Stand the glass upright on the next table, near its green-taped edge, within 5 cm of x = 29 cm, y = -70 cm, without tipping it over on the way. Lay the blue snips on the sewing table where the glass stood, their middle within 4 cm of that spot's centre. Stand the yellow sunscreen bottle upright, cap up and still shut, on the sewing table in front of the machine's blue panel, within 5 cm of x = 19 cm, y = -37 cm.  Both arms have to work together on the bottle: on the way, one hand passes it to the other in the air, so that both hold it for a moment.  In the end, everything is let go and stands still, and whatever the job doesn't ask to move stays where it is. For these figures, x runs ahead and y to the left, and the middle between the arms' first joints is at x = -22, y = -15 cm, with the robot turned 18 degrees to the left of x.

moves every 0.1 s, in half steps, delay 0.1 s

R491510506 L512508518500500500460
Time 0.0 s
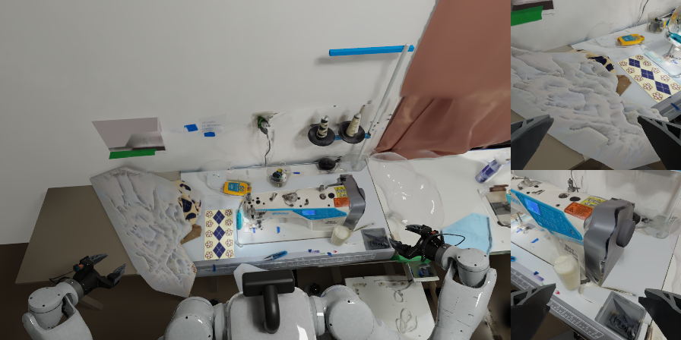C555 R627767372454558568582499557079e616751265 L376770349533559574591501458078e407756248

R481520513 L525516538500500500460
R469534519499498502500 L543526560500502500469
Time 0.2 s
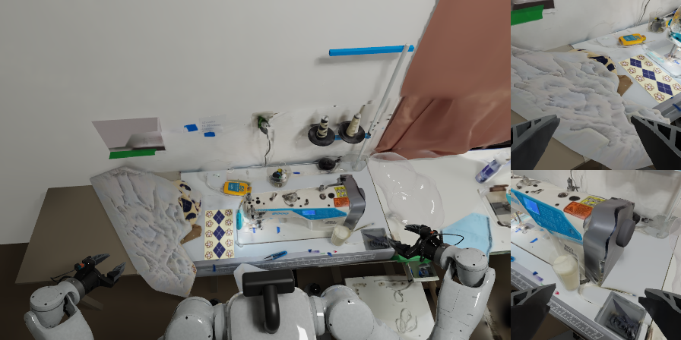C555 R626769373455558568582498557079e616752265 L377772351533559574591501459056e407756248

R462542525499496504500 L551532576500502500488e487498515
R453552528502500504500 L565540594e481502526
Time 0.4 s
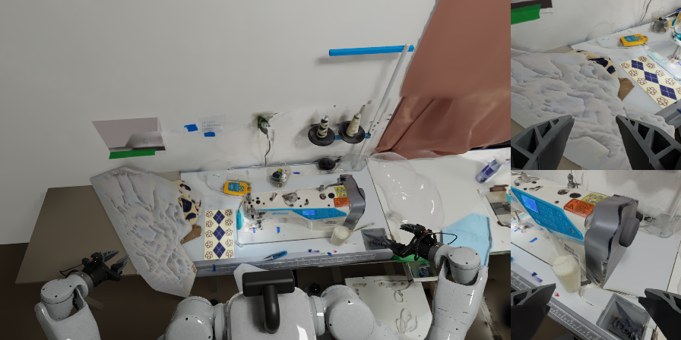C555 R623772375454558567582499557079e615753265 L381774358532559574591502459037e406757250

R445558529504504505500e483522490 L572552601
R436562520508510506500e464536474 L579550609
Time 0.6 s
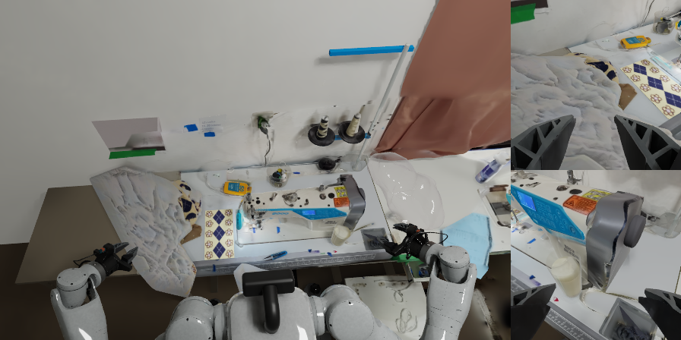C555 R618778378454556569583499556079e614755265 L386779367532559574591502459036e404757253

R435564515508516506500 L581548610
R431564507514526508500 L581548610
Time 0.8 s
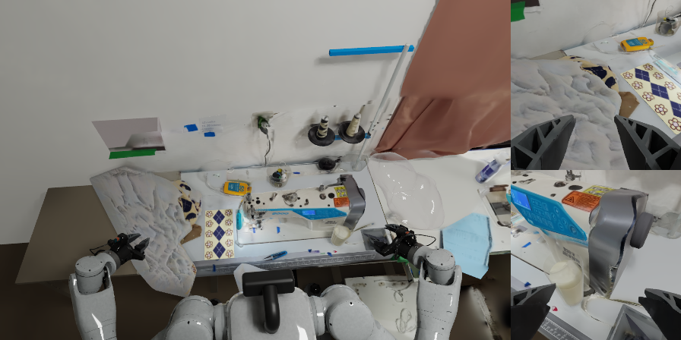C555 R613784381457554572585499552079e610759262 L393784378532559574591501459036e402759258

R430562501517532507500 L581548610
R427562495519534511500 L580548607498500499500
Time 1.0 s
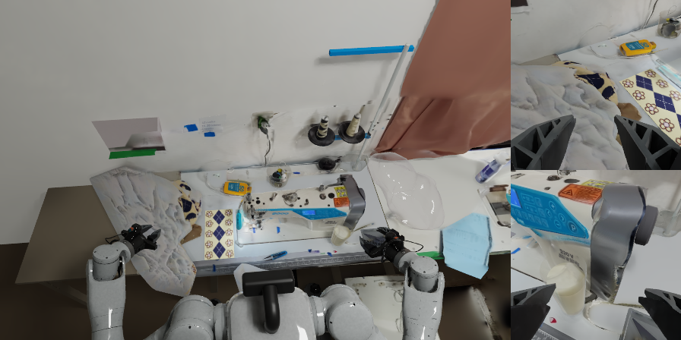C555 R607791382464549579591497542079e601765257 L401789390532559574591502459036e399760265

R427560495520536510500 L582550606497498498500
R435554495517534510500 L588546600497496498500
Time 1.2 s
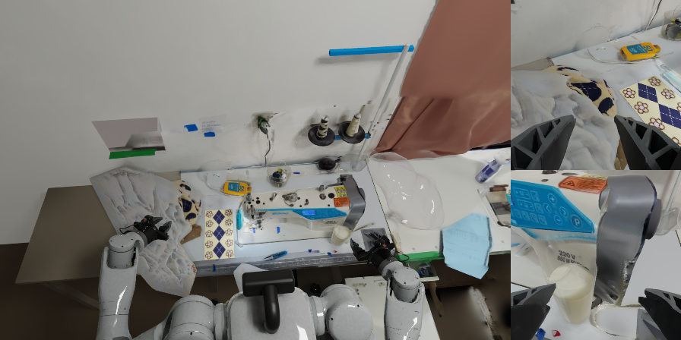C555 R601797381474543587595497530079e589770252 L409794401532559574592501460036e397761274

R439546496515528511500 L592544598497494500500
R454536496513522507500 L603540596497490500500
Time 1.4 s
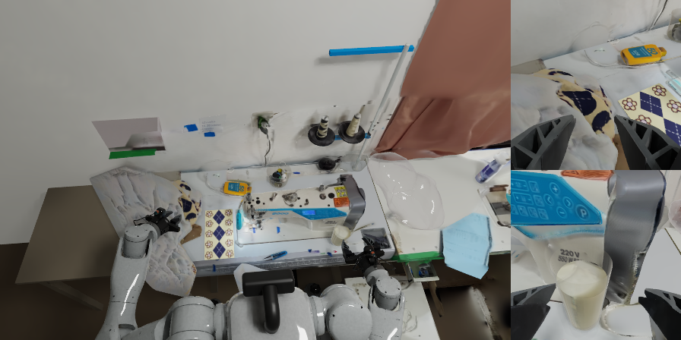C555 R595802381484537592598498518079e577773248 L417799410530561574593500463036e398765283

R464530496510518507500 L605536593497488500500
R480516498505508504500 L611532592498488499500e569560599
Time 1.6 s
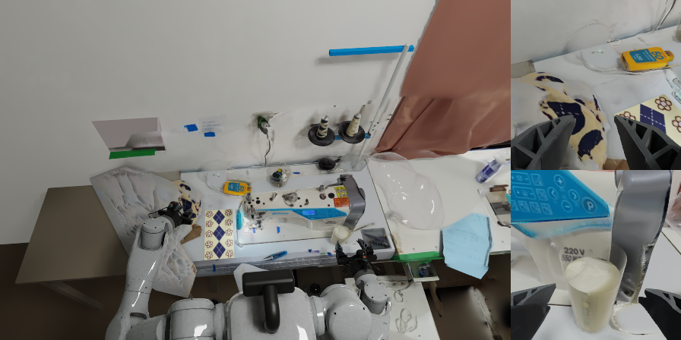C555 R591805381490532594599499511079e570774247 L426804420525562574594500467036e403772293

R491506499 L608534593498486499500e576550599
L608536590497486500500
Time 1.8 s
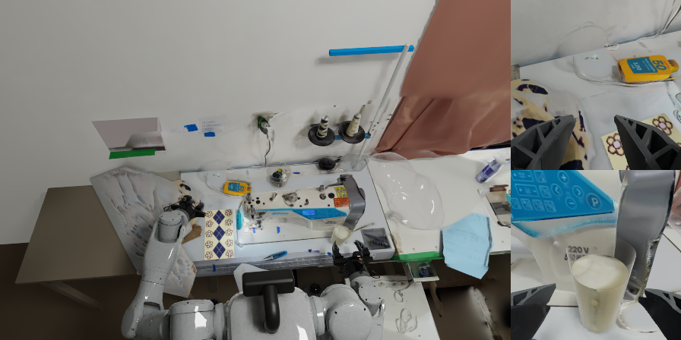C555 R589807380492531595600500509079e566775246 L436808429521562575596500473036e410778302

L606538589496486502500
L594532578496488499500
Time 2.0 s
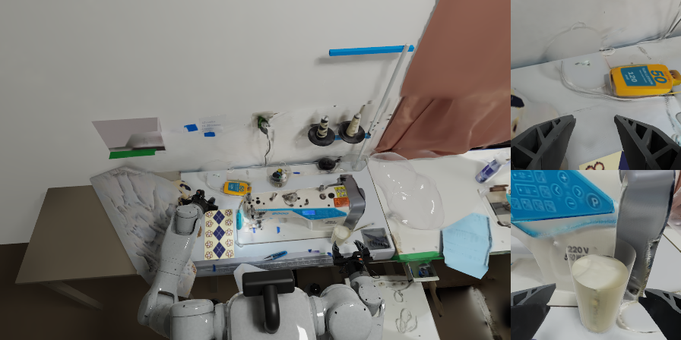C555 R589807380492531595600500509079e566775246 L447812438517563576598500478036e420782312

L583528570496490499500
L559522555497490500500
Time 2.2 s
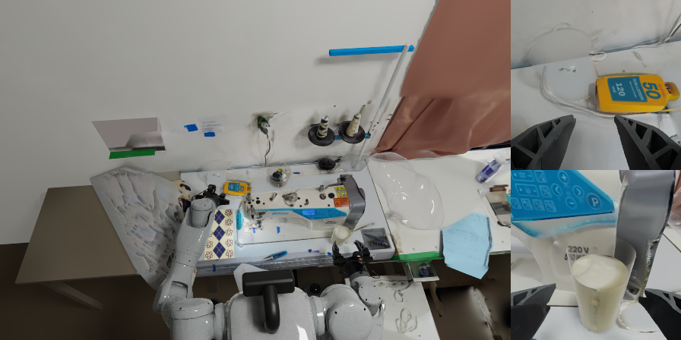C555 R589807380492531595600500509079e566775246 L456815445514565575598500482036e429784320

L550518543499494502500
L522510524e517492524
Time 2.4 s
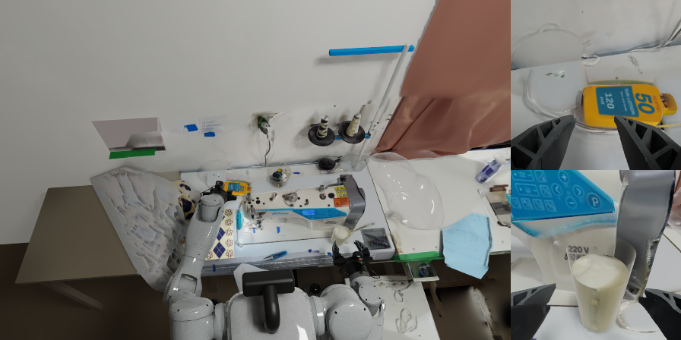C555 R589807380492531595600500509079e566775246 L462817450511565575599500485036e435784325

L506502509
L495498504
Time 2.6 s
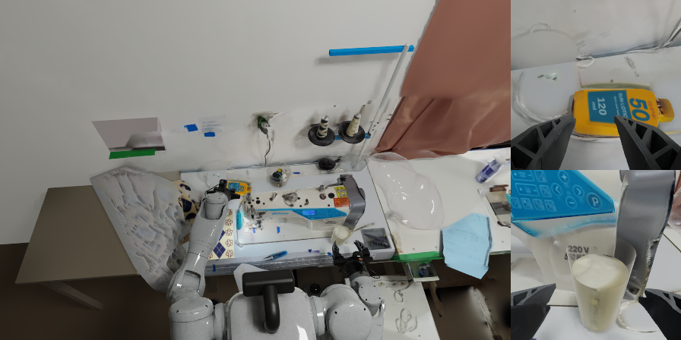C555 R589807380492531595600500509079e566775246 L464818452511565575599500486036e437784327

hold
hold
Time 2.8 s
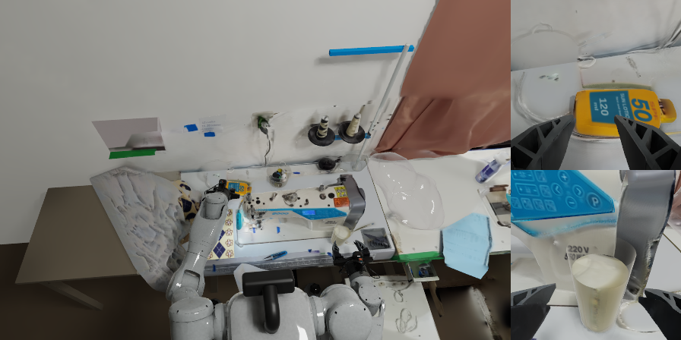C555 R589807380492531595600500509079e567775246 L464818452510565575599500486036e437783327

hold
R499510504 L500506517498498499471
R500518510 L501514536496498499471
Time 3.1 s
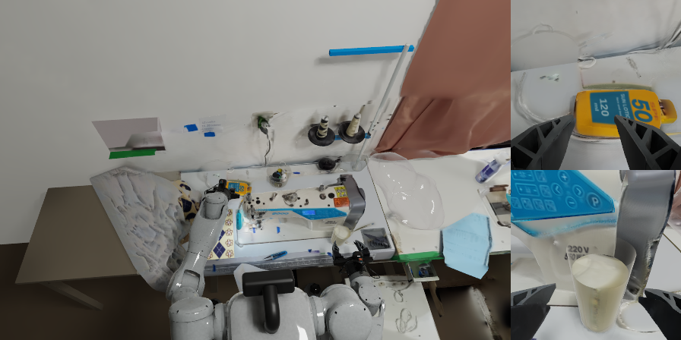C555 R589807380492531595600500509079e567775246 L464819453510566575599500486030e437783328

R499528522 L506520561493500500483
R498532530 L505526578490500503500
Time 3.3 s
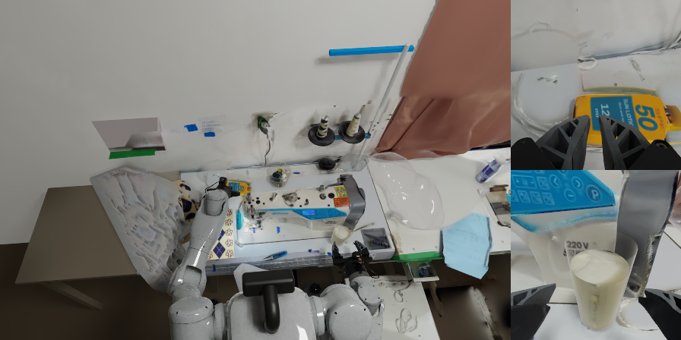C555 R590810381492531595600499509079e567776247 L464821457510567574599499487006e439780333

R496532539 L503530574492498504500
R494530545 L503532564493498503500
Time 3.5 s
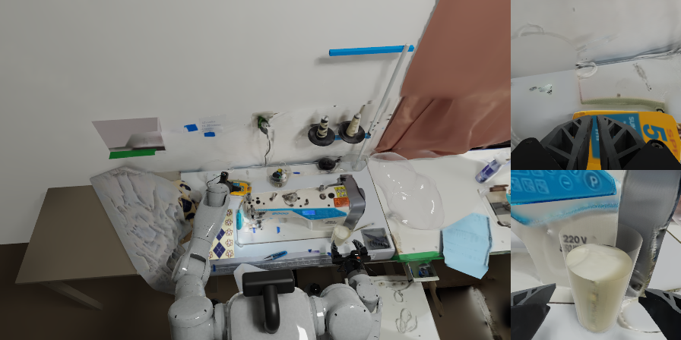C555 R589813384492531595600499509079e568778250 L465823465510569572599500487003e443774341

R494526545 L500536542
R494522545 L497530525
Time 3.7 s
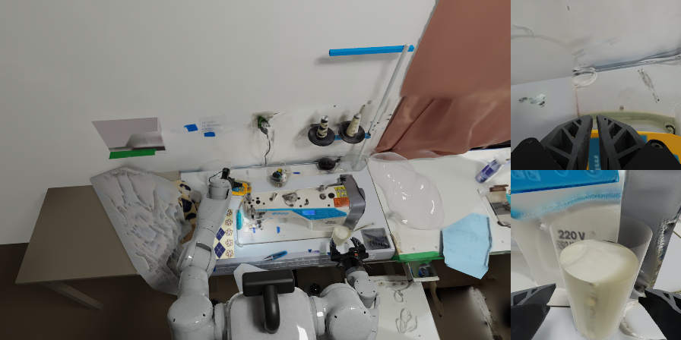C555 R589816389492531595600499509079e569781254 L466827471510570571599500487003e448768347

R496518539 L496524502
R497514532 L497514490
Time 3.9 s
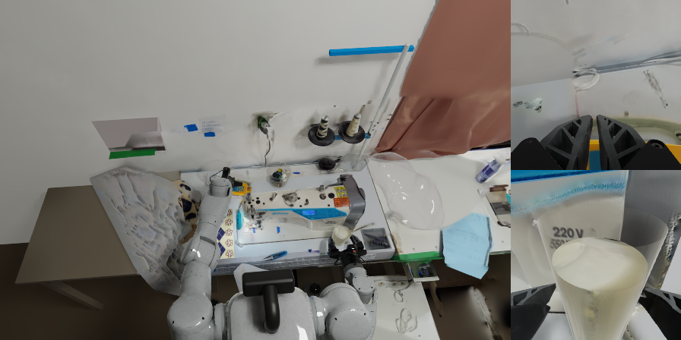C555 R589819393492531595600499509079e570783257 L466829473509571570599500487003e451764350

R496510522 L497506473
R497506518 L498504459
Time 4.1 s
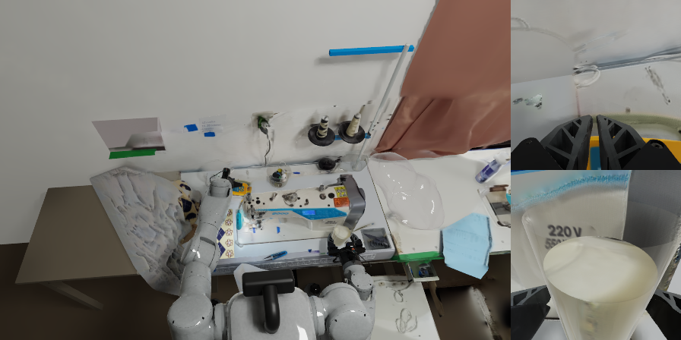C555 R589820395492531595600500509079e570785260 L465830472508571570599501487003e450766349

R499502509 L499504450
R499500504 L499506443
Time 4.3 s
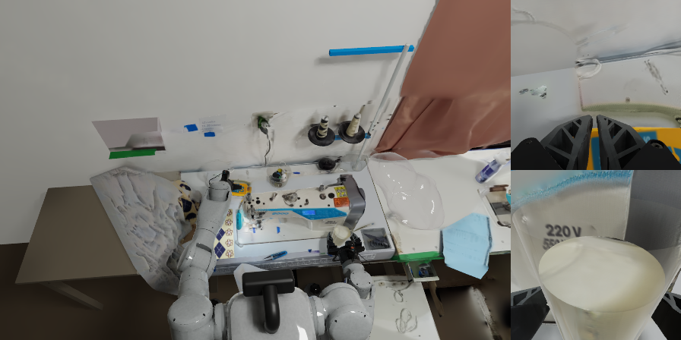C555 R588821396492531595600500509079e571786261 L465829468508571570599501488003e446771344

L498508442
L498510442
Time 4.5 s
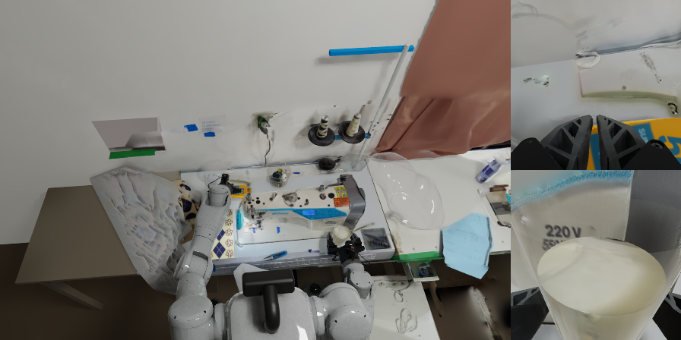C555 R588821397492531595600500509079e571786261 L464829463508570571599501488003e443776339

L496510440
L497512439
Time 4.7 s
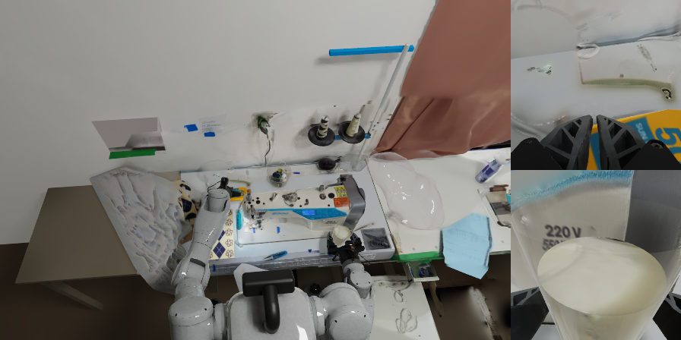C555 R588821397492531595600500509079e571786261 L464829458509570571599501487003e441779334

L497506449
L499498457
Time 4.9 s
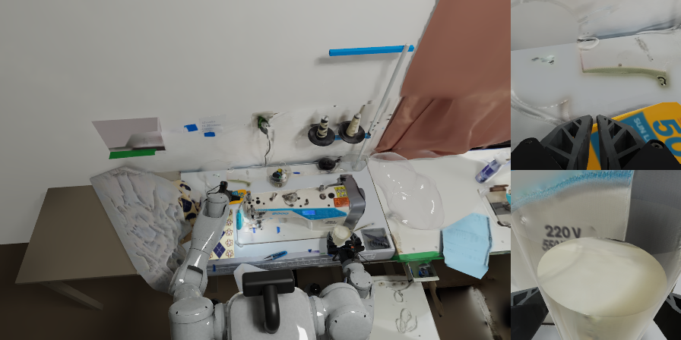C555 R588821397492531595600500509079e571786261 L464828453509570571599501488003e439782330

L497484470496508499500
L498472482496514502500
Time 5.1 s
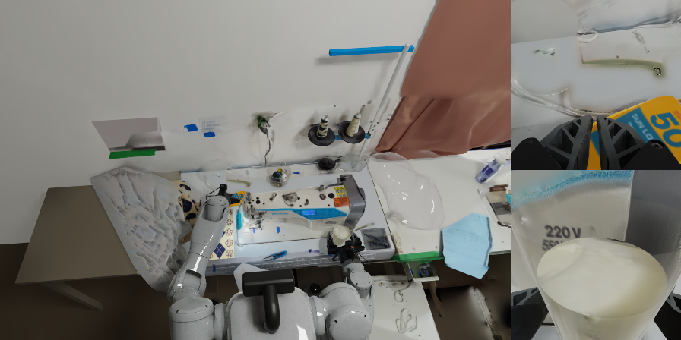C555 R588821397492531595600500509079e571786261 L464828449510571570599500486003e437784327

L494472484494532505500
L501478478491548506500e409438521
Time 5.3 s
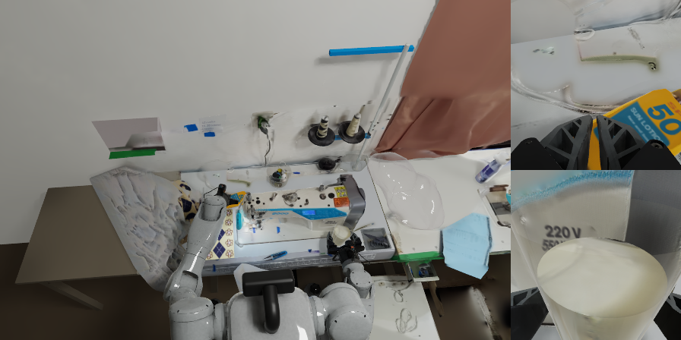C555 R588821397492531595600500509079e571786261 L464826447515573567598500479003e433782327

L484488474489554512500e401416527
L487494471489558512500
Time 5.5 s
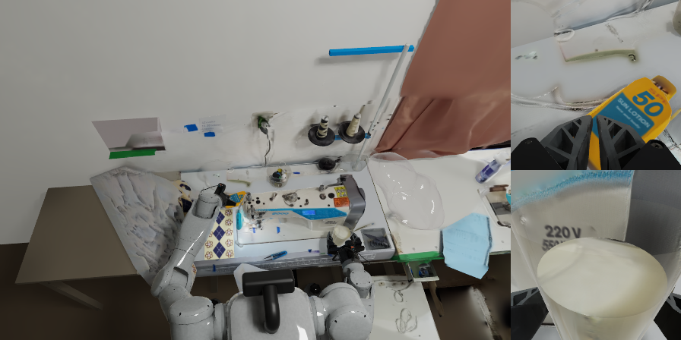C555 R588821397492531595600500509079e571786261 L464824444526575561592500461003e424775329

L485498469486558512500
L482500470486558512500
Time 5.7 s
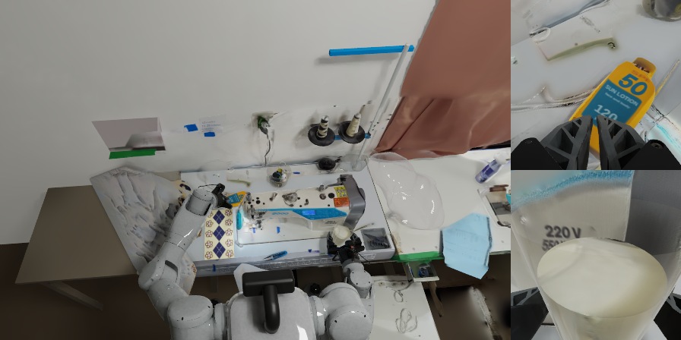C555 R588821397492531595600500509079e571786261 L464823441536578551581501442003e417767332

L485498479490546510500
L483498486494532508500
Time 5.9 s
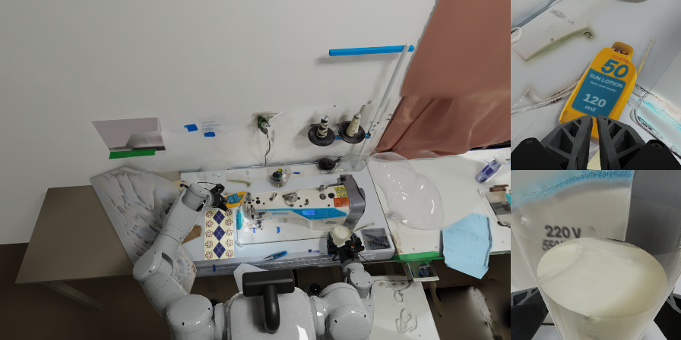C555 R588821397492531595600500509079e571786261 L463823437542582539568500427003e414760336

L491500491496516505500
L494500498
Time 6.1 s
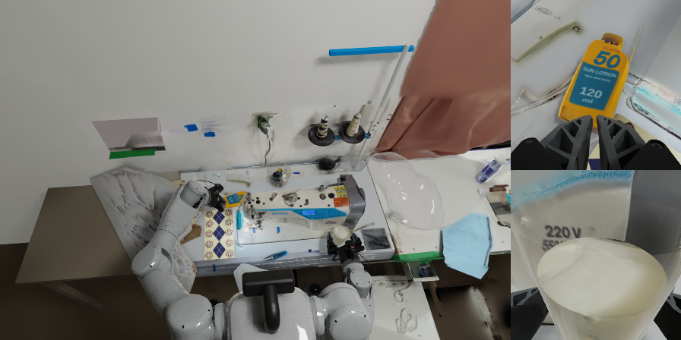C555 R588821397492531595600500509079e571786261 L462823436544583534561500421003e414757338

hold
hold
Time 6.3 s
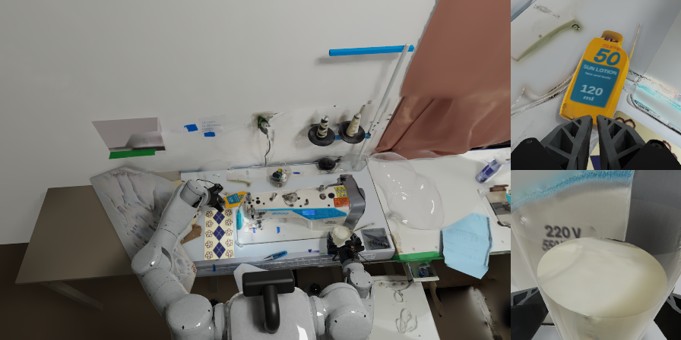C555 R588821397492531595600500509079e571786261 L461823436544583533560500420003e414756338

hold
hold
R500500500500500500467 L499504502500504500540
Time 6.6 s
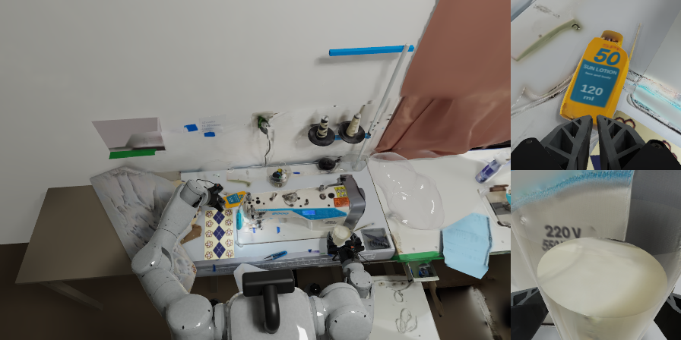C555 R588821397492531595600500509079e571786261 L461823436544584533560500420003e414756338

R500500500500500500467 L496506502501506498540
R501500498500500500479 L490510503501506498540
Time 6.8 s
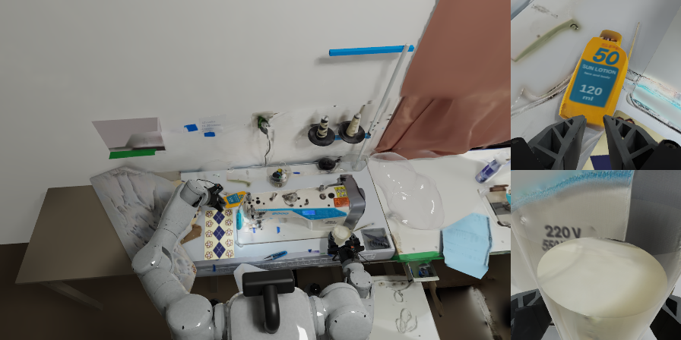C555 R588821397492531595600500509066e571786261 L461823436545583532559500419025e415756339

R501500498500500500483 L486512502501508498540
R501500498500500500483 L485512504503510500532
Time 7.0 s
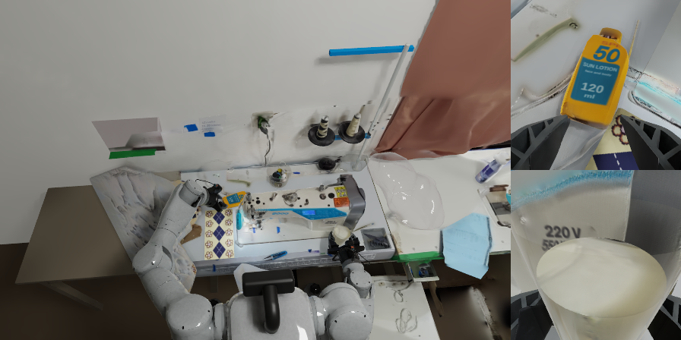C555 R588821397492531595600500509064e571786261 L460824436546583532556500417054e415756339

R501500498500500500483 L484514506503508500517
R500492497 L486516505503508500505
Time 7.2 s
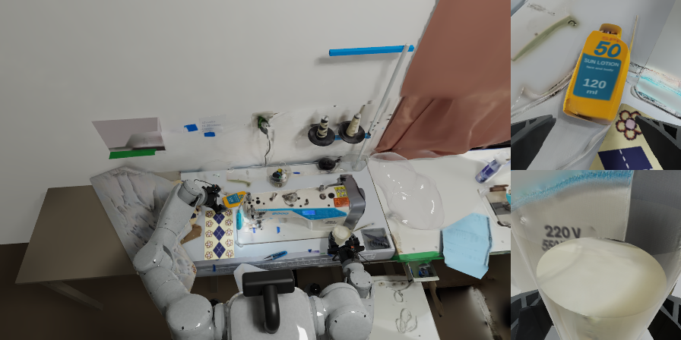C555 R588821397492531595600500509064e571786261 L459826437548582531553501415076e416755340

R501486496 L488516503501510498500
R500472493 L496520505501508498500
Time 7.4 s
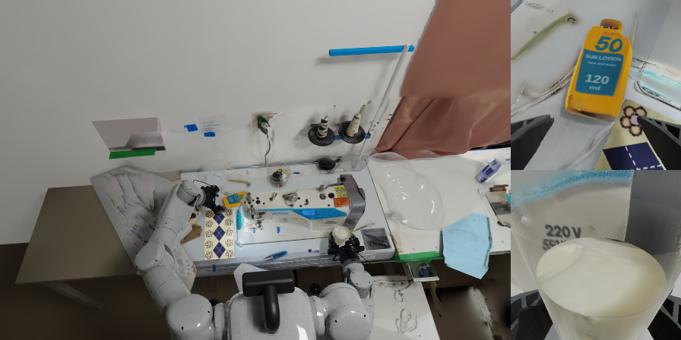C555 R588821396492532594600500509064e571785261 L458827437549582530550501414078e417755341

R501460496 L503526510503504500500
R500458497 L516526509
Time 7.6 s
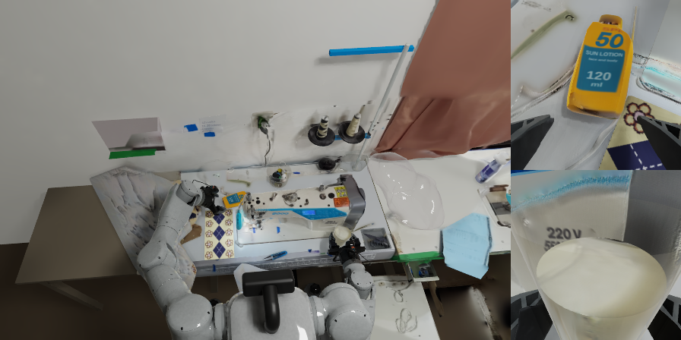C555 R588819395492532594600500509064e571785260 L458829438550581529548502412078e419756342

R500466497 L523526509
R498478499 L530518509
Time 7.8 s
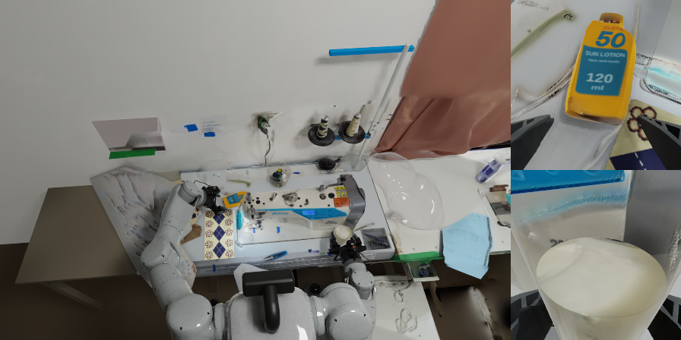C555 R588816395492532594600500509064e571784259 L459831439550581530548502412078e421756344

R500486500 L530512509
R500490503 L529506511
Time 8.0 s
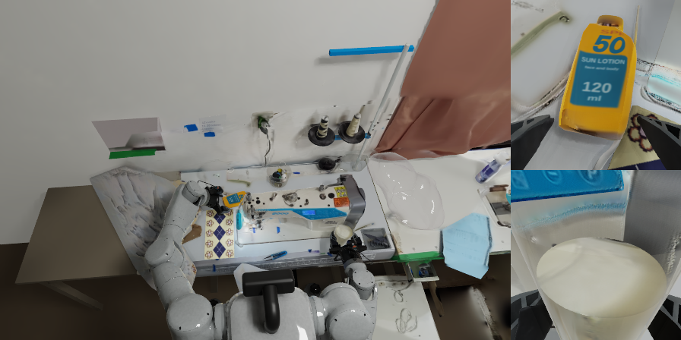C555 R588815395492532594600500509064e571784258 L463833440550581529548502412078e424757345

R500490503 L531502512
R499490504 L529500514
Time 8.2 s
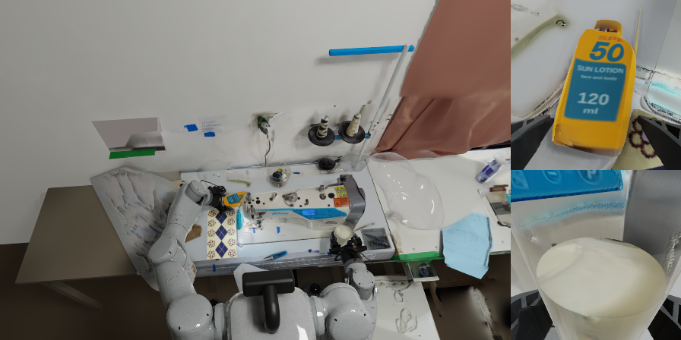C555 R589815394492532594600500509064e571784258 L466833441550581529548502412078e426757346

R499490504 L528500513
R499492502 L522500511
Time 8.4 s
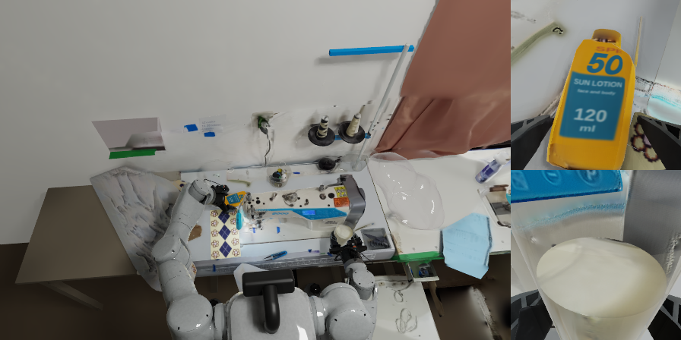C555 R589814395492532594600500509064e571784258 L469833442551581529548502412078e429757347

R499494502 L517500507
L506502505
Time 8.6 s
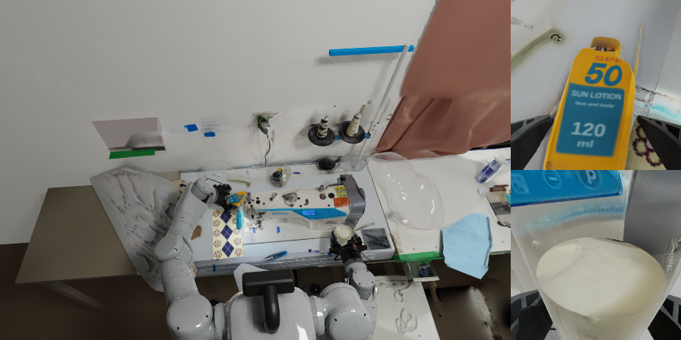C555 R588814395492531595600500509064e571784258 L471833443551581529548502412078e430757348

hold
hold
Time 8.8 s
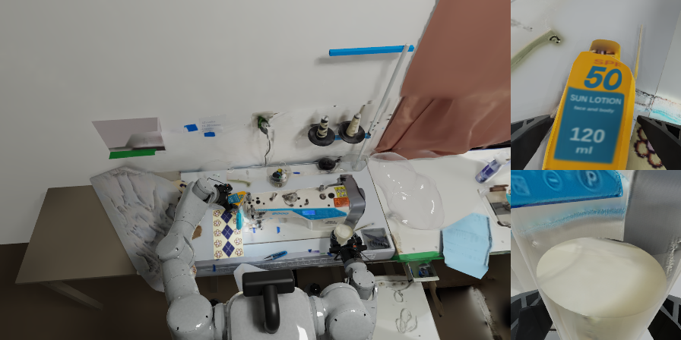C555 R588813395492531595600500509064e571784258 L472834443550581529548502412078e431757349

hold
hold
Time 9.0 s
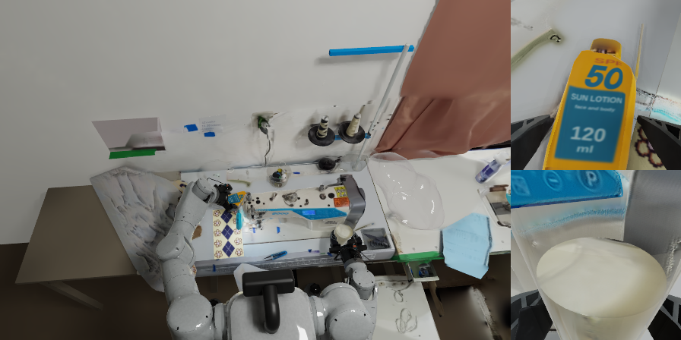C555 R588813395492531595600500509064e571784258 L472834443550581529548502412078e431757349

hold
hold
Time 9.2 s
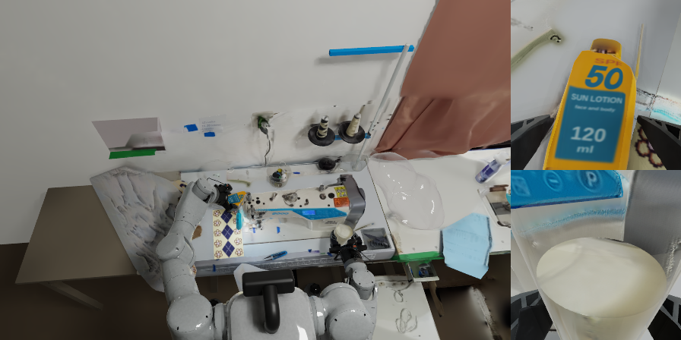C555 R588813395492531595600500509064e571784258 L472834443550581529548502412078e431757349

hold
hold
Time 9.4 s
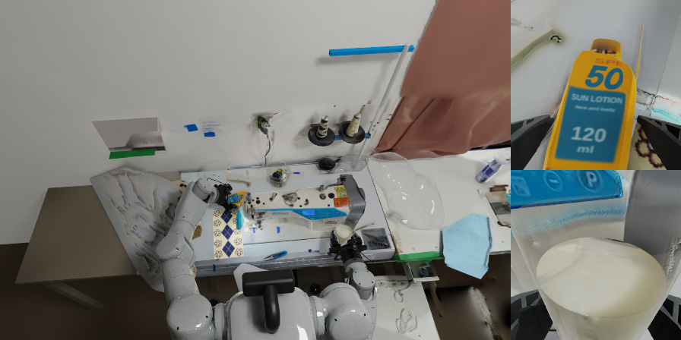C555 R588813395492531595600500509064e571784258 L472834443550581529548502412078e431757349

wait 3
R516500499 L500500500500502500464
R533500499500502500490 L500500500500502500464
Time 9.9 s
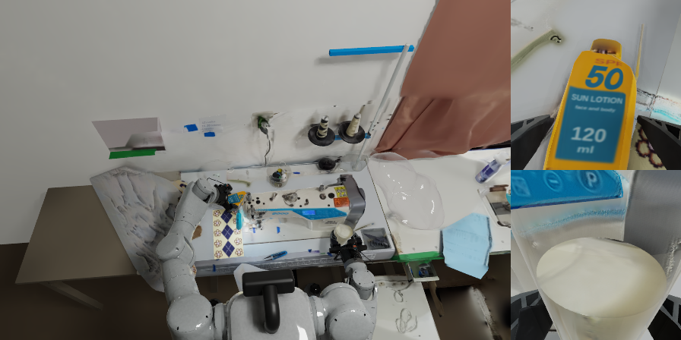C555 R589813395492531595600500509064e571784258 L472834443550581529548502412072e431757349

R556502498 L500500500498500499476
R564500497 L498500499498500499478
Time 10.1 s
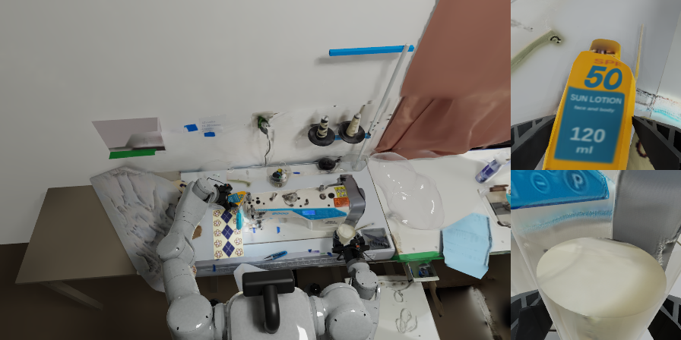C555 R592813395492531595600500508064e572784259 L472834444551581529547502412064e432757349

R583500498500504500490 L498500499500500500478
R593500498 L498498499500500500478
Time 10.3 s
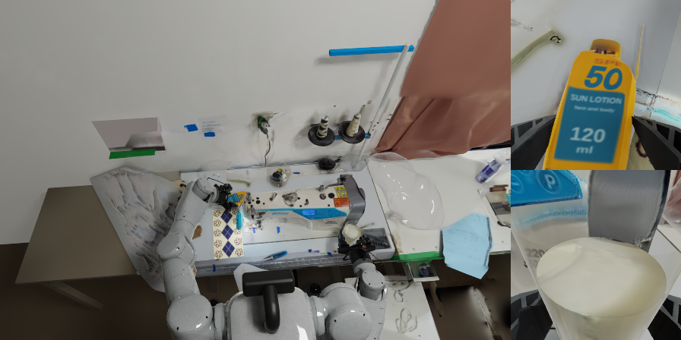C555 R599813394492531595600501508064e575784260 L472834444551581529547502412064e432757349

R603500498 L500492497
R607500496500504497490 L500484497
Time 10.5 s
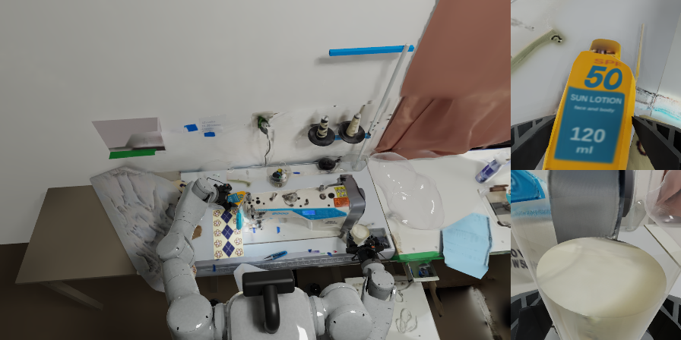C555 R608813394493530595600501507064e579784262 L471833443550581529547502412064e431757349

R610500495500506497490 L498470496
R607500496 L497458498
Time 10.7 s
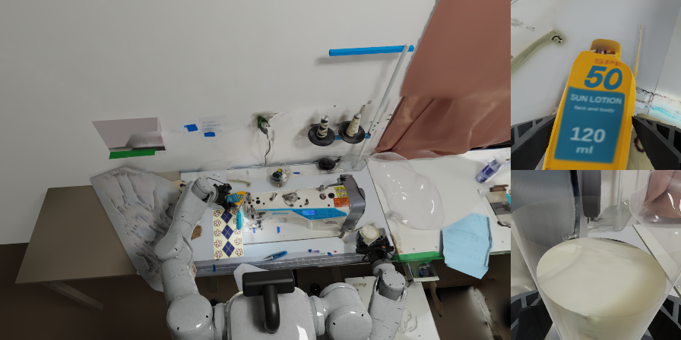C555 R618813394494530595600501506064e583783264 L471832443550582529547502412064e430756348

R608498497498504499490 L499458502
R610496498 L502466501
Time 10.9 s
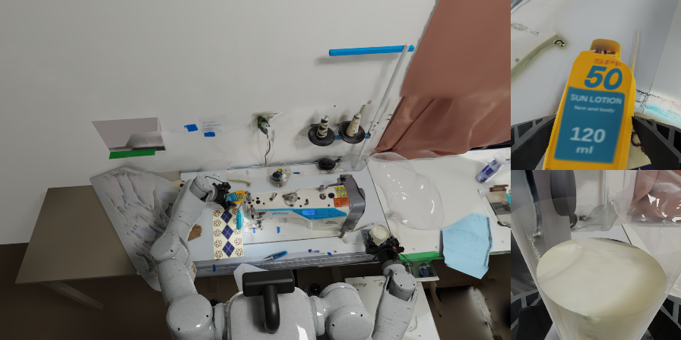C555 R628813393495530595600501505064e588783267 L470828443550582529548502412064e427755348

R607496498498504499490 L503480500
R606498497 L502490501
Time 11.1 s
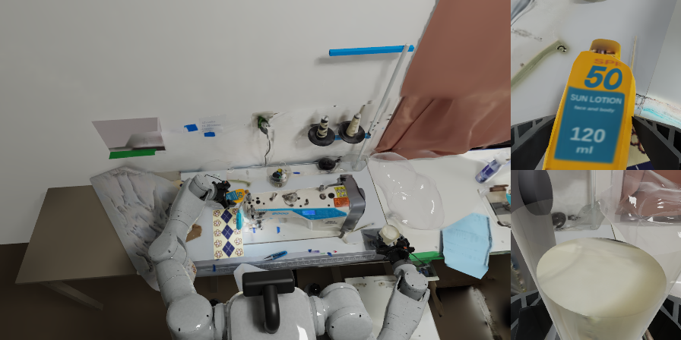C555 R638812393496531595600501504064e593781270 L470826442550582529547502412064e426755347

R598502497500504500490 L502496501
R594506496 L502496501
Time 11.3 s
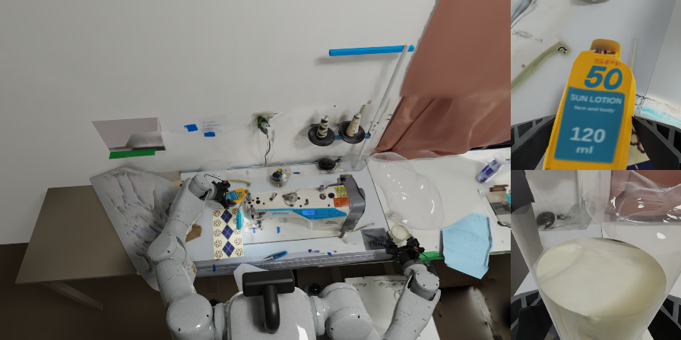C555 R648812393496531595600500504064e597780274 L470826442550582529547502412064e426755347

R583510498 L502496501
R577512499500504500490 L502496501
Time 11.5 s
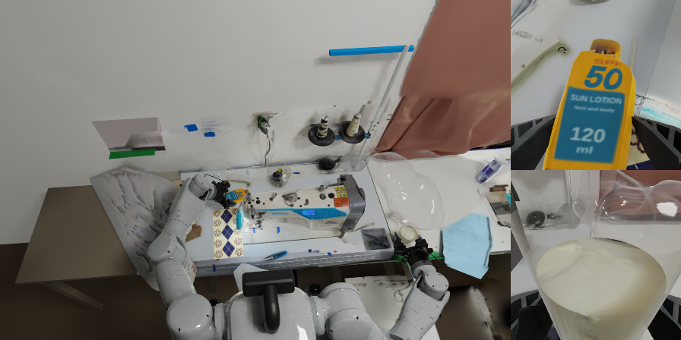C555 R656813393497531595600500503064e602778278 L470826442550582529547502412064e426755347

R560514499 L502496501
R548518498
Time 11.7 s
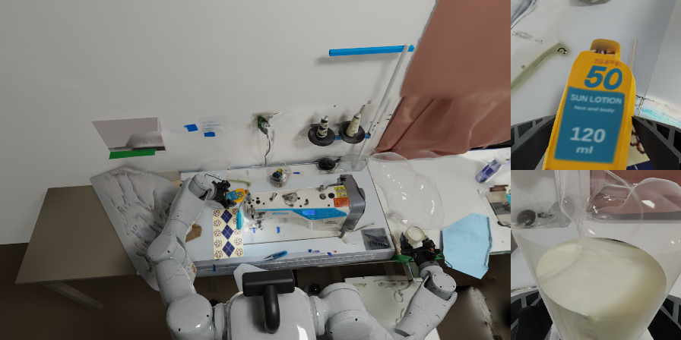C555 R663815392498530595600500502064e605777282 L470825442550581529547502412064e426755347

R536518499
R527516500
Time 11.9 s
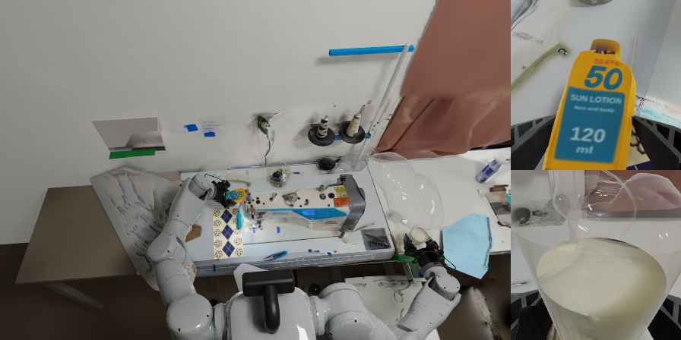C555 R667817392498530595600500502064e607776285 L470825443550581529547502412064e426755347

R514514501
R510512500
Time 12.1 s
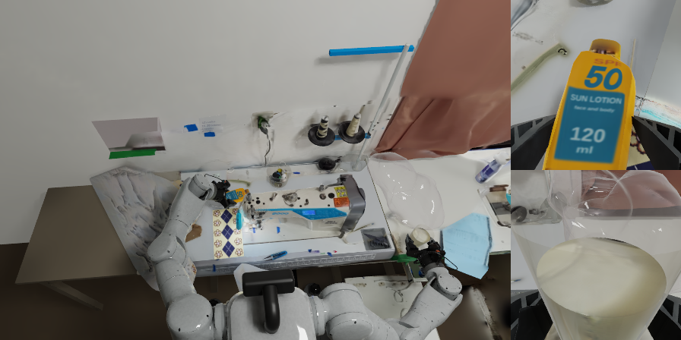C555 R669818392498530595600500502064e608775287 L470825443551581529547502412064e426755347

R506508499
R506506499
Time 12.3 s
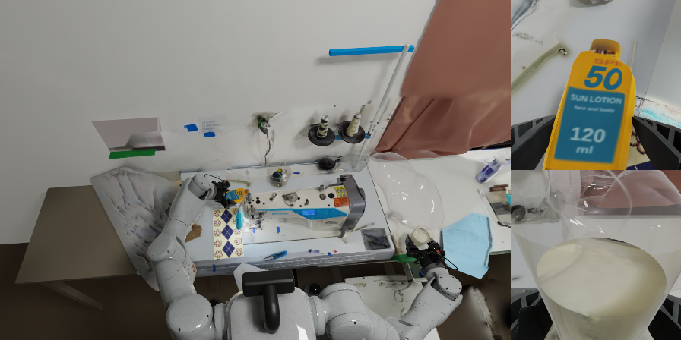C555 R669819392498530595600501501064e608775288 L470825443551581529547502412064e426755347

R503504500
hold
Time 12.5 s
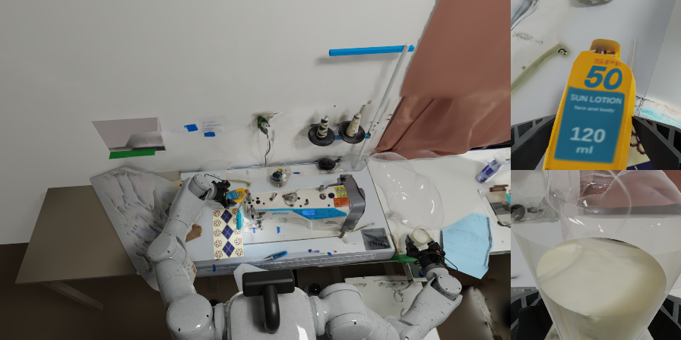C555 R670820392498530595600501501064e608775288 L470825443551581529547502412064e426755347

hold
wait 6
R501500498498502499516
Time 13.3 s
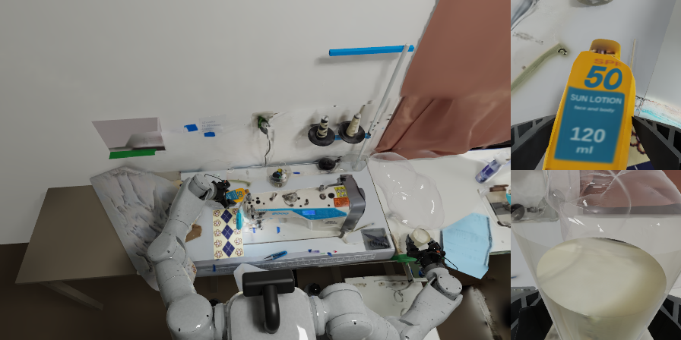C555 R670820392499530595600500501064e608775288 L470825443551581529547502412064e425755347

R501500498498502499516
R499500494500500500513
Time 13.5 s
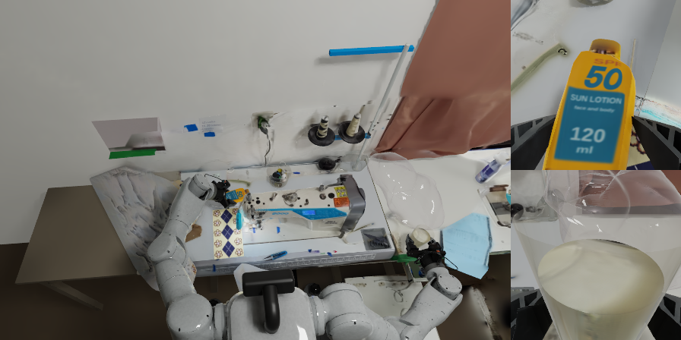C555 R670819393499531595600500501071e608775288 L470825443551581529547502412064e425755347

R500504490
R500496483
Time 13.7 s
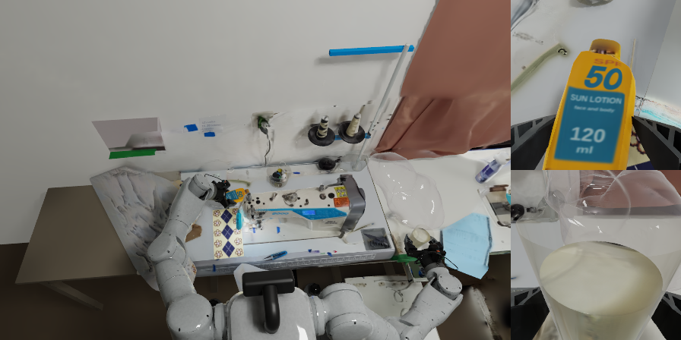C555 R670819392499531595600500501078e608775288 L470825443551581529547502412064e425755347

R500492476
R499486460
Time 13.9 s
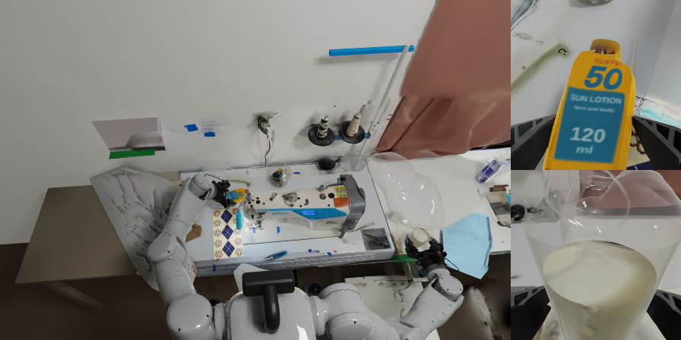C555 R670818391499530595600500501078e608775286 L470825443551581529547502412064e425755347

R499482450
R488482445500498500500
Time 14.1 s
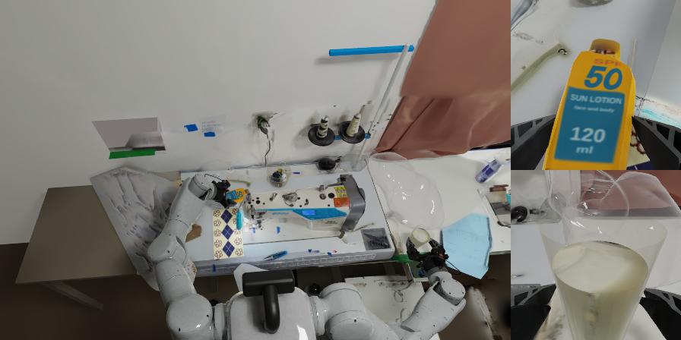C555 R670816387499530595600500501078e607775283 L470825443551581529547502412064e425755347

R477482446500494497500
R453488452502488494500
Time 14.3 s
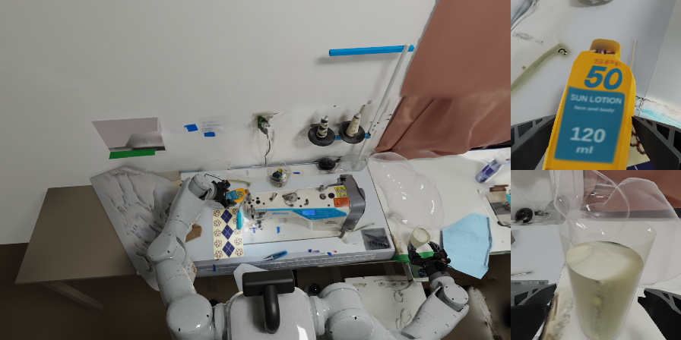C555 R668814382497530595600500503078e606774278 L470825443551581529547502412064e425755347

R433490456505484494500
R406504467507478490500
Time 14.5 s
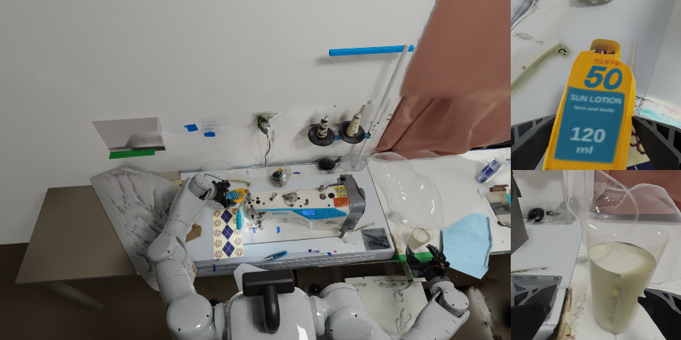C555 R663813378493529596600497508078e603775273 L470825443551581529547502412064e425755347

R388510474508472486500
R372516482505468486500
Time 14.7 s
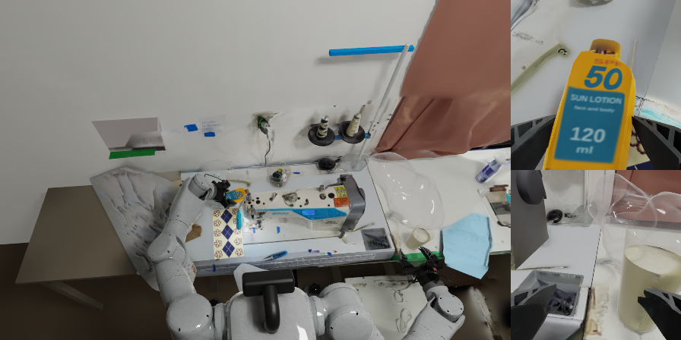C555 R653813375486526596598492517078e600775268 L470825443551581529547502412064e425755347

R366516487503466485500
R363514492499462484500
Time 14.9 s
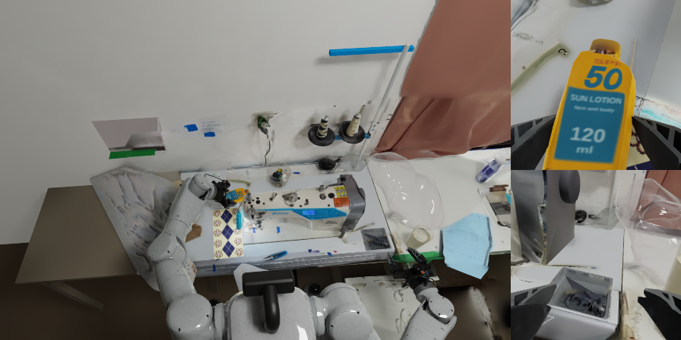C555 R640814373476525594595487528078e596776265 L470825443551581529547502412064e425755347

R364512493494460484500
R364508498490460480500
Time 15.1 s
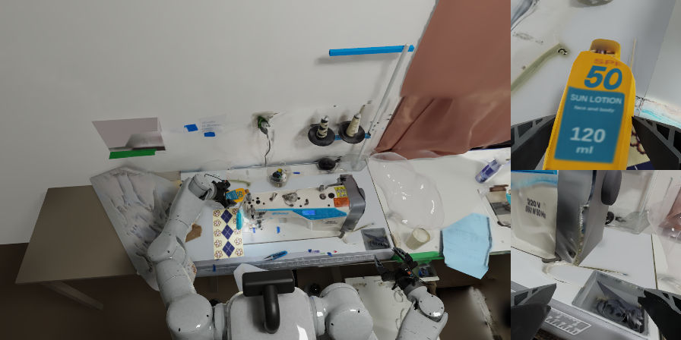C555 R626815373465528589589482541078e594776262 L470825443551581529547502412064e425755347

R361506501485458479500
R362502504482456477500
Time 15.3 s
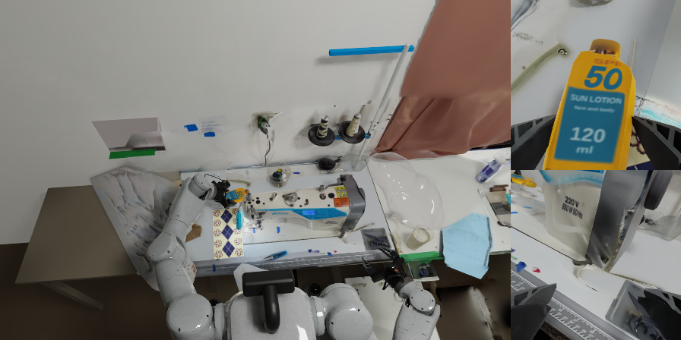C555 R613816373455534582581477554078e594774260 L470825443551581529547502412064e425755347

R362500504480456476500
R360498505480456476500
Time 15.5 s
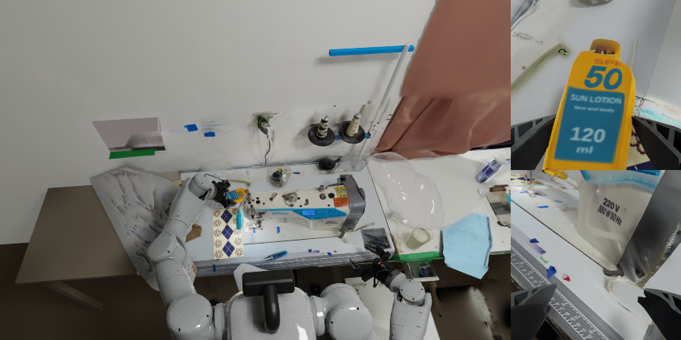C555 R599817373446544572570475567078e596772259 L470825443551581529547502412064e425755347

R360500505480454476500
R360498505482454477500
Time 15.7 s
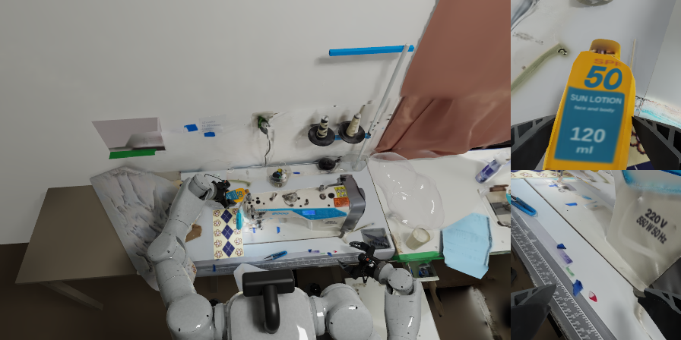C555 R586818373440554559556476579078e600770261 L470825443551581529547502412064e425755347

R359496504482454477500e554492569
R359496504483454476500
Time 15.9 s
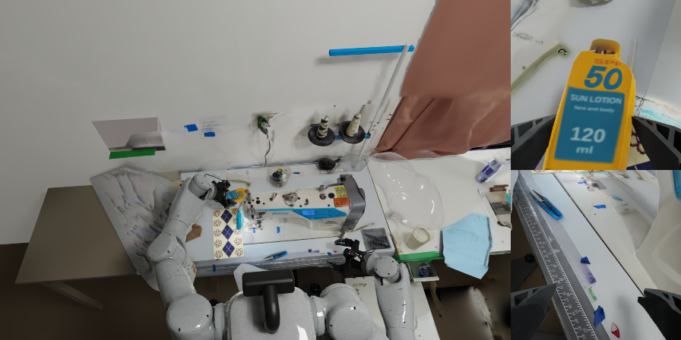C555 R572818374437563545541478588078e606768267 L470825443551581529547502412064e425755347

R361494508483454476500
R364494508483454476500
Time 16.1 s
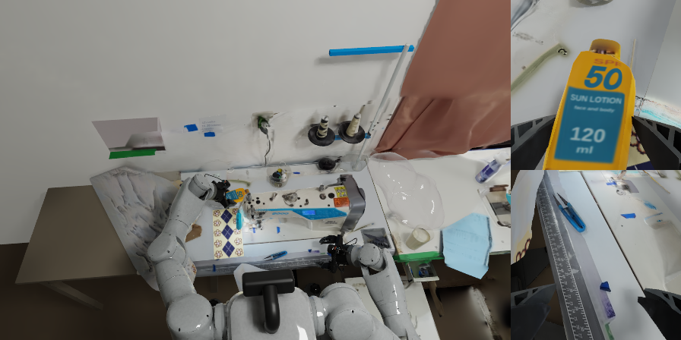C555 R559818374437571530525482595078e611768277 L470825443551581529547502412064e425755347

R365494509483454476500
R381492511487458481500
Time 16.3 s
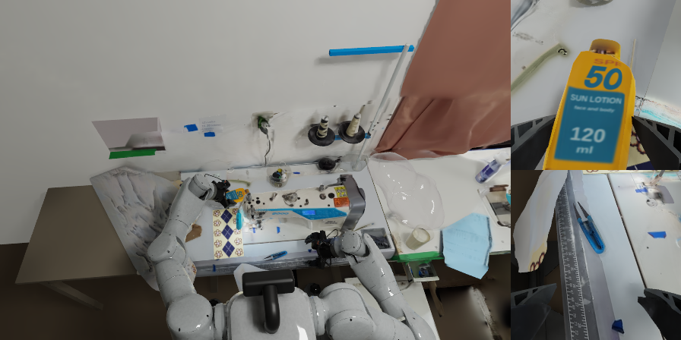C555 R546819373440578514509489599078e615767292 L470825443551581529547502412064e425755347

R395490516490464483500
R414490517492474487500
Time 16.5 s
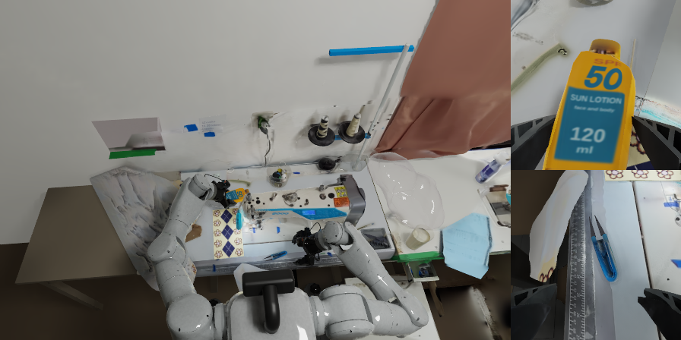C555 R535819373445583501494495600078e613769307 L470825443551581529547502412064e425755347

R426490513496478492500e464500597
R459494510499488494500e486490557
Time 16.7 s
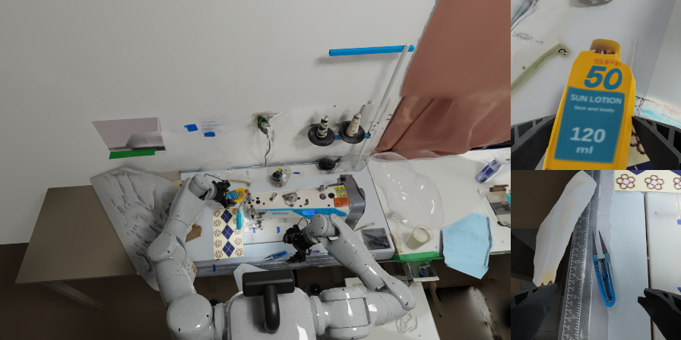C555 R527819374448585493485499599078e609771317 L470825443551581529547502412064e425755347

R485496507
R496498502
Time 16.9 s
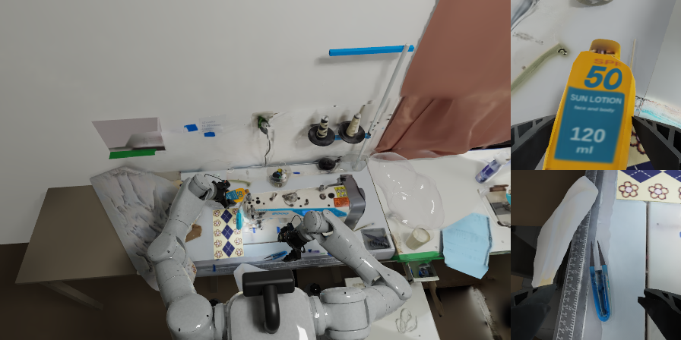C555 R524818375450586491482499598078e608770322 L470825443551581529547502412064e425755347

hold
hold
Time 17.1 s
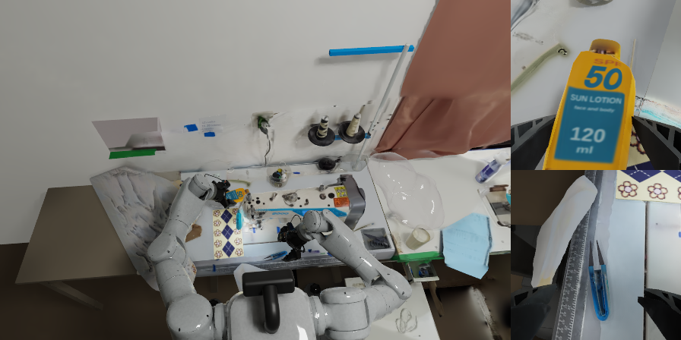C555 R524818375450586492482499598078e608770323 L470825443551581529547502412064e425755347

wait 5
R496510499500494497468
R490520500500486493468
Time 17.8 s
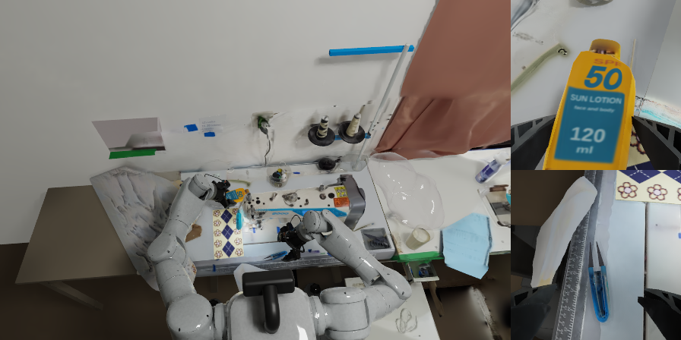C555 R524819375451587491481499598073e607770323 L470825443551581529547502412064e425755347

R484532501501482491479
R483538500501482491500e489486539
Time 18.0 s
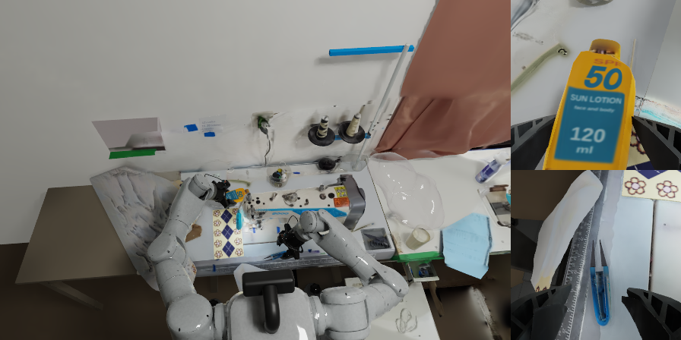C555 R523821375454588489476499597049e606770325 L470825443551581529547502412064e425755347

R484542498500488493500e494484533
R492542501502492494500
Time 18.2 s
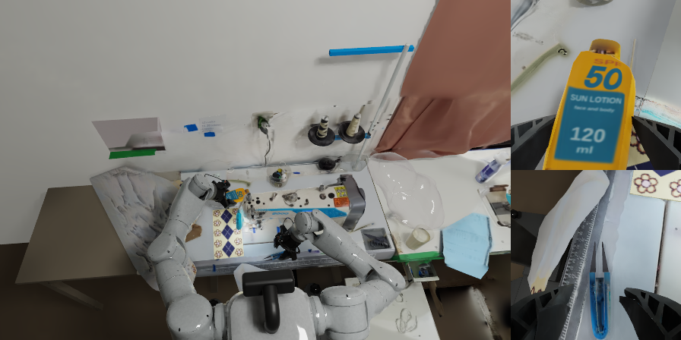C555 R520825375457589487471500596047e604770328 L470825443551581529547502412064e425755347

R493534500
R492528497
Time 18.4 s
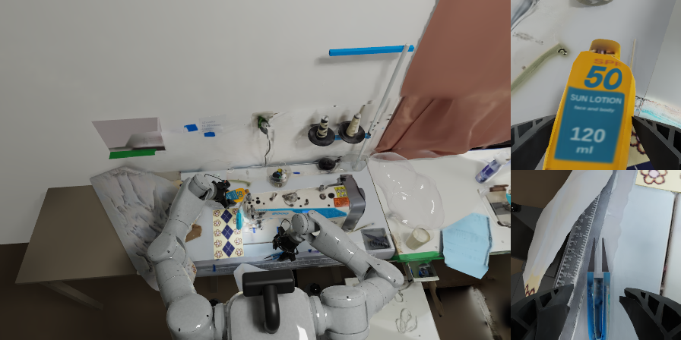C555 R520829375459590487468500595047e604770330 L470825443551581529547502412064e425755347

R494522498
R495518496e502490511
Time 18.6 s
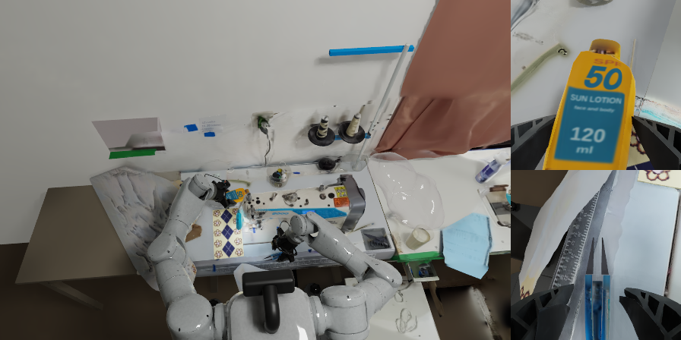C555 R519832375459590487468500595047e603770330 L470825443551581529547502412064e425755347

R498512499e506486512
R505508504
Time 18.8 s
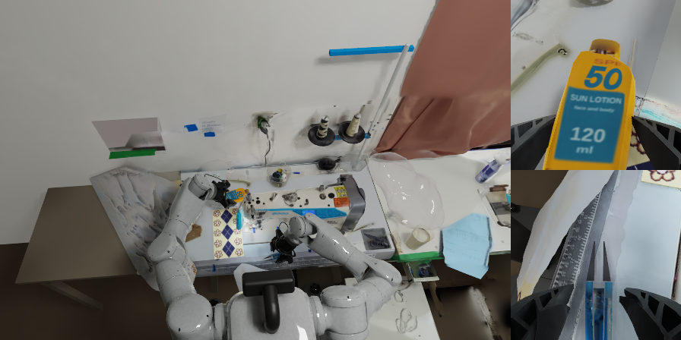C555 R518833374458590486468500595047e603770331 L470825443551581529547502412064e425755347

R503504502
hold
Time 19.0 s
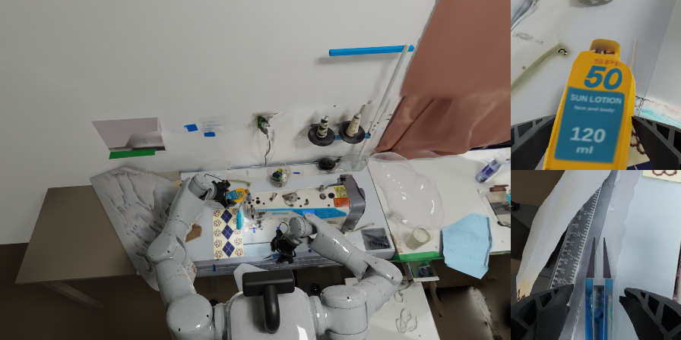C555 R518834374459590486468500595047e603769331 L470825443551581529547502412064e425755347

hold
hold
R500500500500500500460
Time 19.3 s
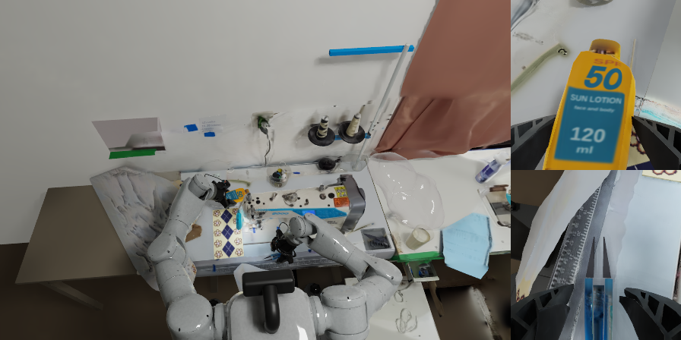C555 R518834374459590486468500595047e603769331 L470825443551581529547502412064e425755347

R500500500500500500460
R502500501500500500474
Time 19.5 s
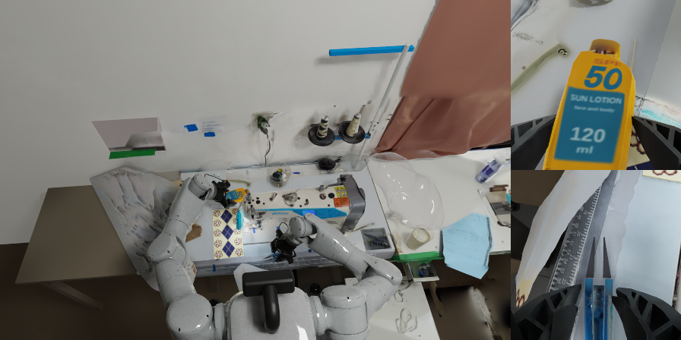C555 R518834374459590486468500595028e603769331 L470825443551581529547502412064e425755347

R502500501500500500485
R502500501500500500485
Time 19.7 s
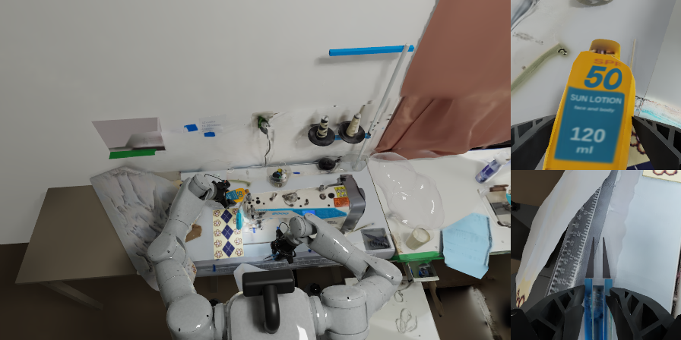C555 R518834374459590486468500595023e603769331 L470825443551581529547502412064e425755347

R502500501500500500485e506488509
R502494501e507484510
R503488502
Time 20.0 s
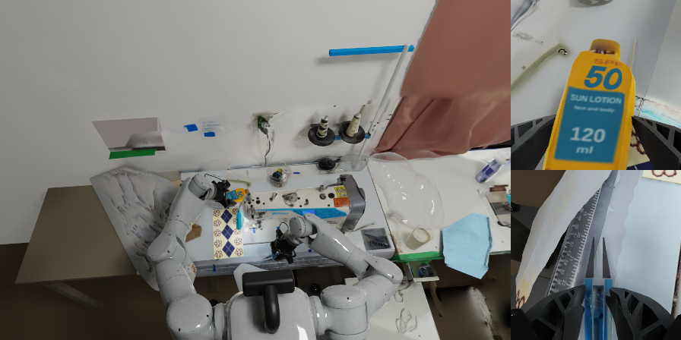C555 R518834374458590486468500595023e604768332 L470825443551581529547502412064e425755347

R498474499
R497466498
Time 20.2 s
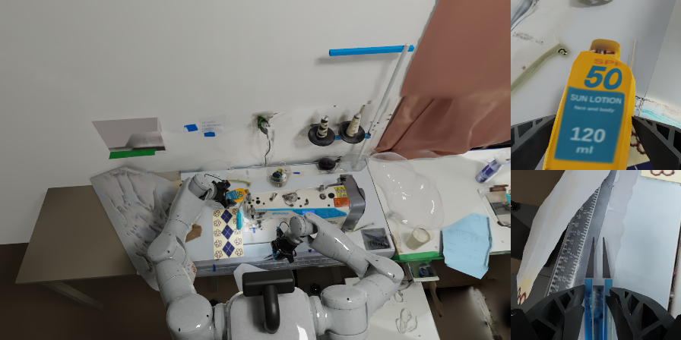C555 R519833374459590486468500595023e604767332 L470825443551581529547502412064e425755347

R497466500
R498472503
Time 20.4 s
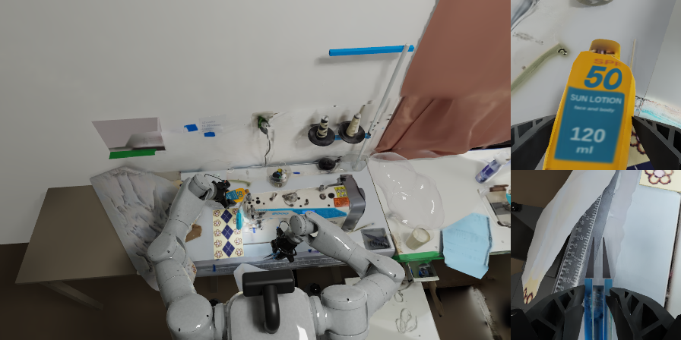C555 R518830374459590486468500595023e605766333 L470825443551581529547502412064e425755347

R497484500
R497492500e504488508
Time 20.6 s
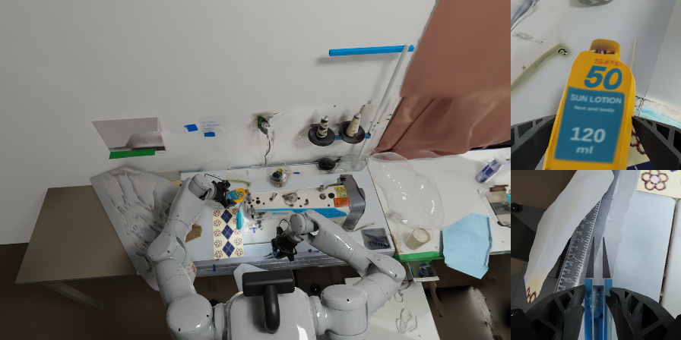C555 R518827374459590486468500595023e605765333 L470825443551581529547502412064e425755347

Re503490507
hold
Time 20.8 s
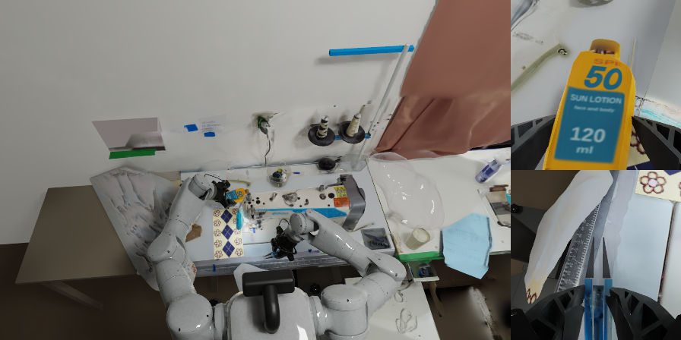C555 R518827374459590486468500595023e605765334 L470825443551581529547502412064e425755347

hold
hold
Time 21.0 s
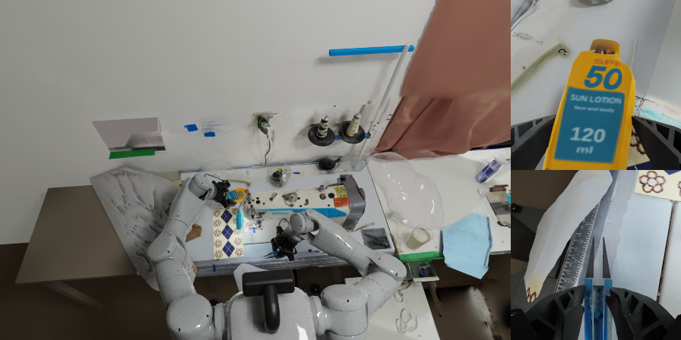C555 R518827374459590486468500595023e606764334 L470825443551581529547502412064e425755347

R497496500506508495490
R496490502511516491490
R496486502518520488490
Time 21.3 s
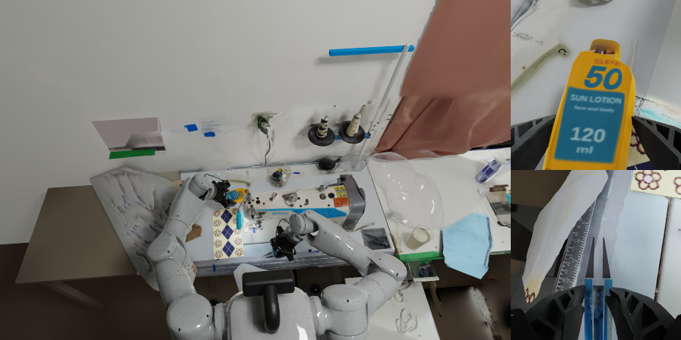C555 R518826375461591491472498596023e606764334 L470825443551581529547502412064e425755347

R500486503521526488490
R516484502518532488490
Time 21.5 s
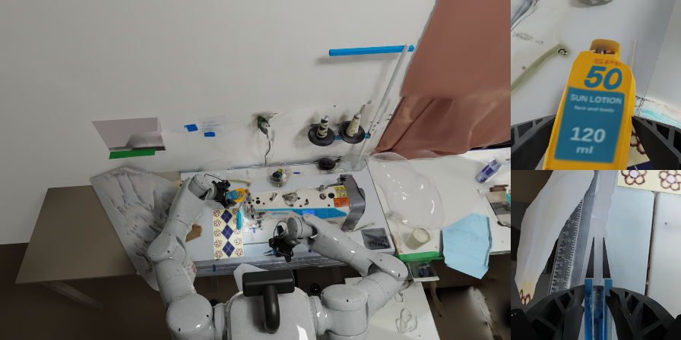C555 R518825376465594501481492598023e607764333 L470825443551581529547502412064e425755347

R533484502517534490490
R560486509511536495490
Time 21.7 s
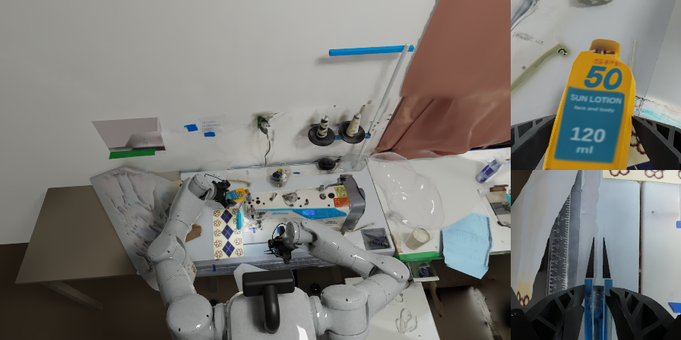C555 R520823377469595511493486599023e608764331 L470825443551581529547502412064e425755347

R579492510504536501490
R606498517499536504490
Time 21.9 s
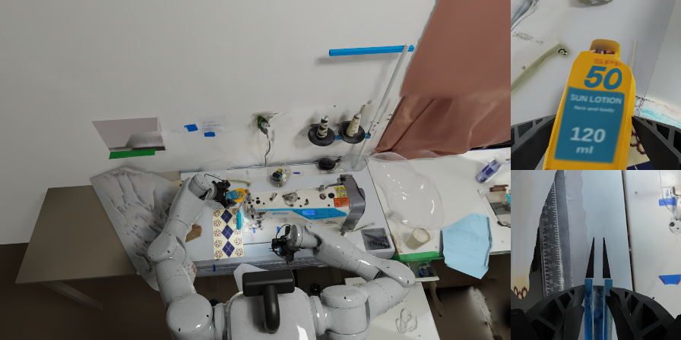C555 R527821378472594518505482598023e612763326 L470825443551581529547502412064e425755347

R620502515494534508490
R631502520493534510490
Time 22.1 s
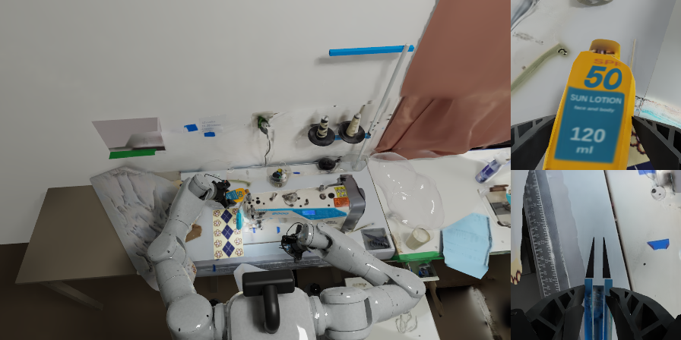C555 R537821380471593521518483597023e617760318 L470825443551581529547502412064e425755347

R635504521493536510490e540454420
R636504519493536510490e531454429
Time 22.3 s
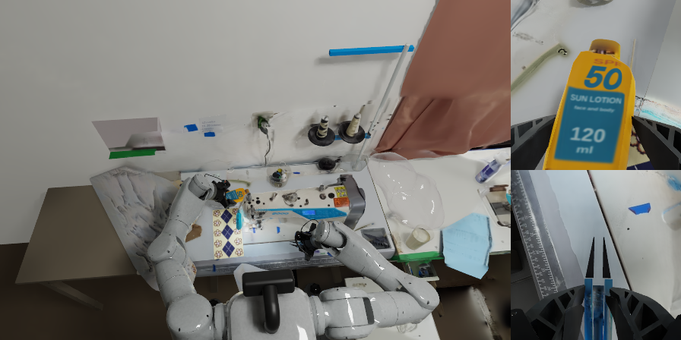C555 R549820382470593523530487595023e621755311 L470825443551581529547502412064e425755347

R633506517493534510490
R630508518493534510490
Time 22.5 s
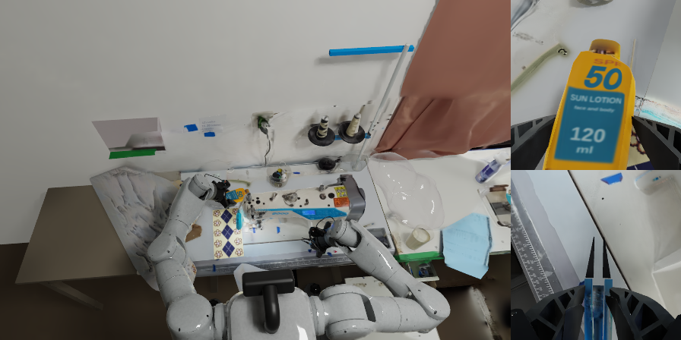C555 R562820385468592524541490591023e624751304 L470825443551581529547502412064e425755347

R624510516491532509490
R601518514493528507490
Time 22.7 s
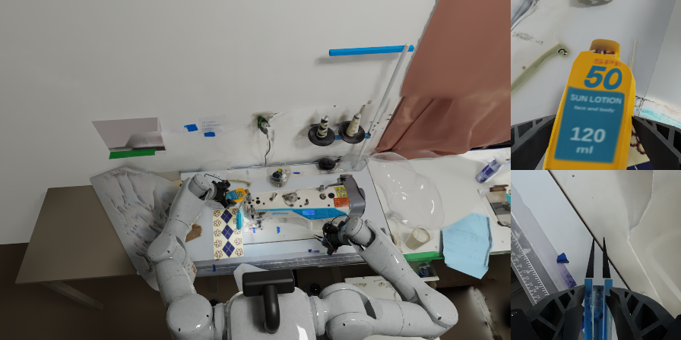C555 R574820387467591526552494585023e626748300 L470825443551581529547502412064e425755347

R580524518495524506490
R547532517497516508490
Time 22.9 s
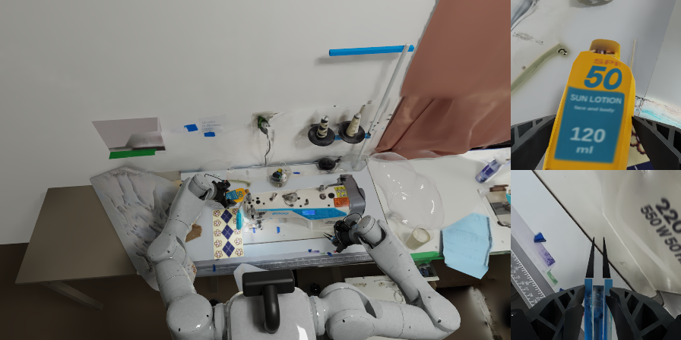C555 R584822389468591527559497581023e626747298 L470825443551581529547502412064e425755347

R530536517498512506490
R508538513498506503490
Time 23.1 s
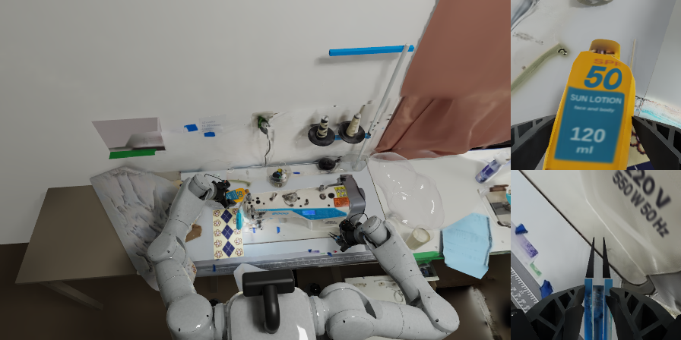C555 R588826390467590528563499577023e625749298 L470825443551581529547502412064e425755347

R496538512
R492530511
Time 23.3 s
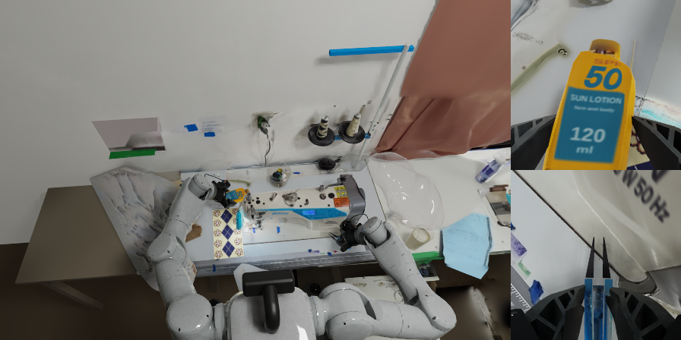C555 R589830391467590527565500576023e625751299 L470825443551581529547502412064e425755347

R494522508
R496514505
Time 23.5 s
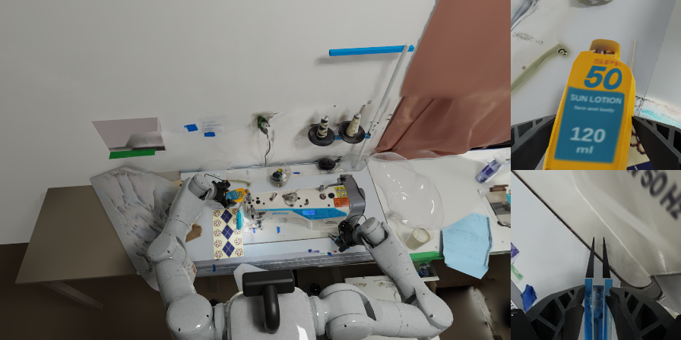C555 R588832392467590527565501576023e624753300 L470825443551581529547502412064e425755347

R498510503
R499504502
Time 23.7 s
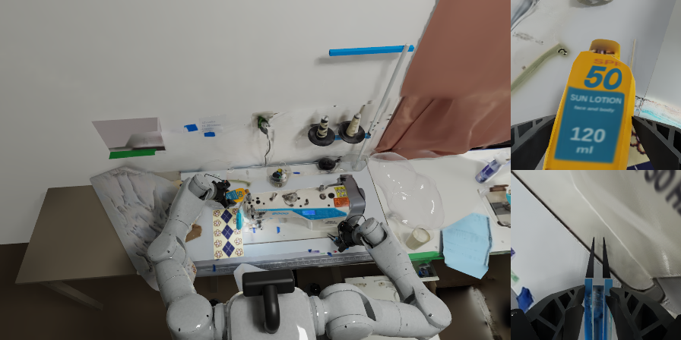C555 R588834392467590527565501576023e623753300 L470825443551581529547502412064e425755347

hold
hold
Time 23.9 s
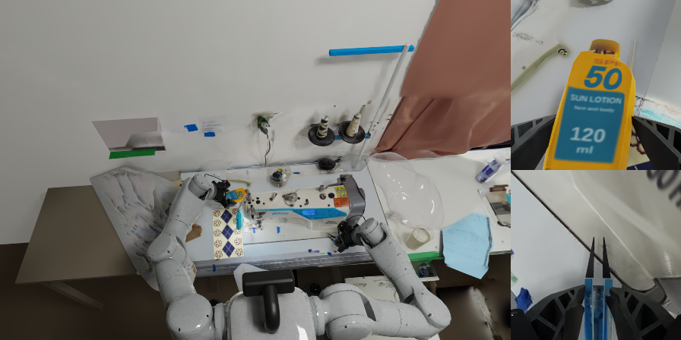C555 R588834392467590527565501576023e623754300 L470825443551581529547502412064e425755347

hold
R500500503503500500540 L488484489499498494490
R500498500502500501540 L476468478500496490490
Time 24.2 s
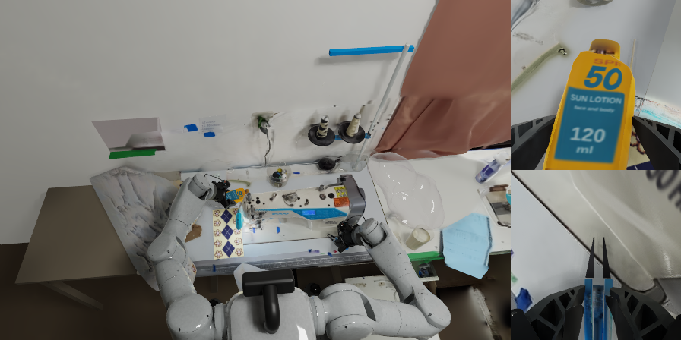C555 R588834392467590528565500576027e623754300 L470824442551581529547501412064e424754347

R500490497500500500531 L460452464499492484490
R502482497500500500512 L458440452497492480490
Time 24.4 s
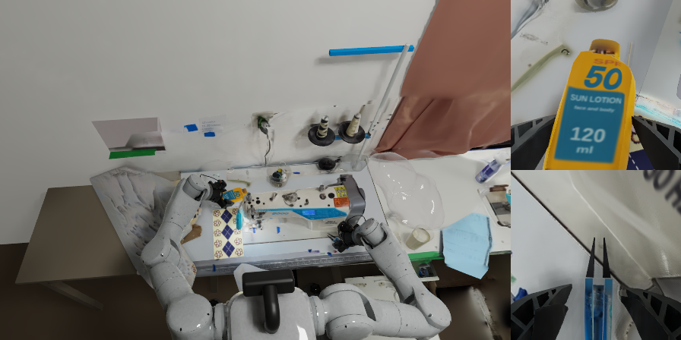C555 R588834392467590528565500576055e623753300 L467820440554579530549499413064e419754343

R504466491 L450428439498492476490
R504454484500502503500 L449420431499492470490
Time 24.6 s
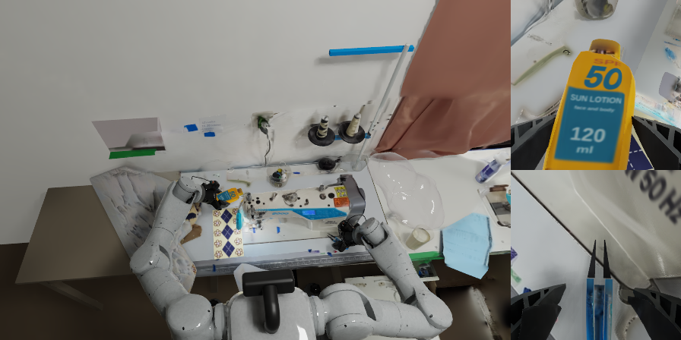C555 R588831392467590528565500576061e624752299 L462814435559575531552494415064e411754337

R496450478501504508500 L458430418501496464490
R489456475501508513500 L472442409502500460490
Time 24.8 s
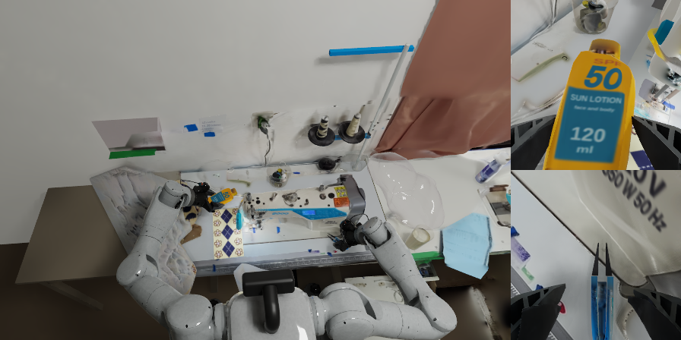C555 R588826391465589529565501576062e625750297 L457805427567567533553488416064e404753328

R480460473501510516500 L493462394504506454490e458520398
R474460474501512516500 L509474385506508447490e470524397
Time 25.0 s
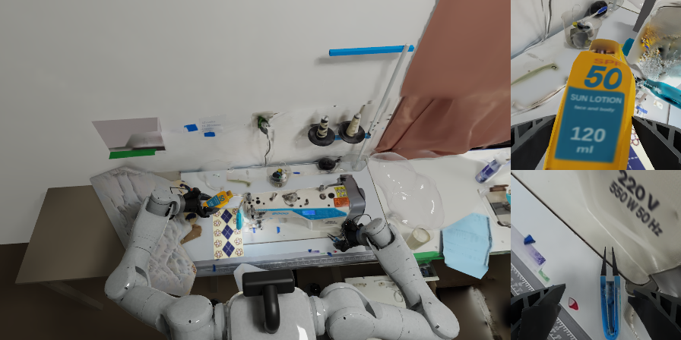C555 R586821388462587530568504574062e624750293 L455799418577555533550481415064e398754318

R472462475502512518500 L524490374508512441490
R468464477503512520500 L530500369509514440490
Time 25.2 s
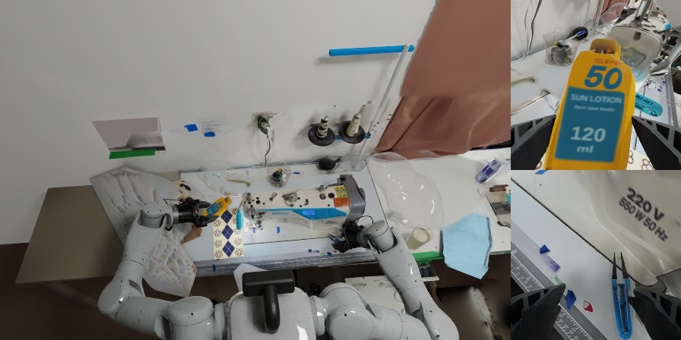C555 R584817386458585532570508571062e623753288 L457795407588537531542475413064e395756309

R472470480503512520500 L540508373508512444490
R474472481503510520500e487510463 L547506381509510450490
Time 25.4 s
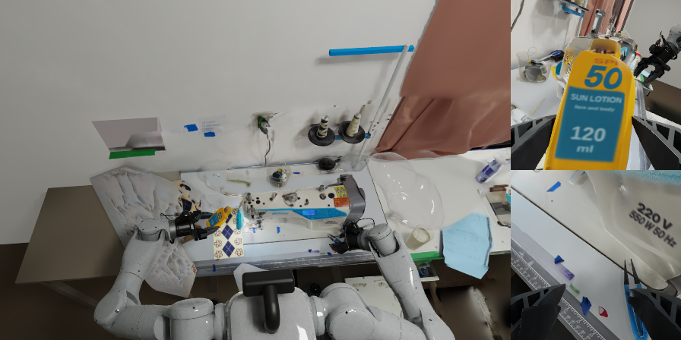C555 R580814384454581535572512568062e621755284 L460794394595515528532471410064e394758301

R478480486503510517500e489506470 L565506404510504465490
R481486489501510516500 L578508426511496478490e514528446
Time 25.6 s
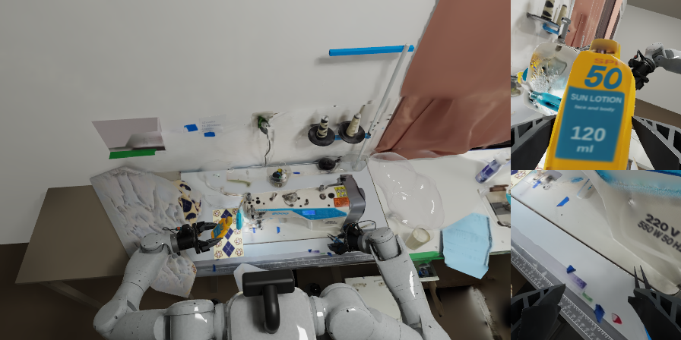C555 R578811382449578538574516566062e620757280 L466794383597499526525470408064e395760295

R481488489501508516500 L600504454515488493490e513524451
R483486490501508516500 L614506476515482506490
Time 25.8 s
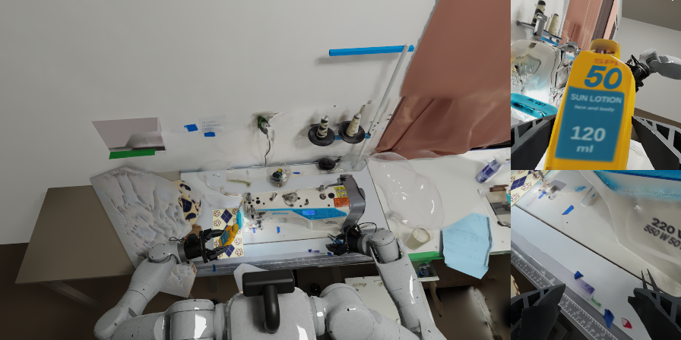C555 R576810381446575540575520563062e618758278 L474795378596493529526474407064e396762290

R480486490501508516500 L629498489516478516490
R480486490501510516500e488504476 L636500497515474521490
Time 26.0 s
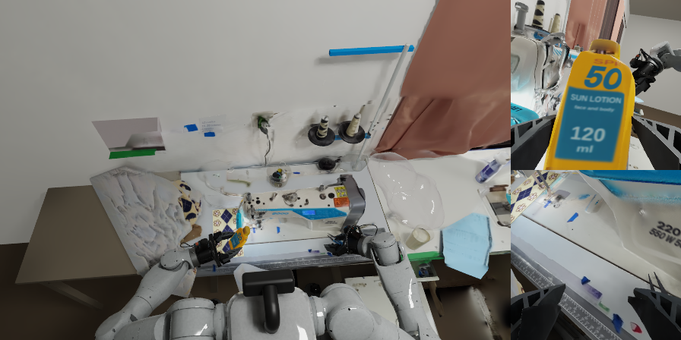C555 R574808380443571541575524561062e617760276 L485796377593496537535481408064e397764287

R481486492502510518500e489502475 L637502498513476517490
R483488490500510520500 L636506499511480515490e569582486
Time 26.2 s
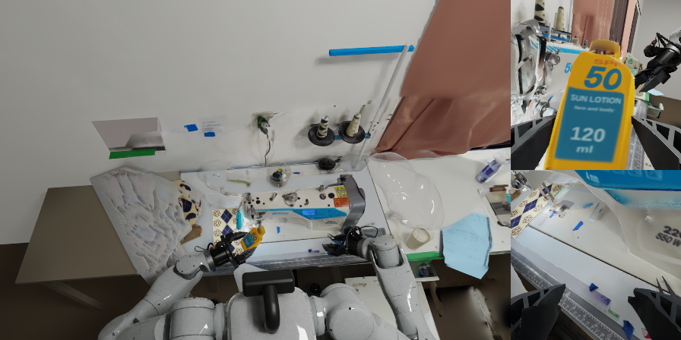C555 R571807379440567544576529559062e615761273 L498798378589502546546490412064e399768286

R481488492502512524500 L634516505509484511490e590594491
R479484492503512527500 L631518513506484505490
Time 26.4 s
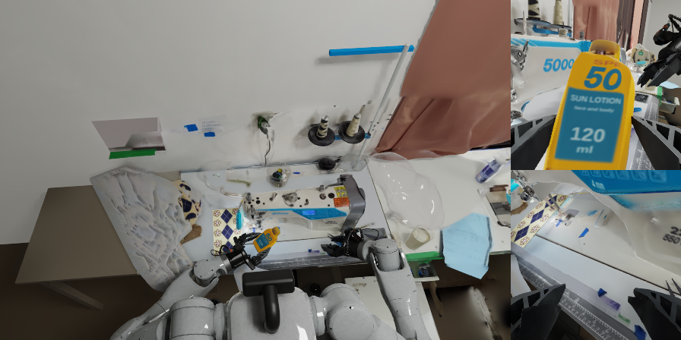C555 R569805378437562546575534556062e613762271 L512799379585506552552497415064e407776285

R478486496502512528500 L626532517504488501490
R478490499501512530500e478512479 L625540518502492497490
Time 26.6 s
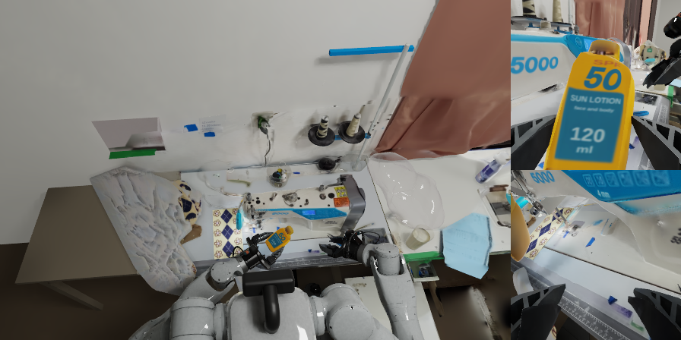C555 R567804378433556549574541554062e610764268 L524802380582506557557500418064e417785286

R478494504501512530500e482512484 L610546518
R480502503500512527500 L597540516500498497490
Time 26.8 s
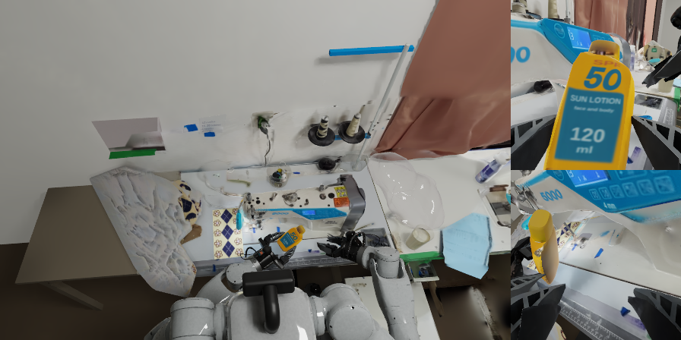C555 R564802378429548552571549551062e607766266 L536806382580505559559500419064e427791289

R471506513500512524500 L573530515501498496490e579526510
R462508522501510523500 L559526510e566520504
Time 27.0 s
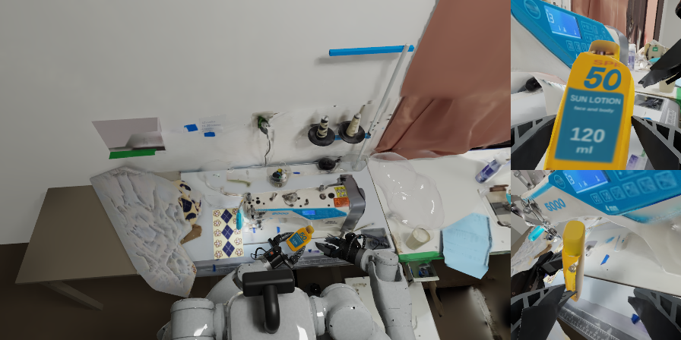C555 R562802379427541555568555548062e605768265 L545810384580504560560499420064e435794291

R456512530501504516500 L530516507
R455518534500502507500 L510508500
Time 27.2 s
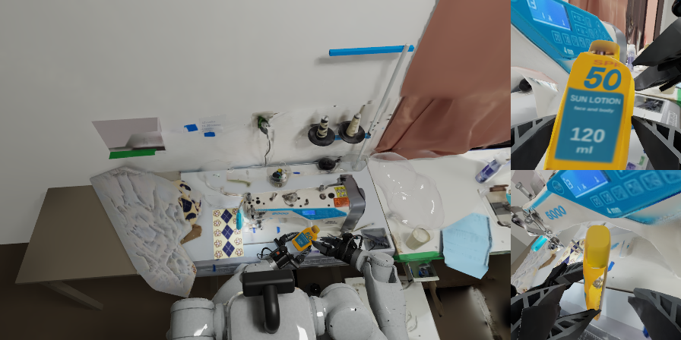C555 R558804381426536557565560546062e602772266 L550812385580503560560498420064e441796291

R462514532
R467512525e500514524
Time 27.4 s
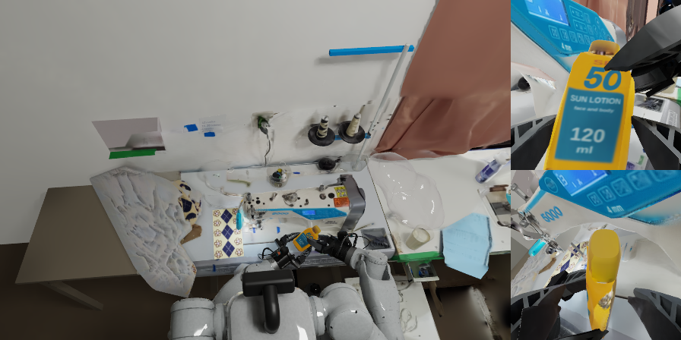C555 R554805384426534558564561546062e601775269 L551812385580504560560498420064e442796291

R479512519e504506518
R485508511
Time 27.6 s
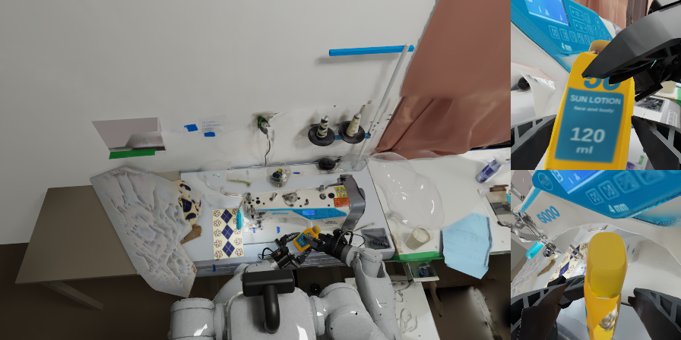C555 R551807387426534558564561546062e601776271 L551812385580504560560498420064e442796291

R494504505
hold
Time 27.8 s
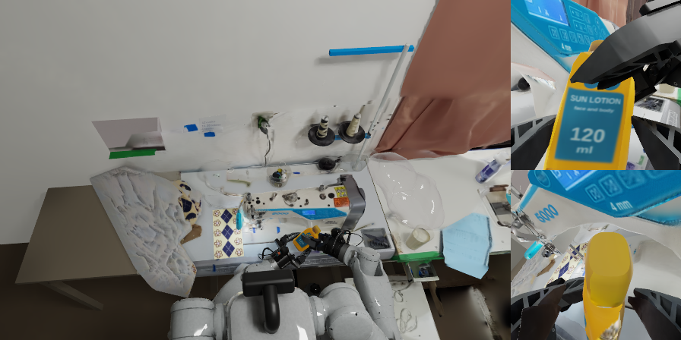C555 R549807387426534557564561546062e601776272 L551812385580503560560498420064e442796291

hold
hold
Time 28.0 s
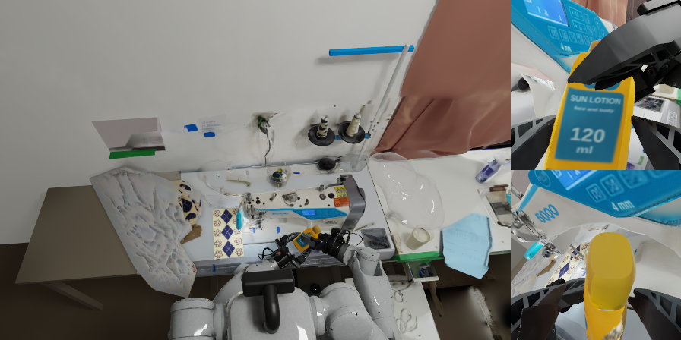C555 R549807388426534558564561546062e601777273 L551812385580503560560498420064e442796291

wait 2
R502502501500500500460
R503502502500500500460
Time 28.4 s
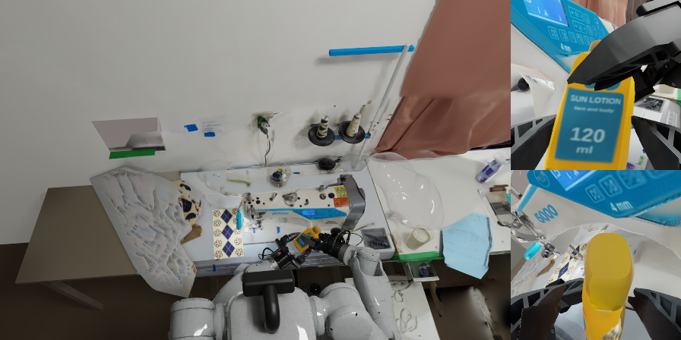C555 R549807388426534558564561546055e601777273 L551812385580503560560498420064e442796291

R503502502500500500461
R503502502500500500480
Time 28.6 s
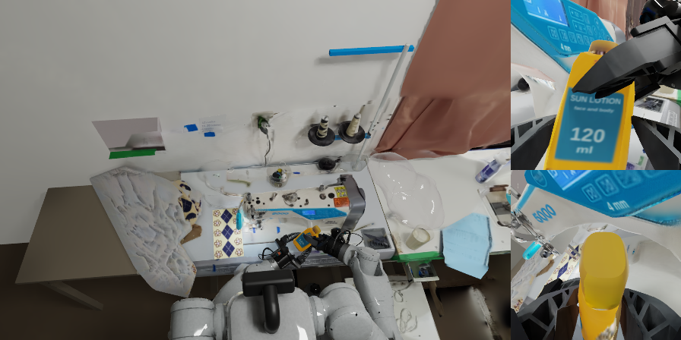C555 R550808388426534558564561546029e601777273 L551812385580503560560498420064e442796291

R502500501500500500484
R502500501501500498484
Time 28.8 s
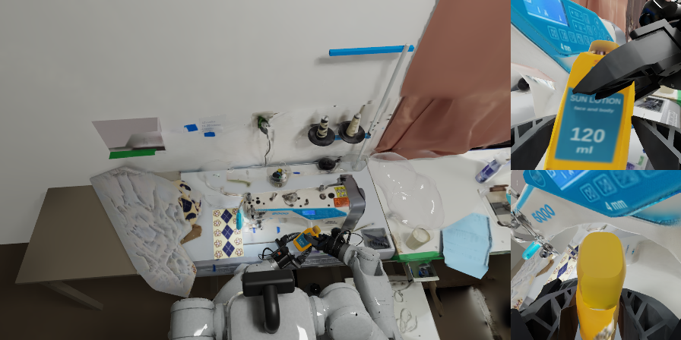C555 R550808388426534558564562546027e601777273 L551812385580503560560498420064e442796291

R502500501501500498484
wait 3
L500500500500498500516
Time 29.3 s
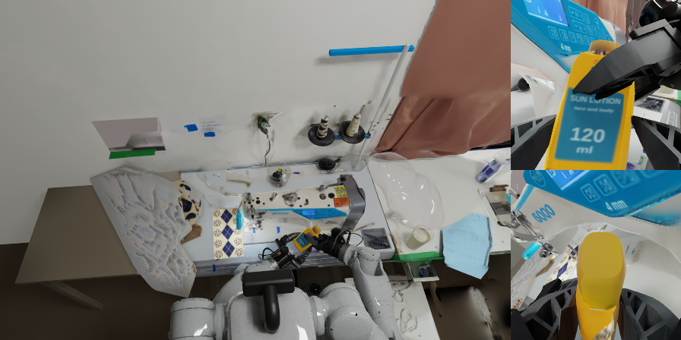C555 R550808388426534558564561546027e601777273 L551812385580503560560498420064e442796291

L500498500500498500516
L497498498500500500513
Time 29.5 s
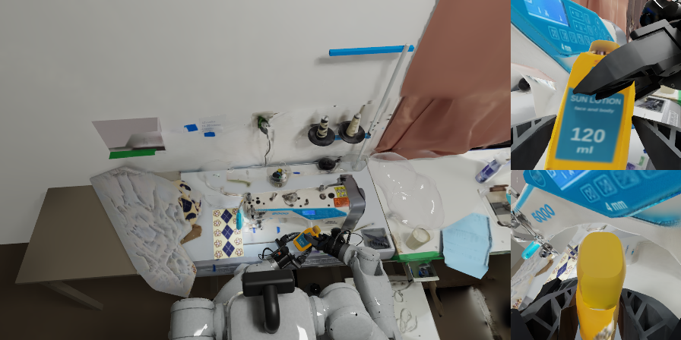C555 R550808388426535558565561546027e601776273 L551812385580503560560498420071e442796291

L492500494
R514500498503498492490 L478502486
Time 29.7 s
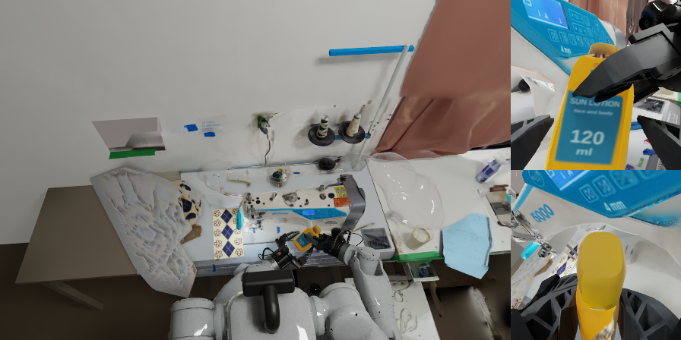C555 R550808388426535558565561546027e602776273 L551812385580503560560499420078e441796291

R530500497507498483490 L468500479
R548502495512496469490 L451498469
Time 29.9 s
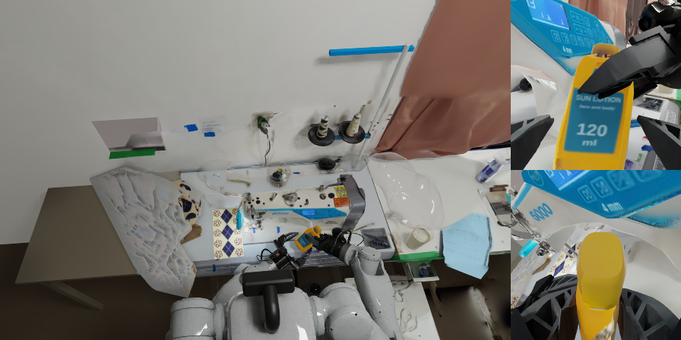C555 R552808388427537558567557547027e603775273 L548812383580503560560499420078e439795289

R557502489514496463490 L440494464
R573502488519494457490 L430492464
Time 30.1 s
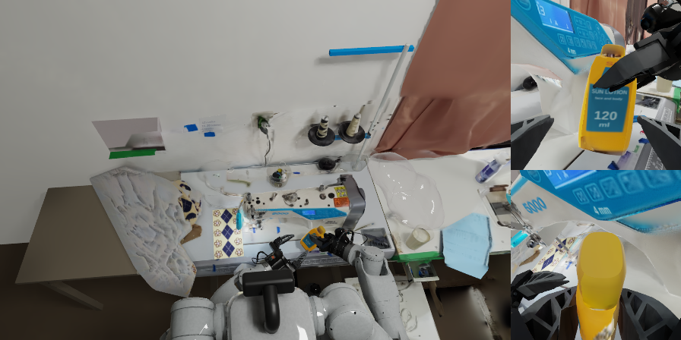C555 R558808388431542559573547551027e605772271 L543811380580503560560499420078e434794286

R581506487521494451490 L429488466
R574514489518496454490 L440490474e458474460
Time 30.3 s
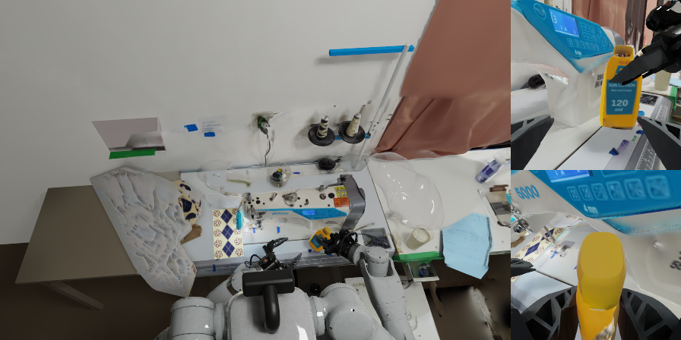C555 R565809387438548562578530555027e608768269 L536810376580503560560499420078e429791282

R561518487515496462490 L454492479e471480465
R545524488510496473490 L475496490
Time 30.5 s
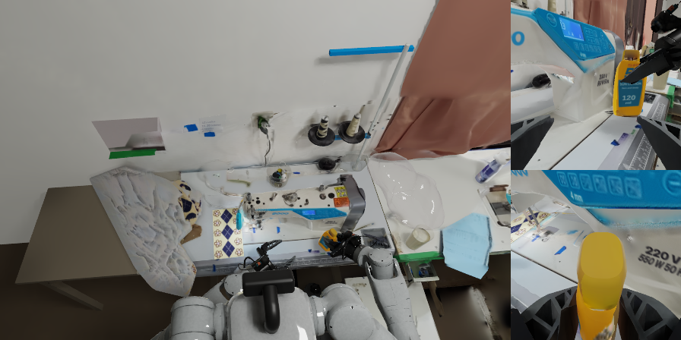C555 R573810386445553564581513558027e610764267 L531809374580503560560499420078e424789279

R535528493507498480490 L490500497
R520532497503500490490
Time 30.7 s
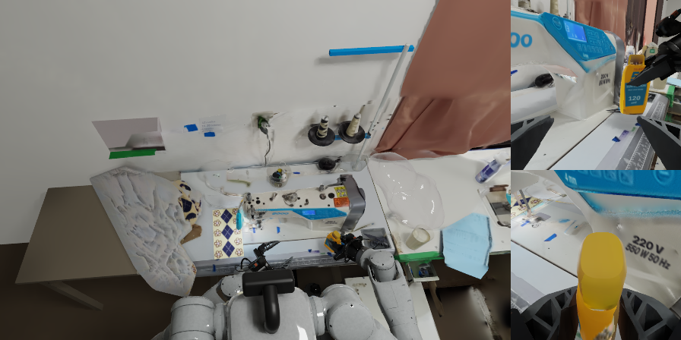C555 R577812386449556566581504559027e610762266 L529809373580503560560499420078e423788277

R505532496
R500526497
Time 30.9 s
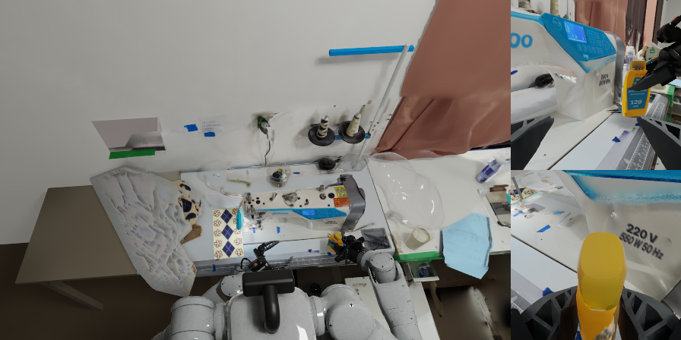C555 R579815385451557566581501559027e610762265 L529809373580503560560499420078e423788277

R500520500
R500512500
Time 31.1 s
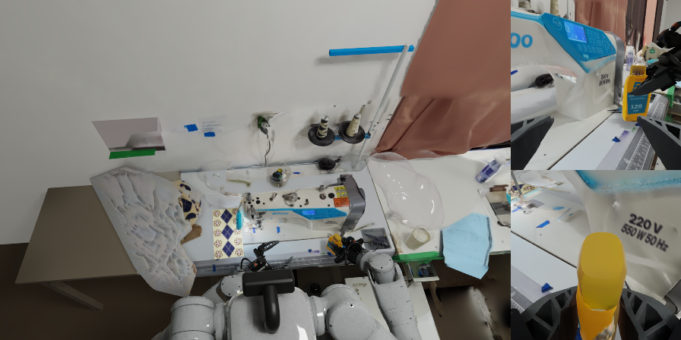C555 R579818385451557566581501559027e610762266 L528809373580503560560499420078e423788277

R499508502
hold
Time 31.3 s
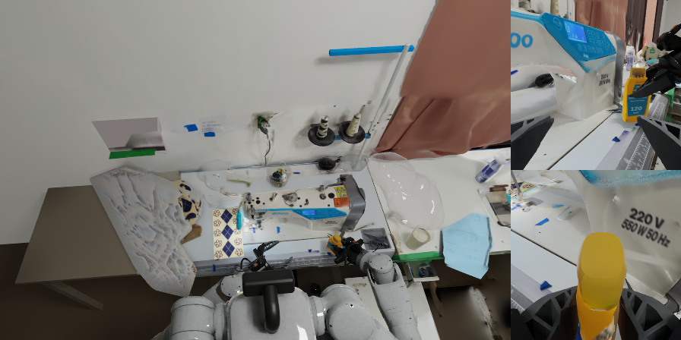C555 R579819385451557566581501559027e610762266 L528809373580503560560499420078e423788277

hold
hold
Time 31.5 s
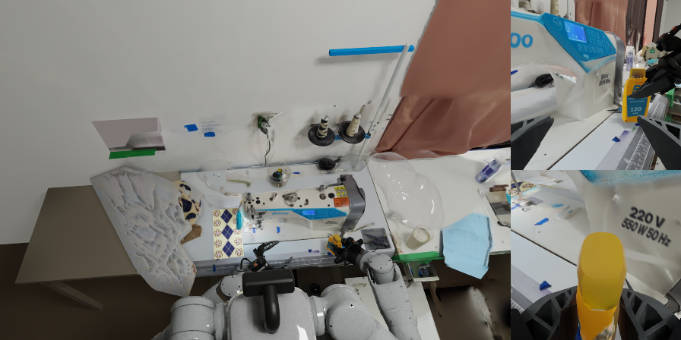C555 R579819385451557566581501559027e610762266 L528809373580503560560499420078e423788277

hold
R500500500501500498536
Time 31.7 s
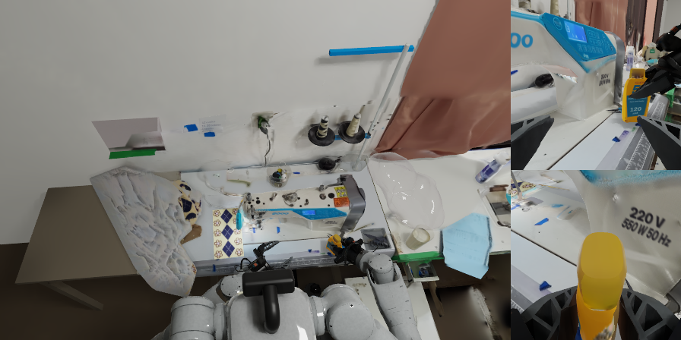C555 R579819385451557566581501559027e610762266 L528809373580503560560499420078e423788277

R500500500501500498536
R500498497500500500528
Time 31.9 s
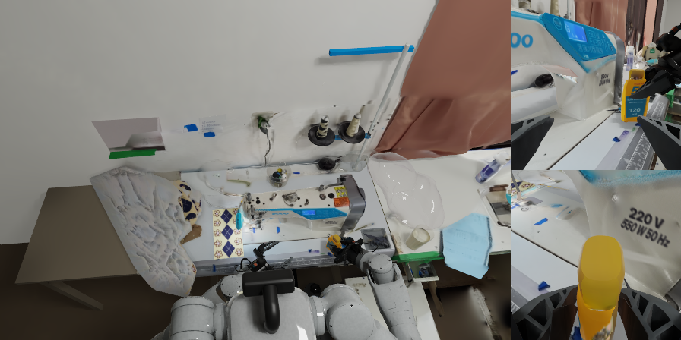C555 R579819385451557566581500559044e610762266 L528809373580503560560499420078e423788277

R501498496500500500509
R505494489
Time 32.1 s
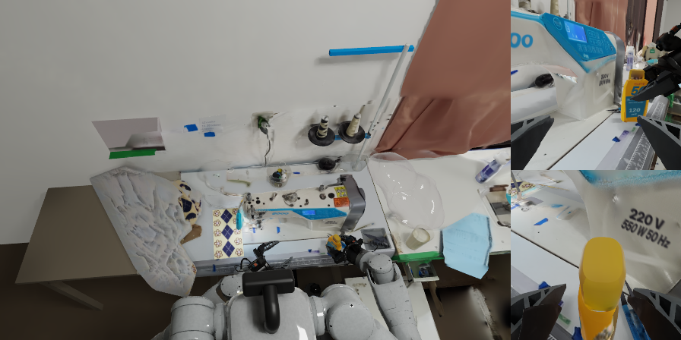C555 R579819385451557566581500559061e610762266 L528809373580503560560499420078e423788277

R509488484
R518480476
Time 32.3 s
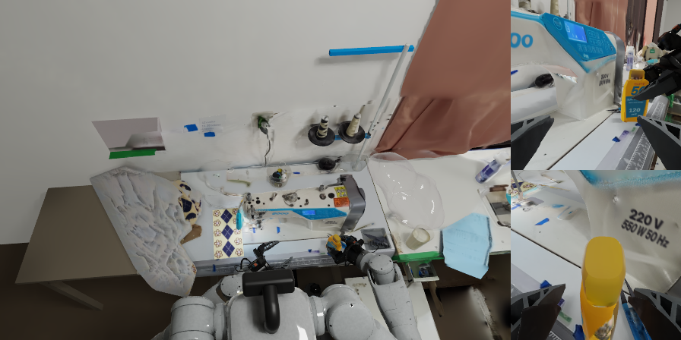C555 R580818384451557566580500559062e610762265 L528809373580503560560499420078e423788277

R522474469
R531466461
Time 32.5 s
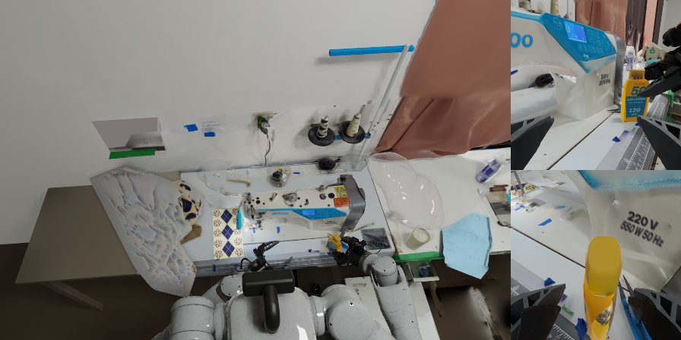C555 R581816382451557566580500560062e609760262 L528809373580503560560499420078e423788277

R534458456
R537454453
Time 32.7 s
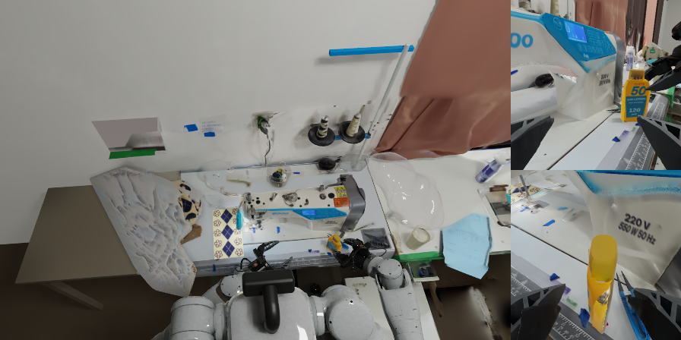C555 R584812378451557566580500560062e608758259 L528809373580503560560499420078e423788277

R536454454
R530464462
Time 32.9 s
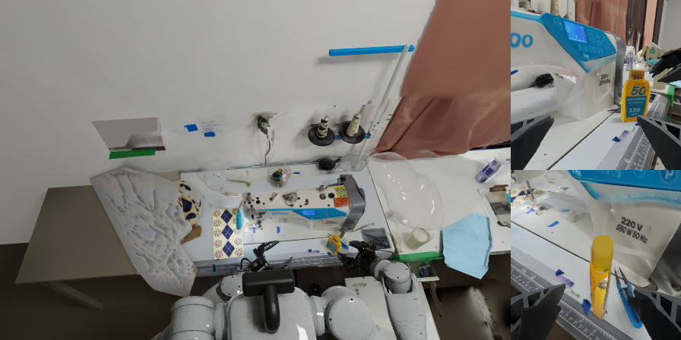C555 R587807373451557566580500560062e607755254 L528809373580503560560499420078e423788277

R524472470
R512484484
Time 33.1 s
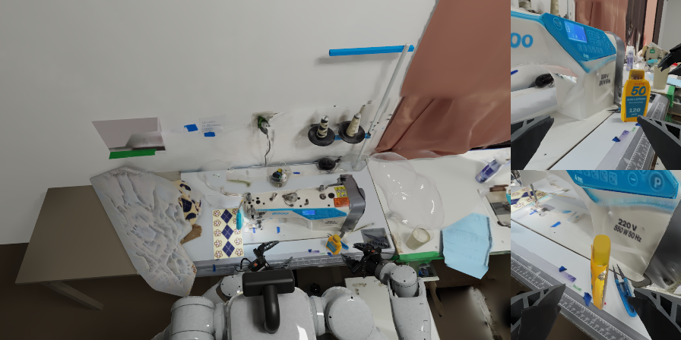C555 R590804370451557566580500559062e605753252 L528809373580503560560499420078e423788277

R505494494
hold
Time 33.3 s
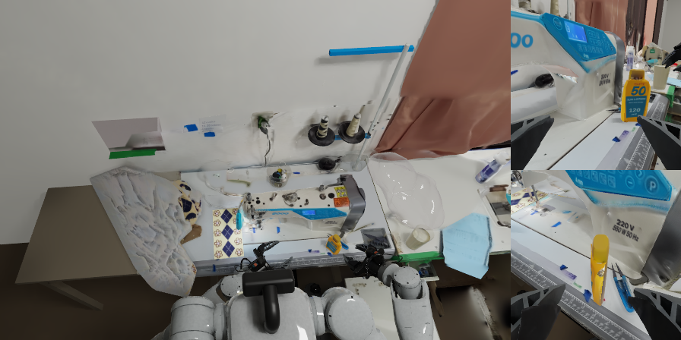C555 R591802369451557566581500559062e604752250 L528809373580503560560499420078e423788277

hold
hold
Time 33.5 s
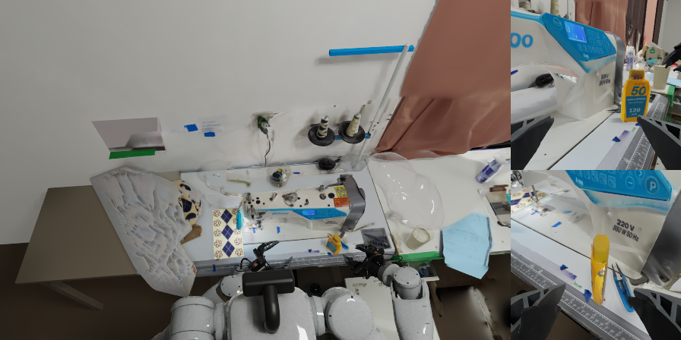C555 R591802369451557566581500559062e604752250 L528809373580503560560499420078e423788277

hold
hold
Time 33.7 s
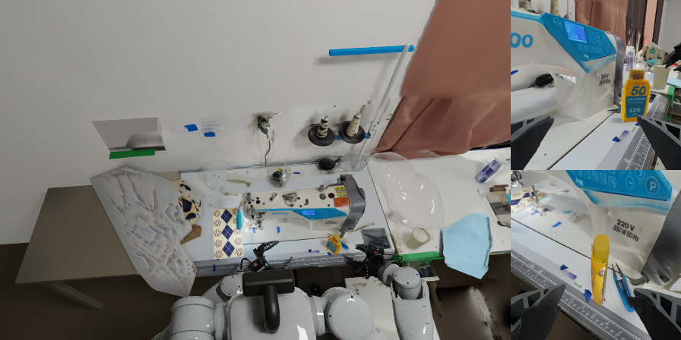C555 R591802369451557566581500559062e604752250 L528809373580503560560499420078e423788277

hold
hold
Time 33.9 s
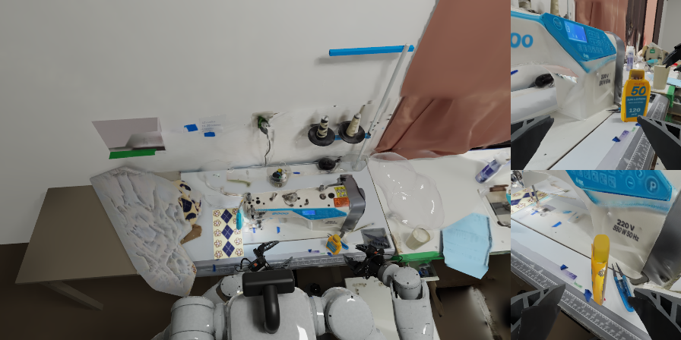C555 R591802369451557566581500559062e604752250 L528809373580503560560499420078e423788277

hold
hold
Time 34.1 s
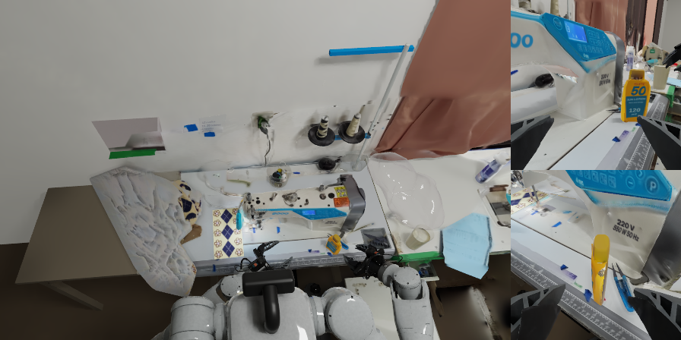C555 R591802369451557566581500559062e604752250 L528809373580503560560499420078e423788277

hold
hold
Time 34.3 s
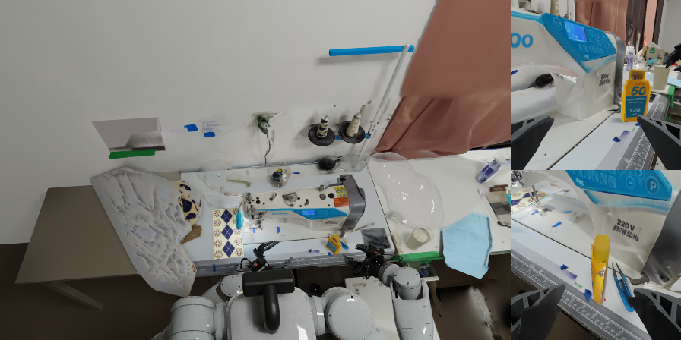C555 R591802369451557566581500559062e604752250 L528809373580503560560499420078e423788277

hold
hold
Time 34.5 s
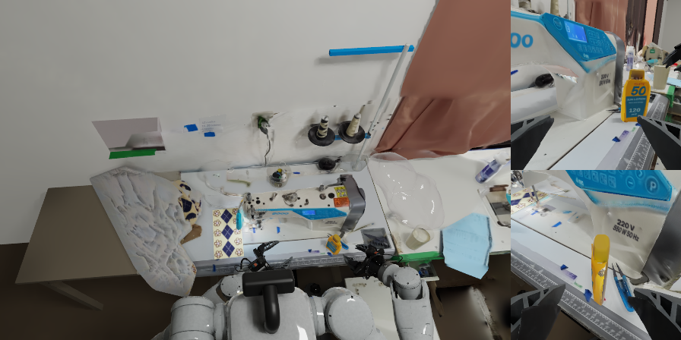C555 R591802369451557566581500559062e604752250 L528809373580503560560499420078e423788277

done
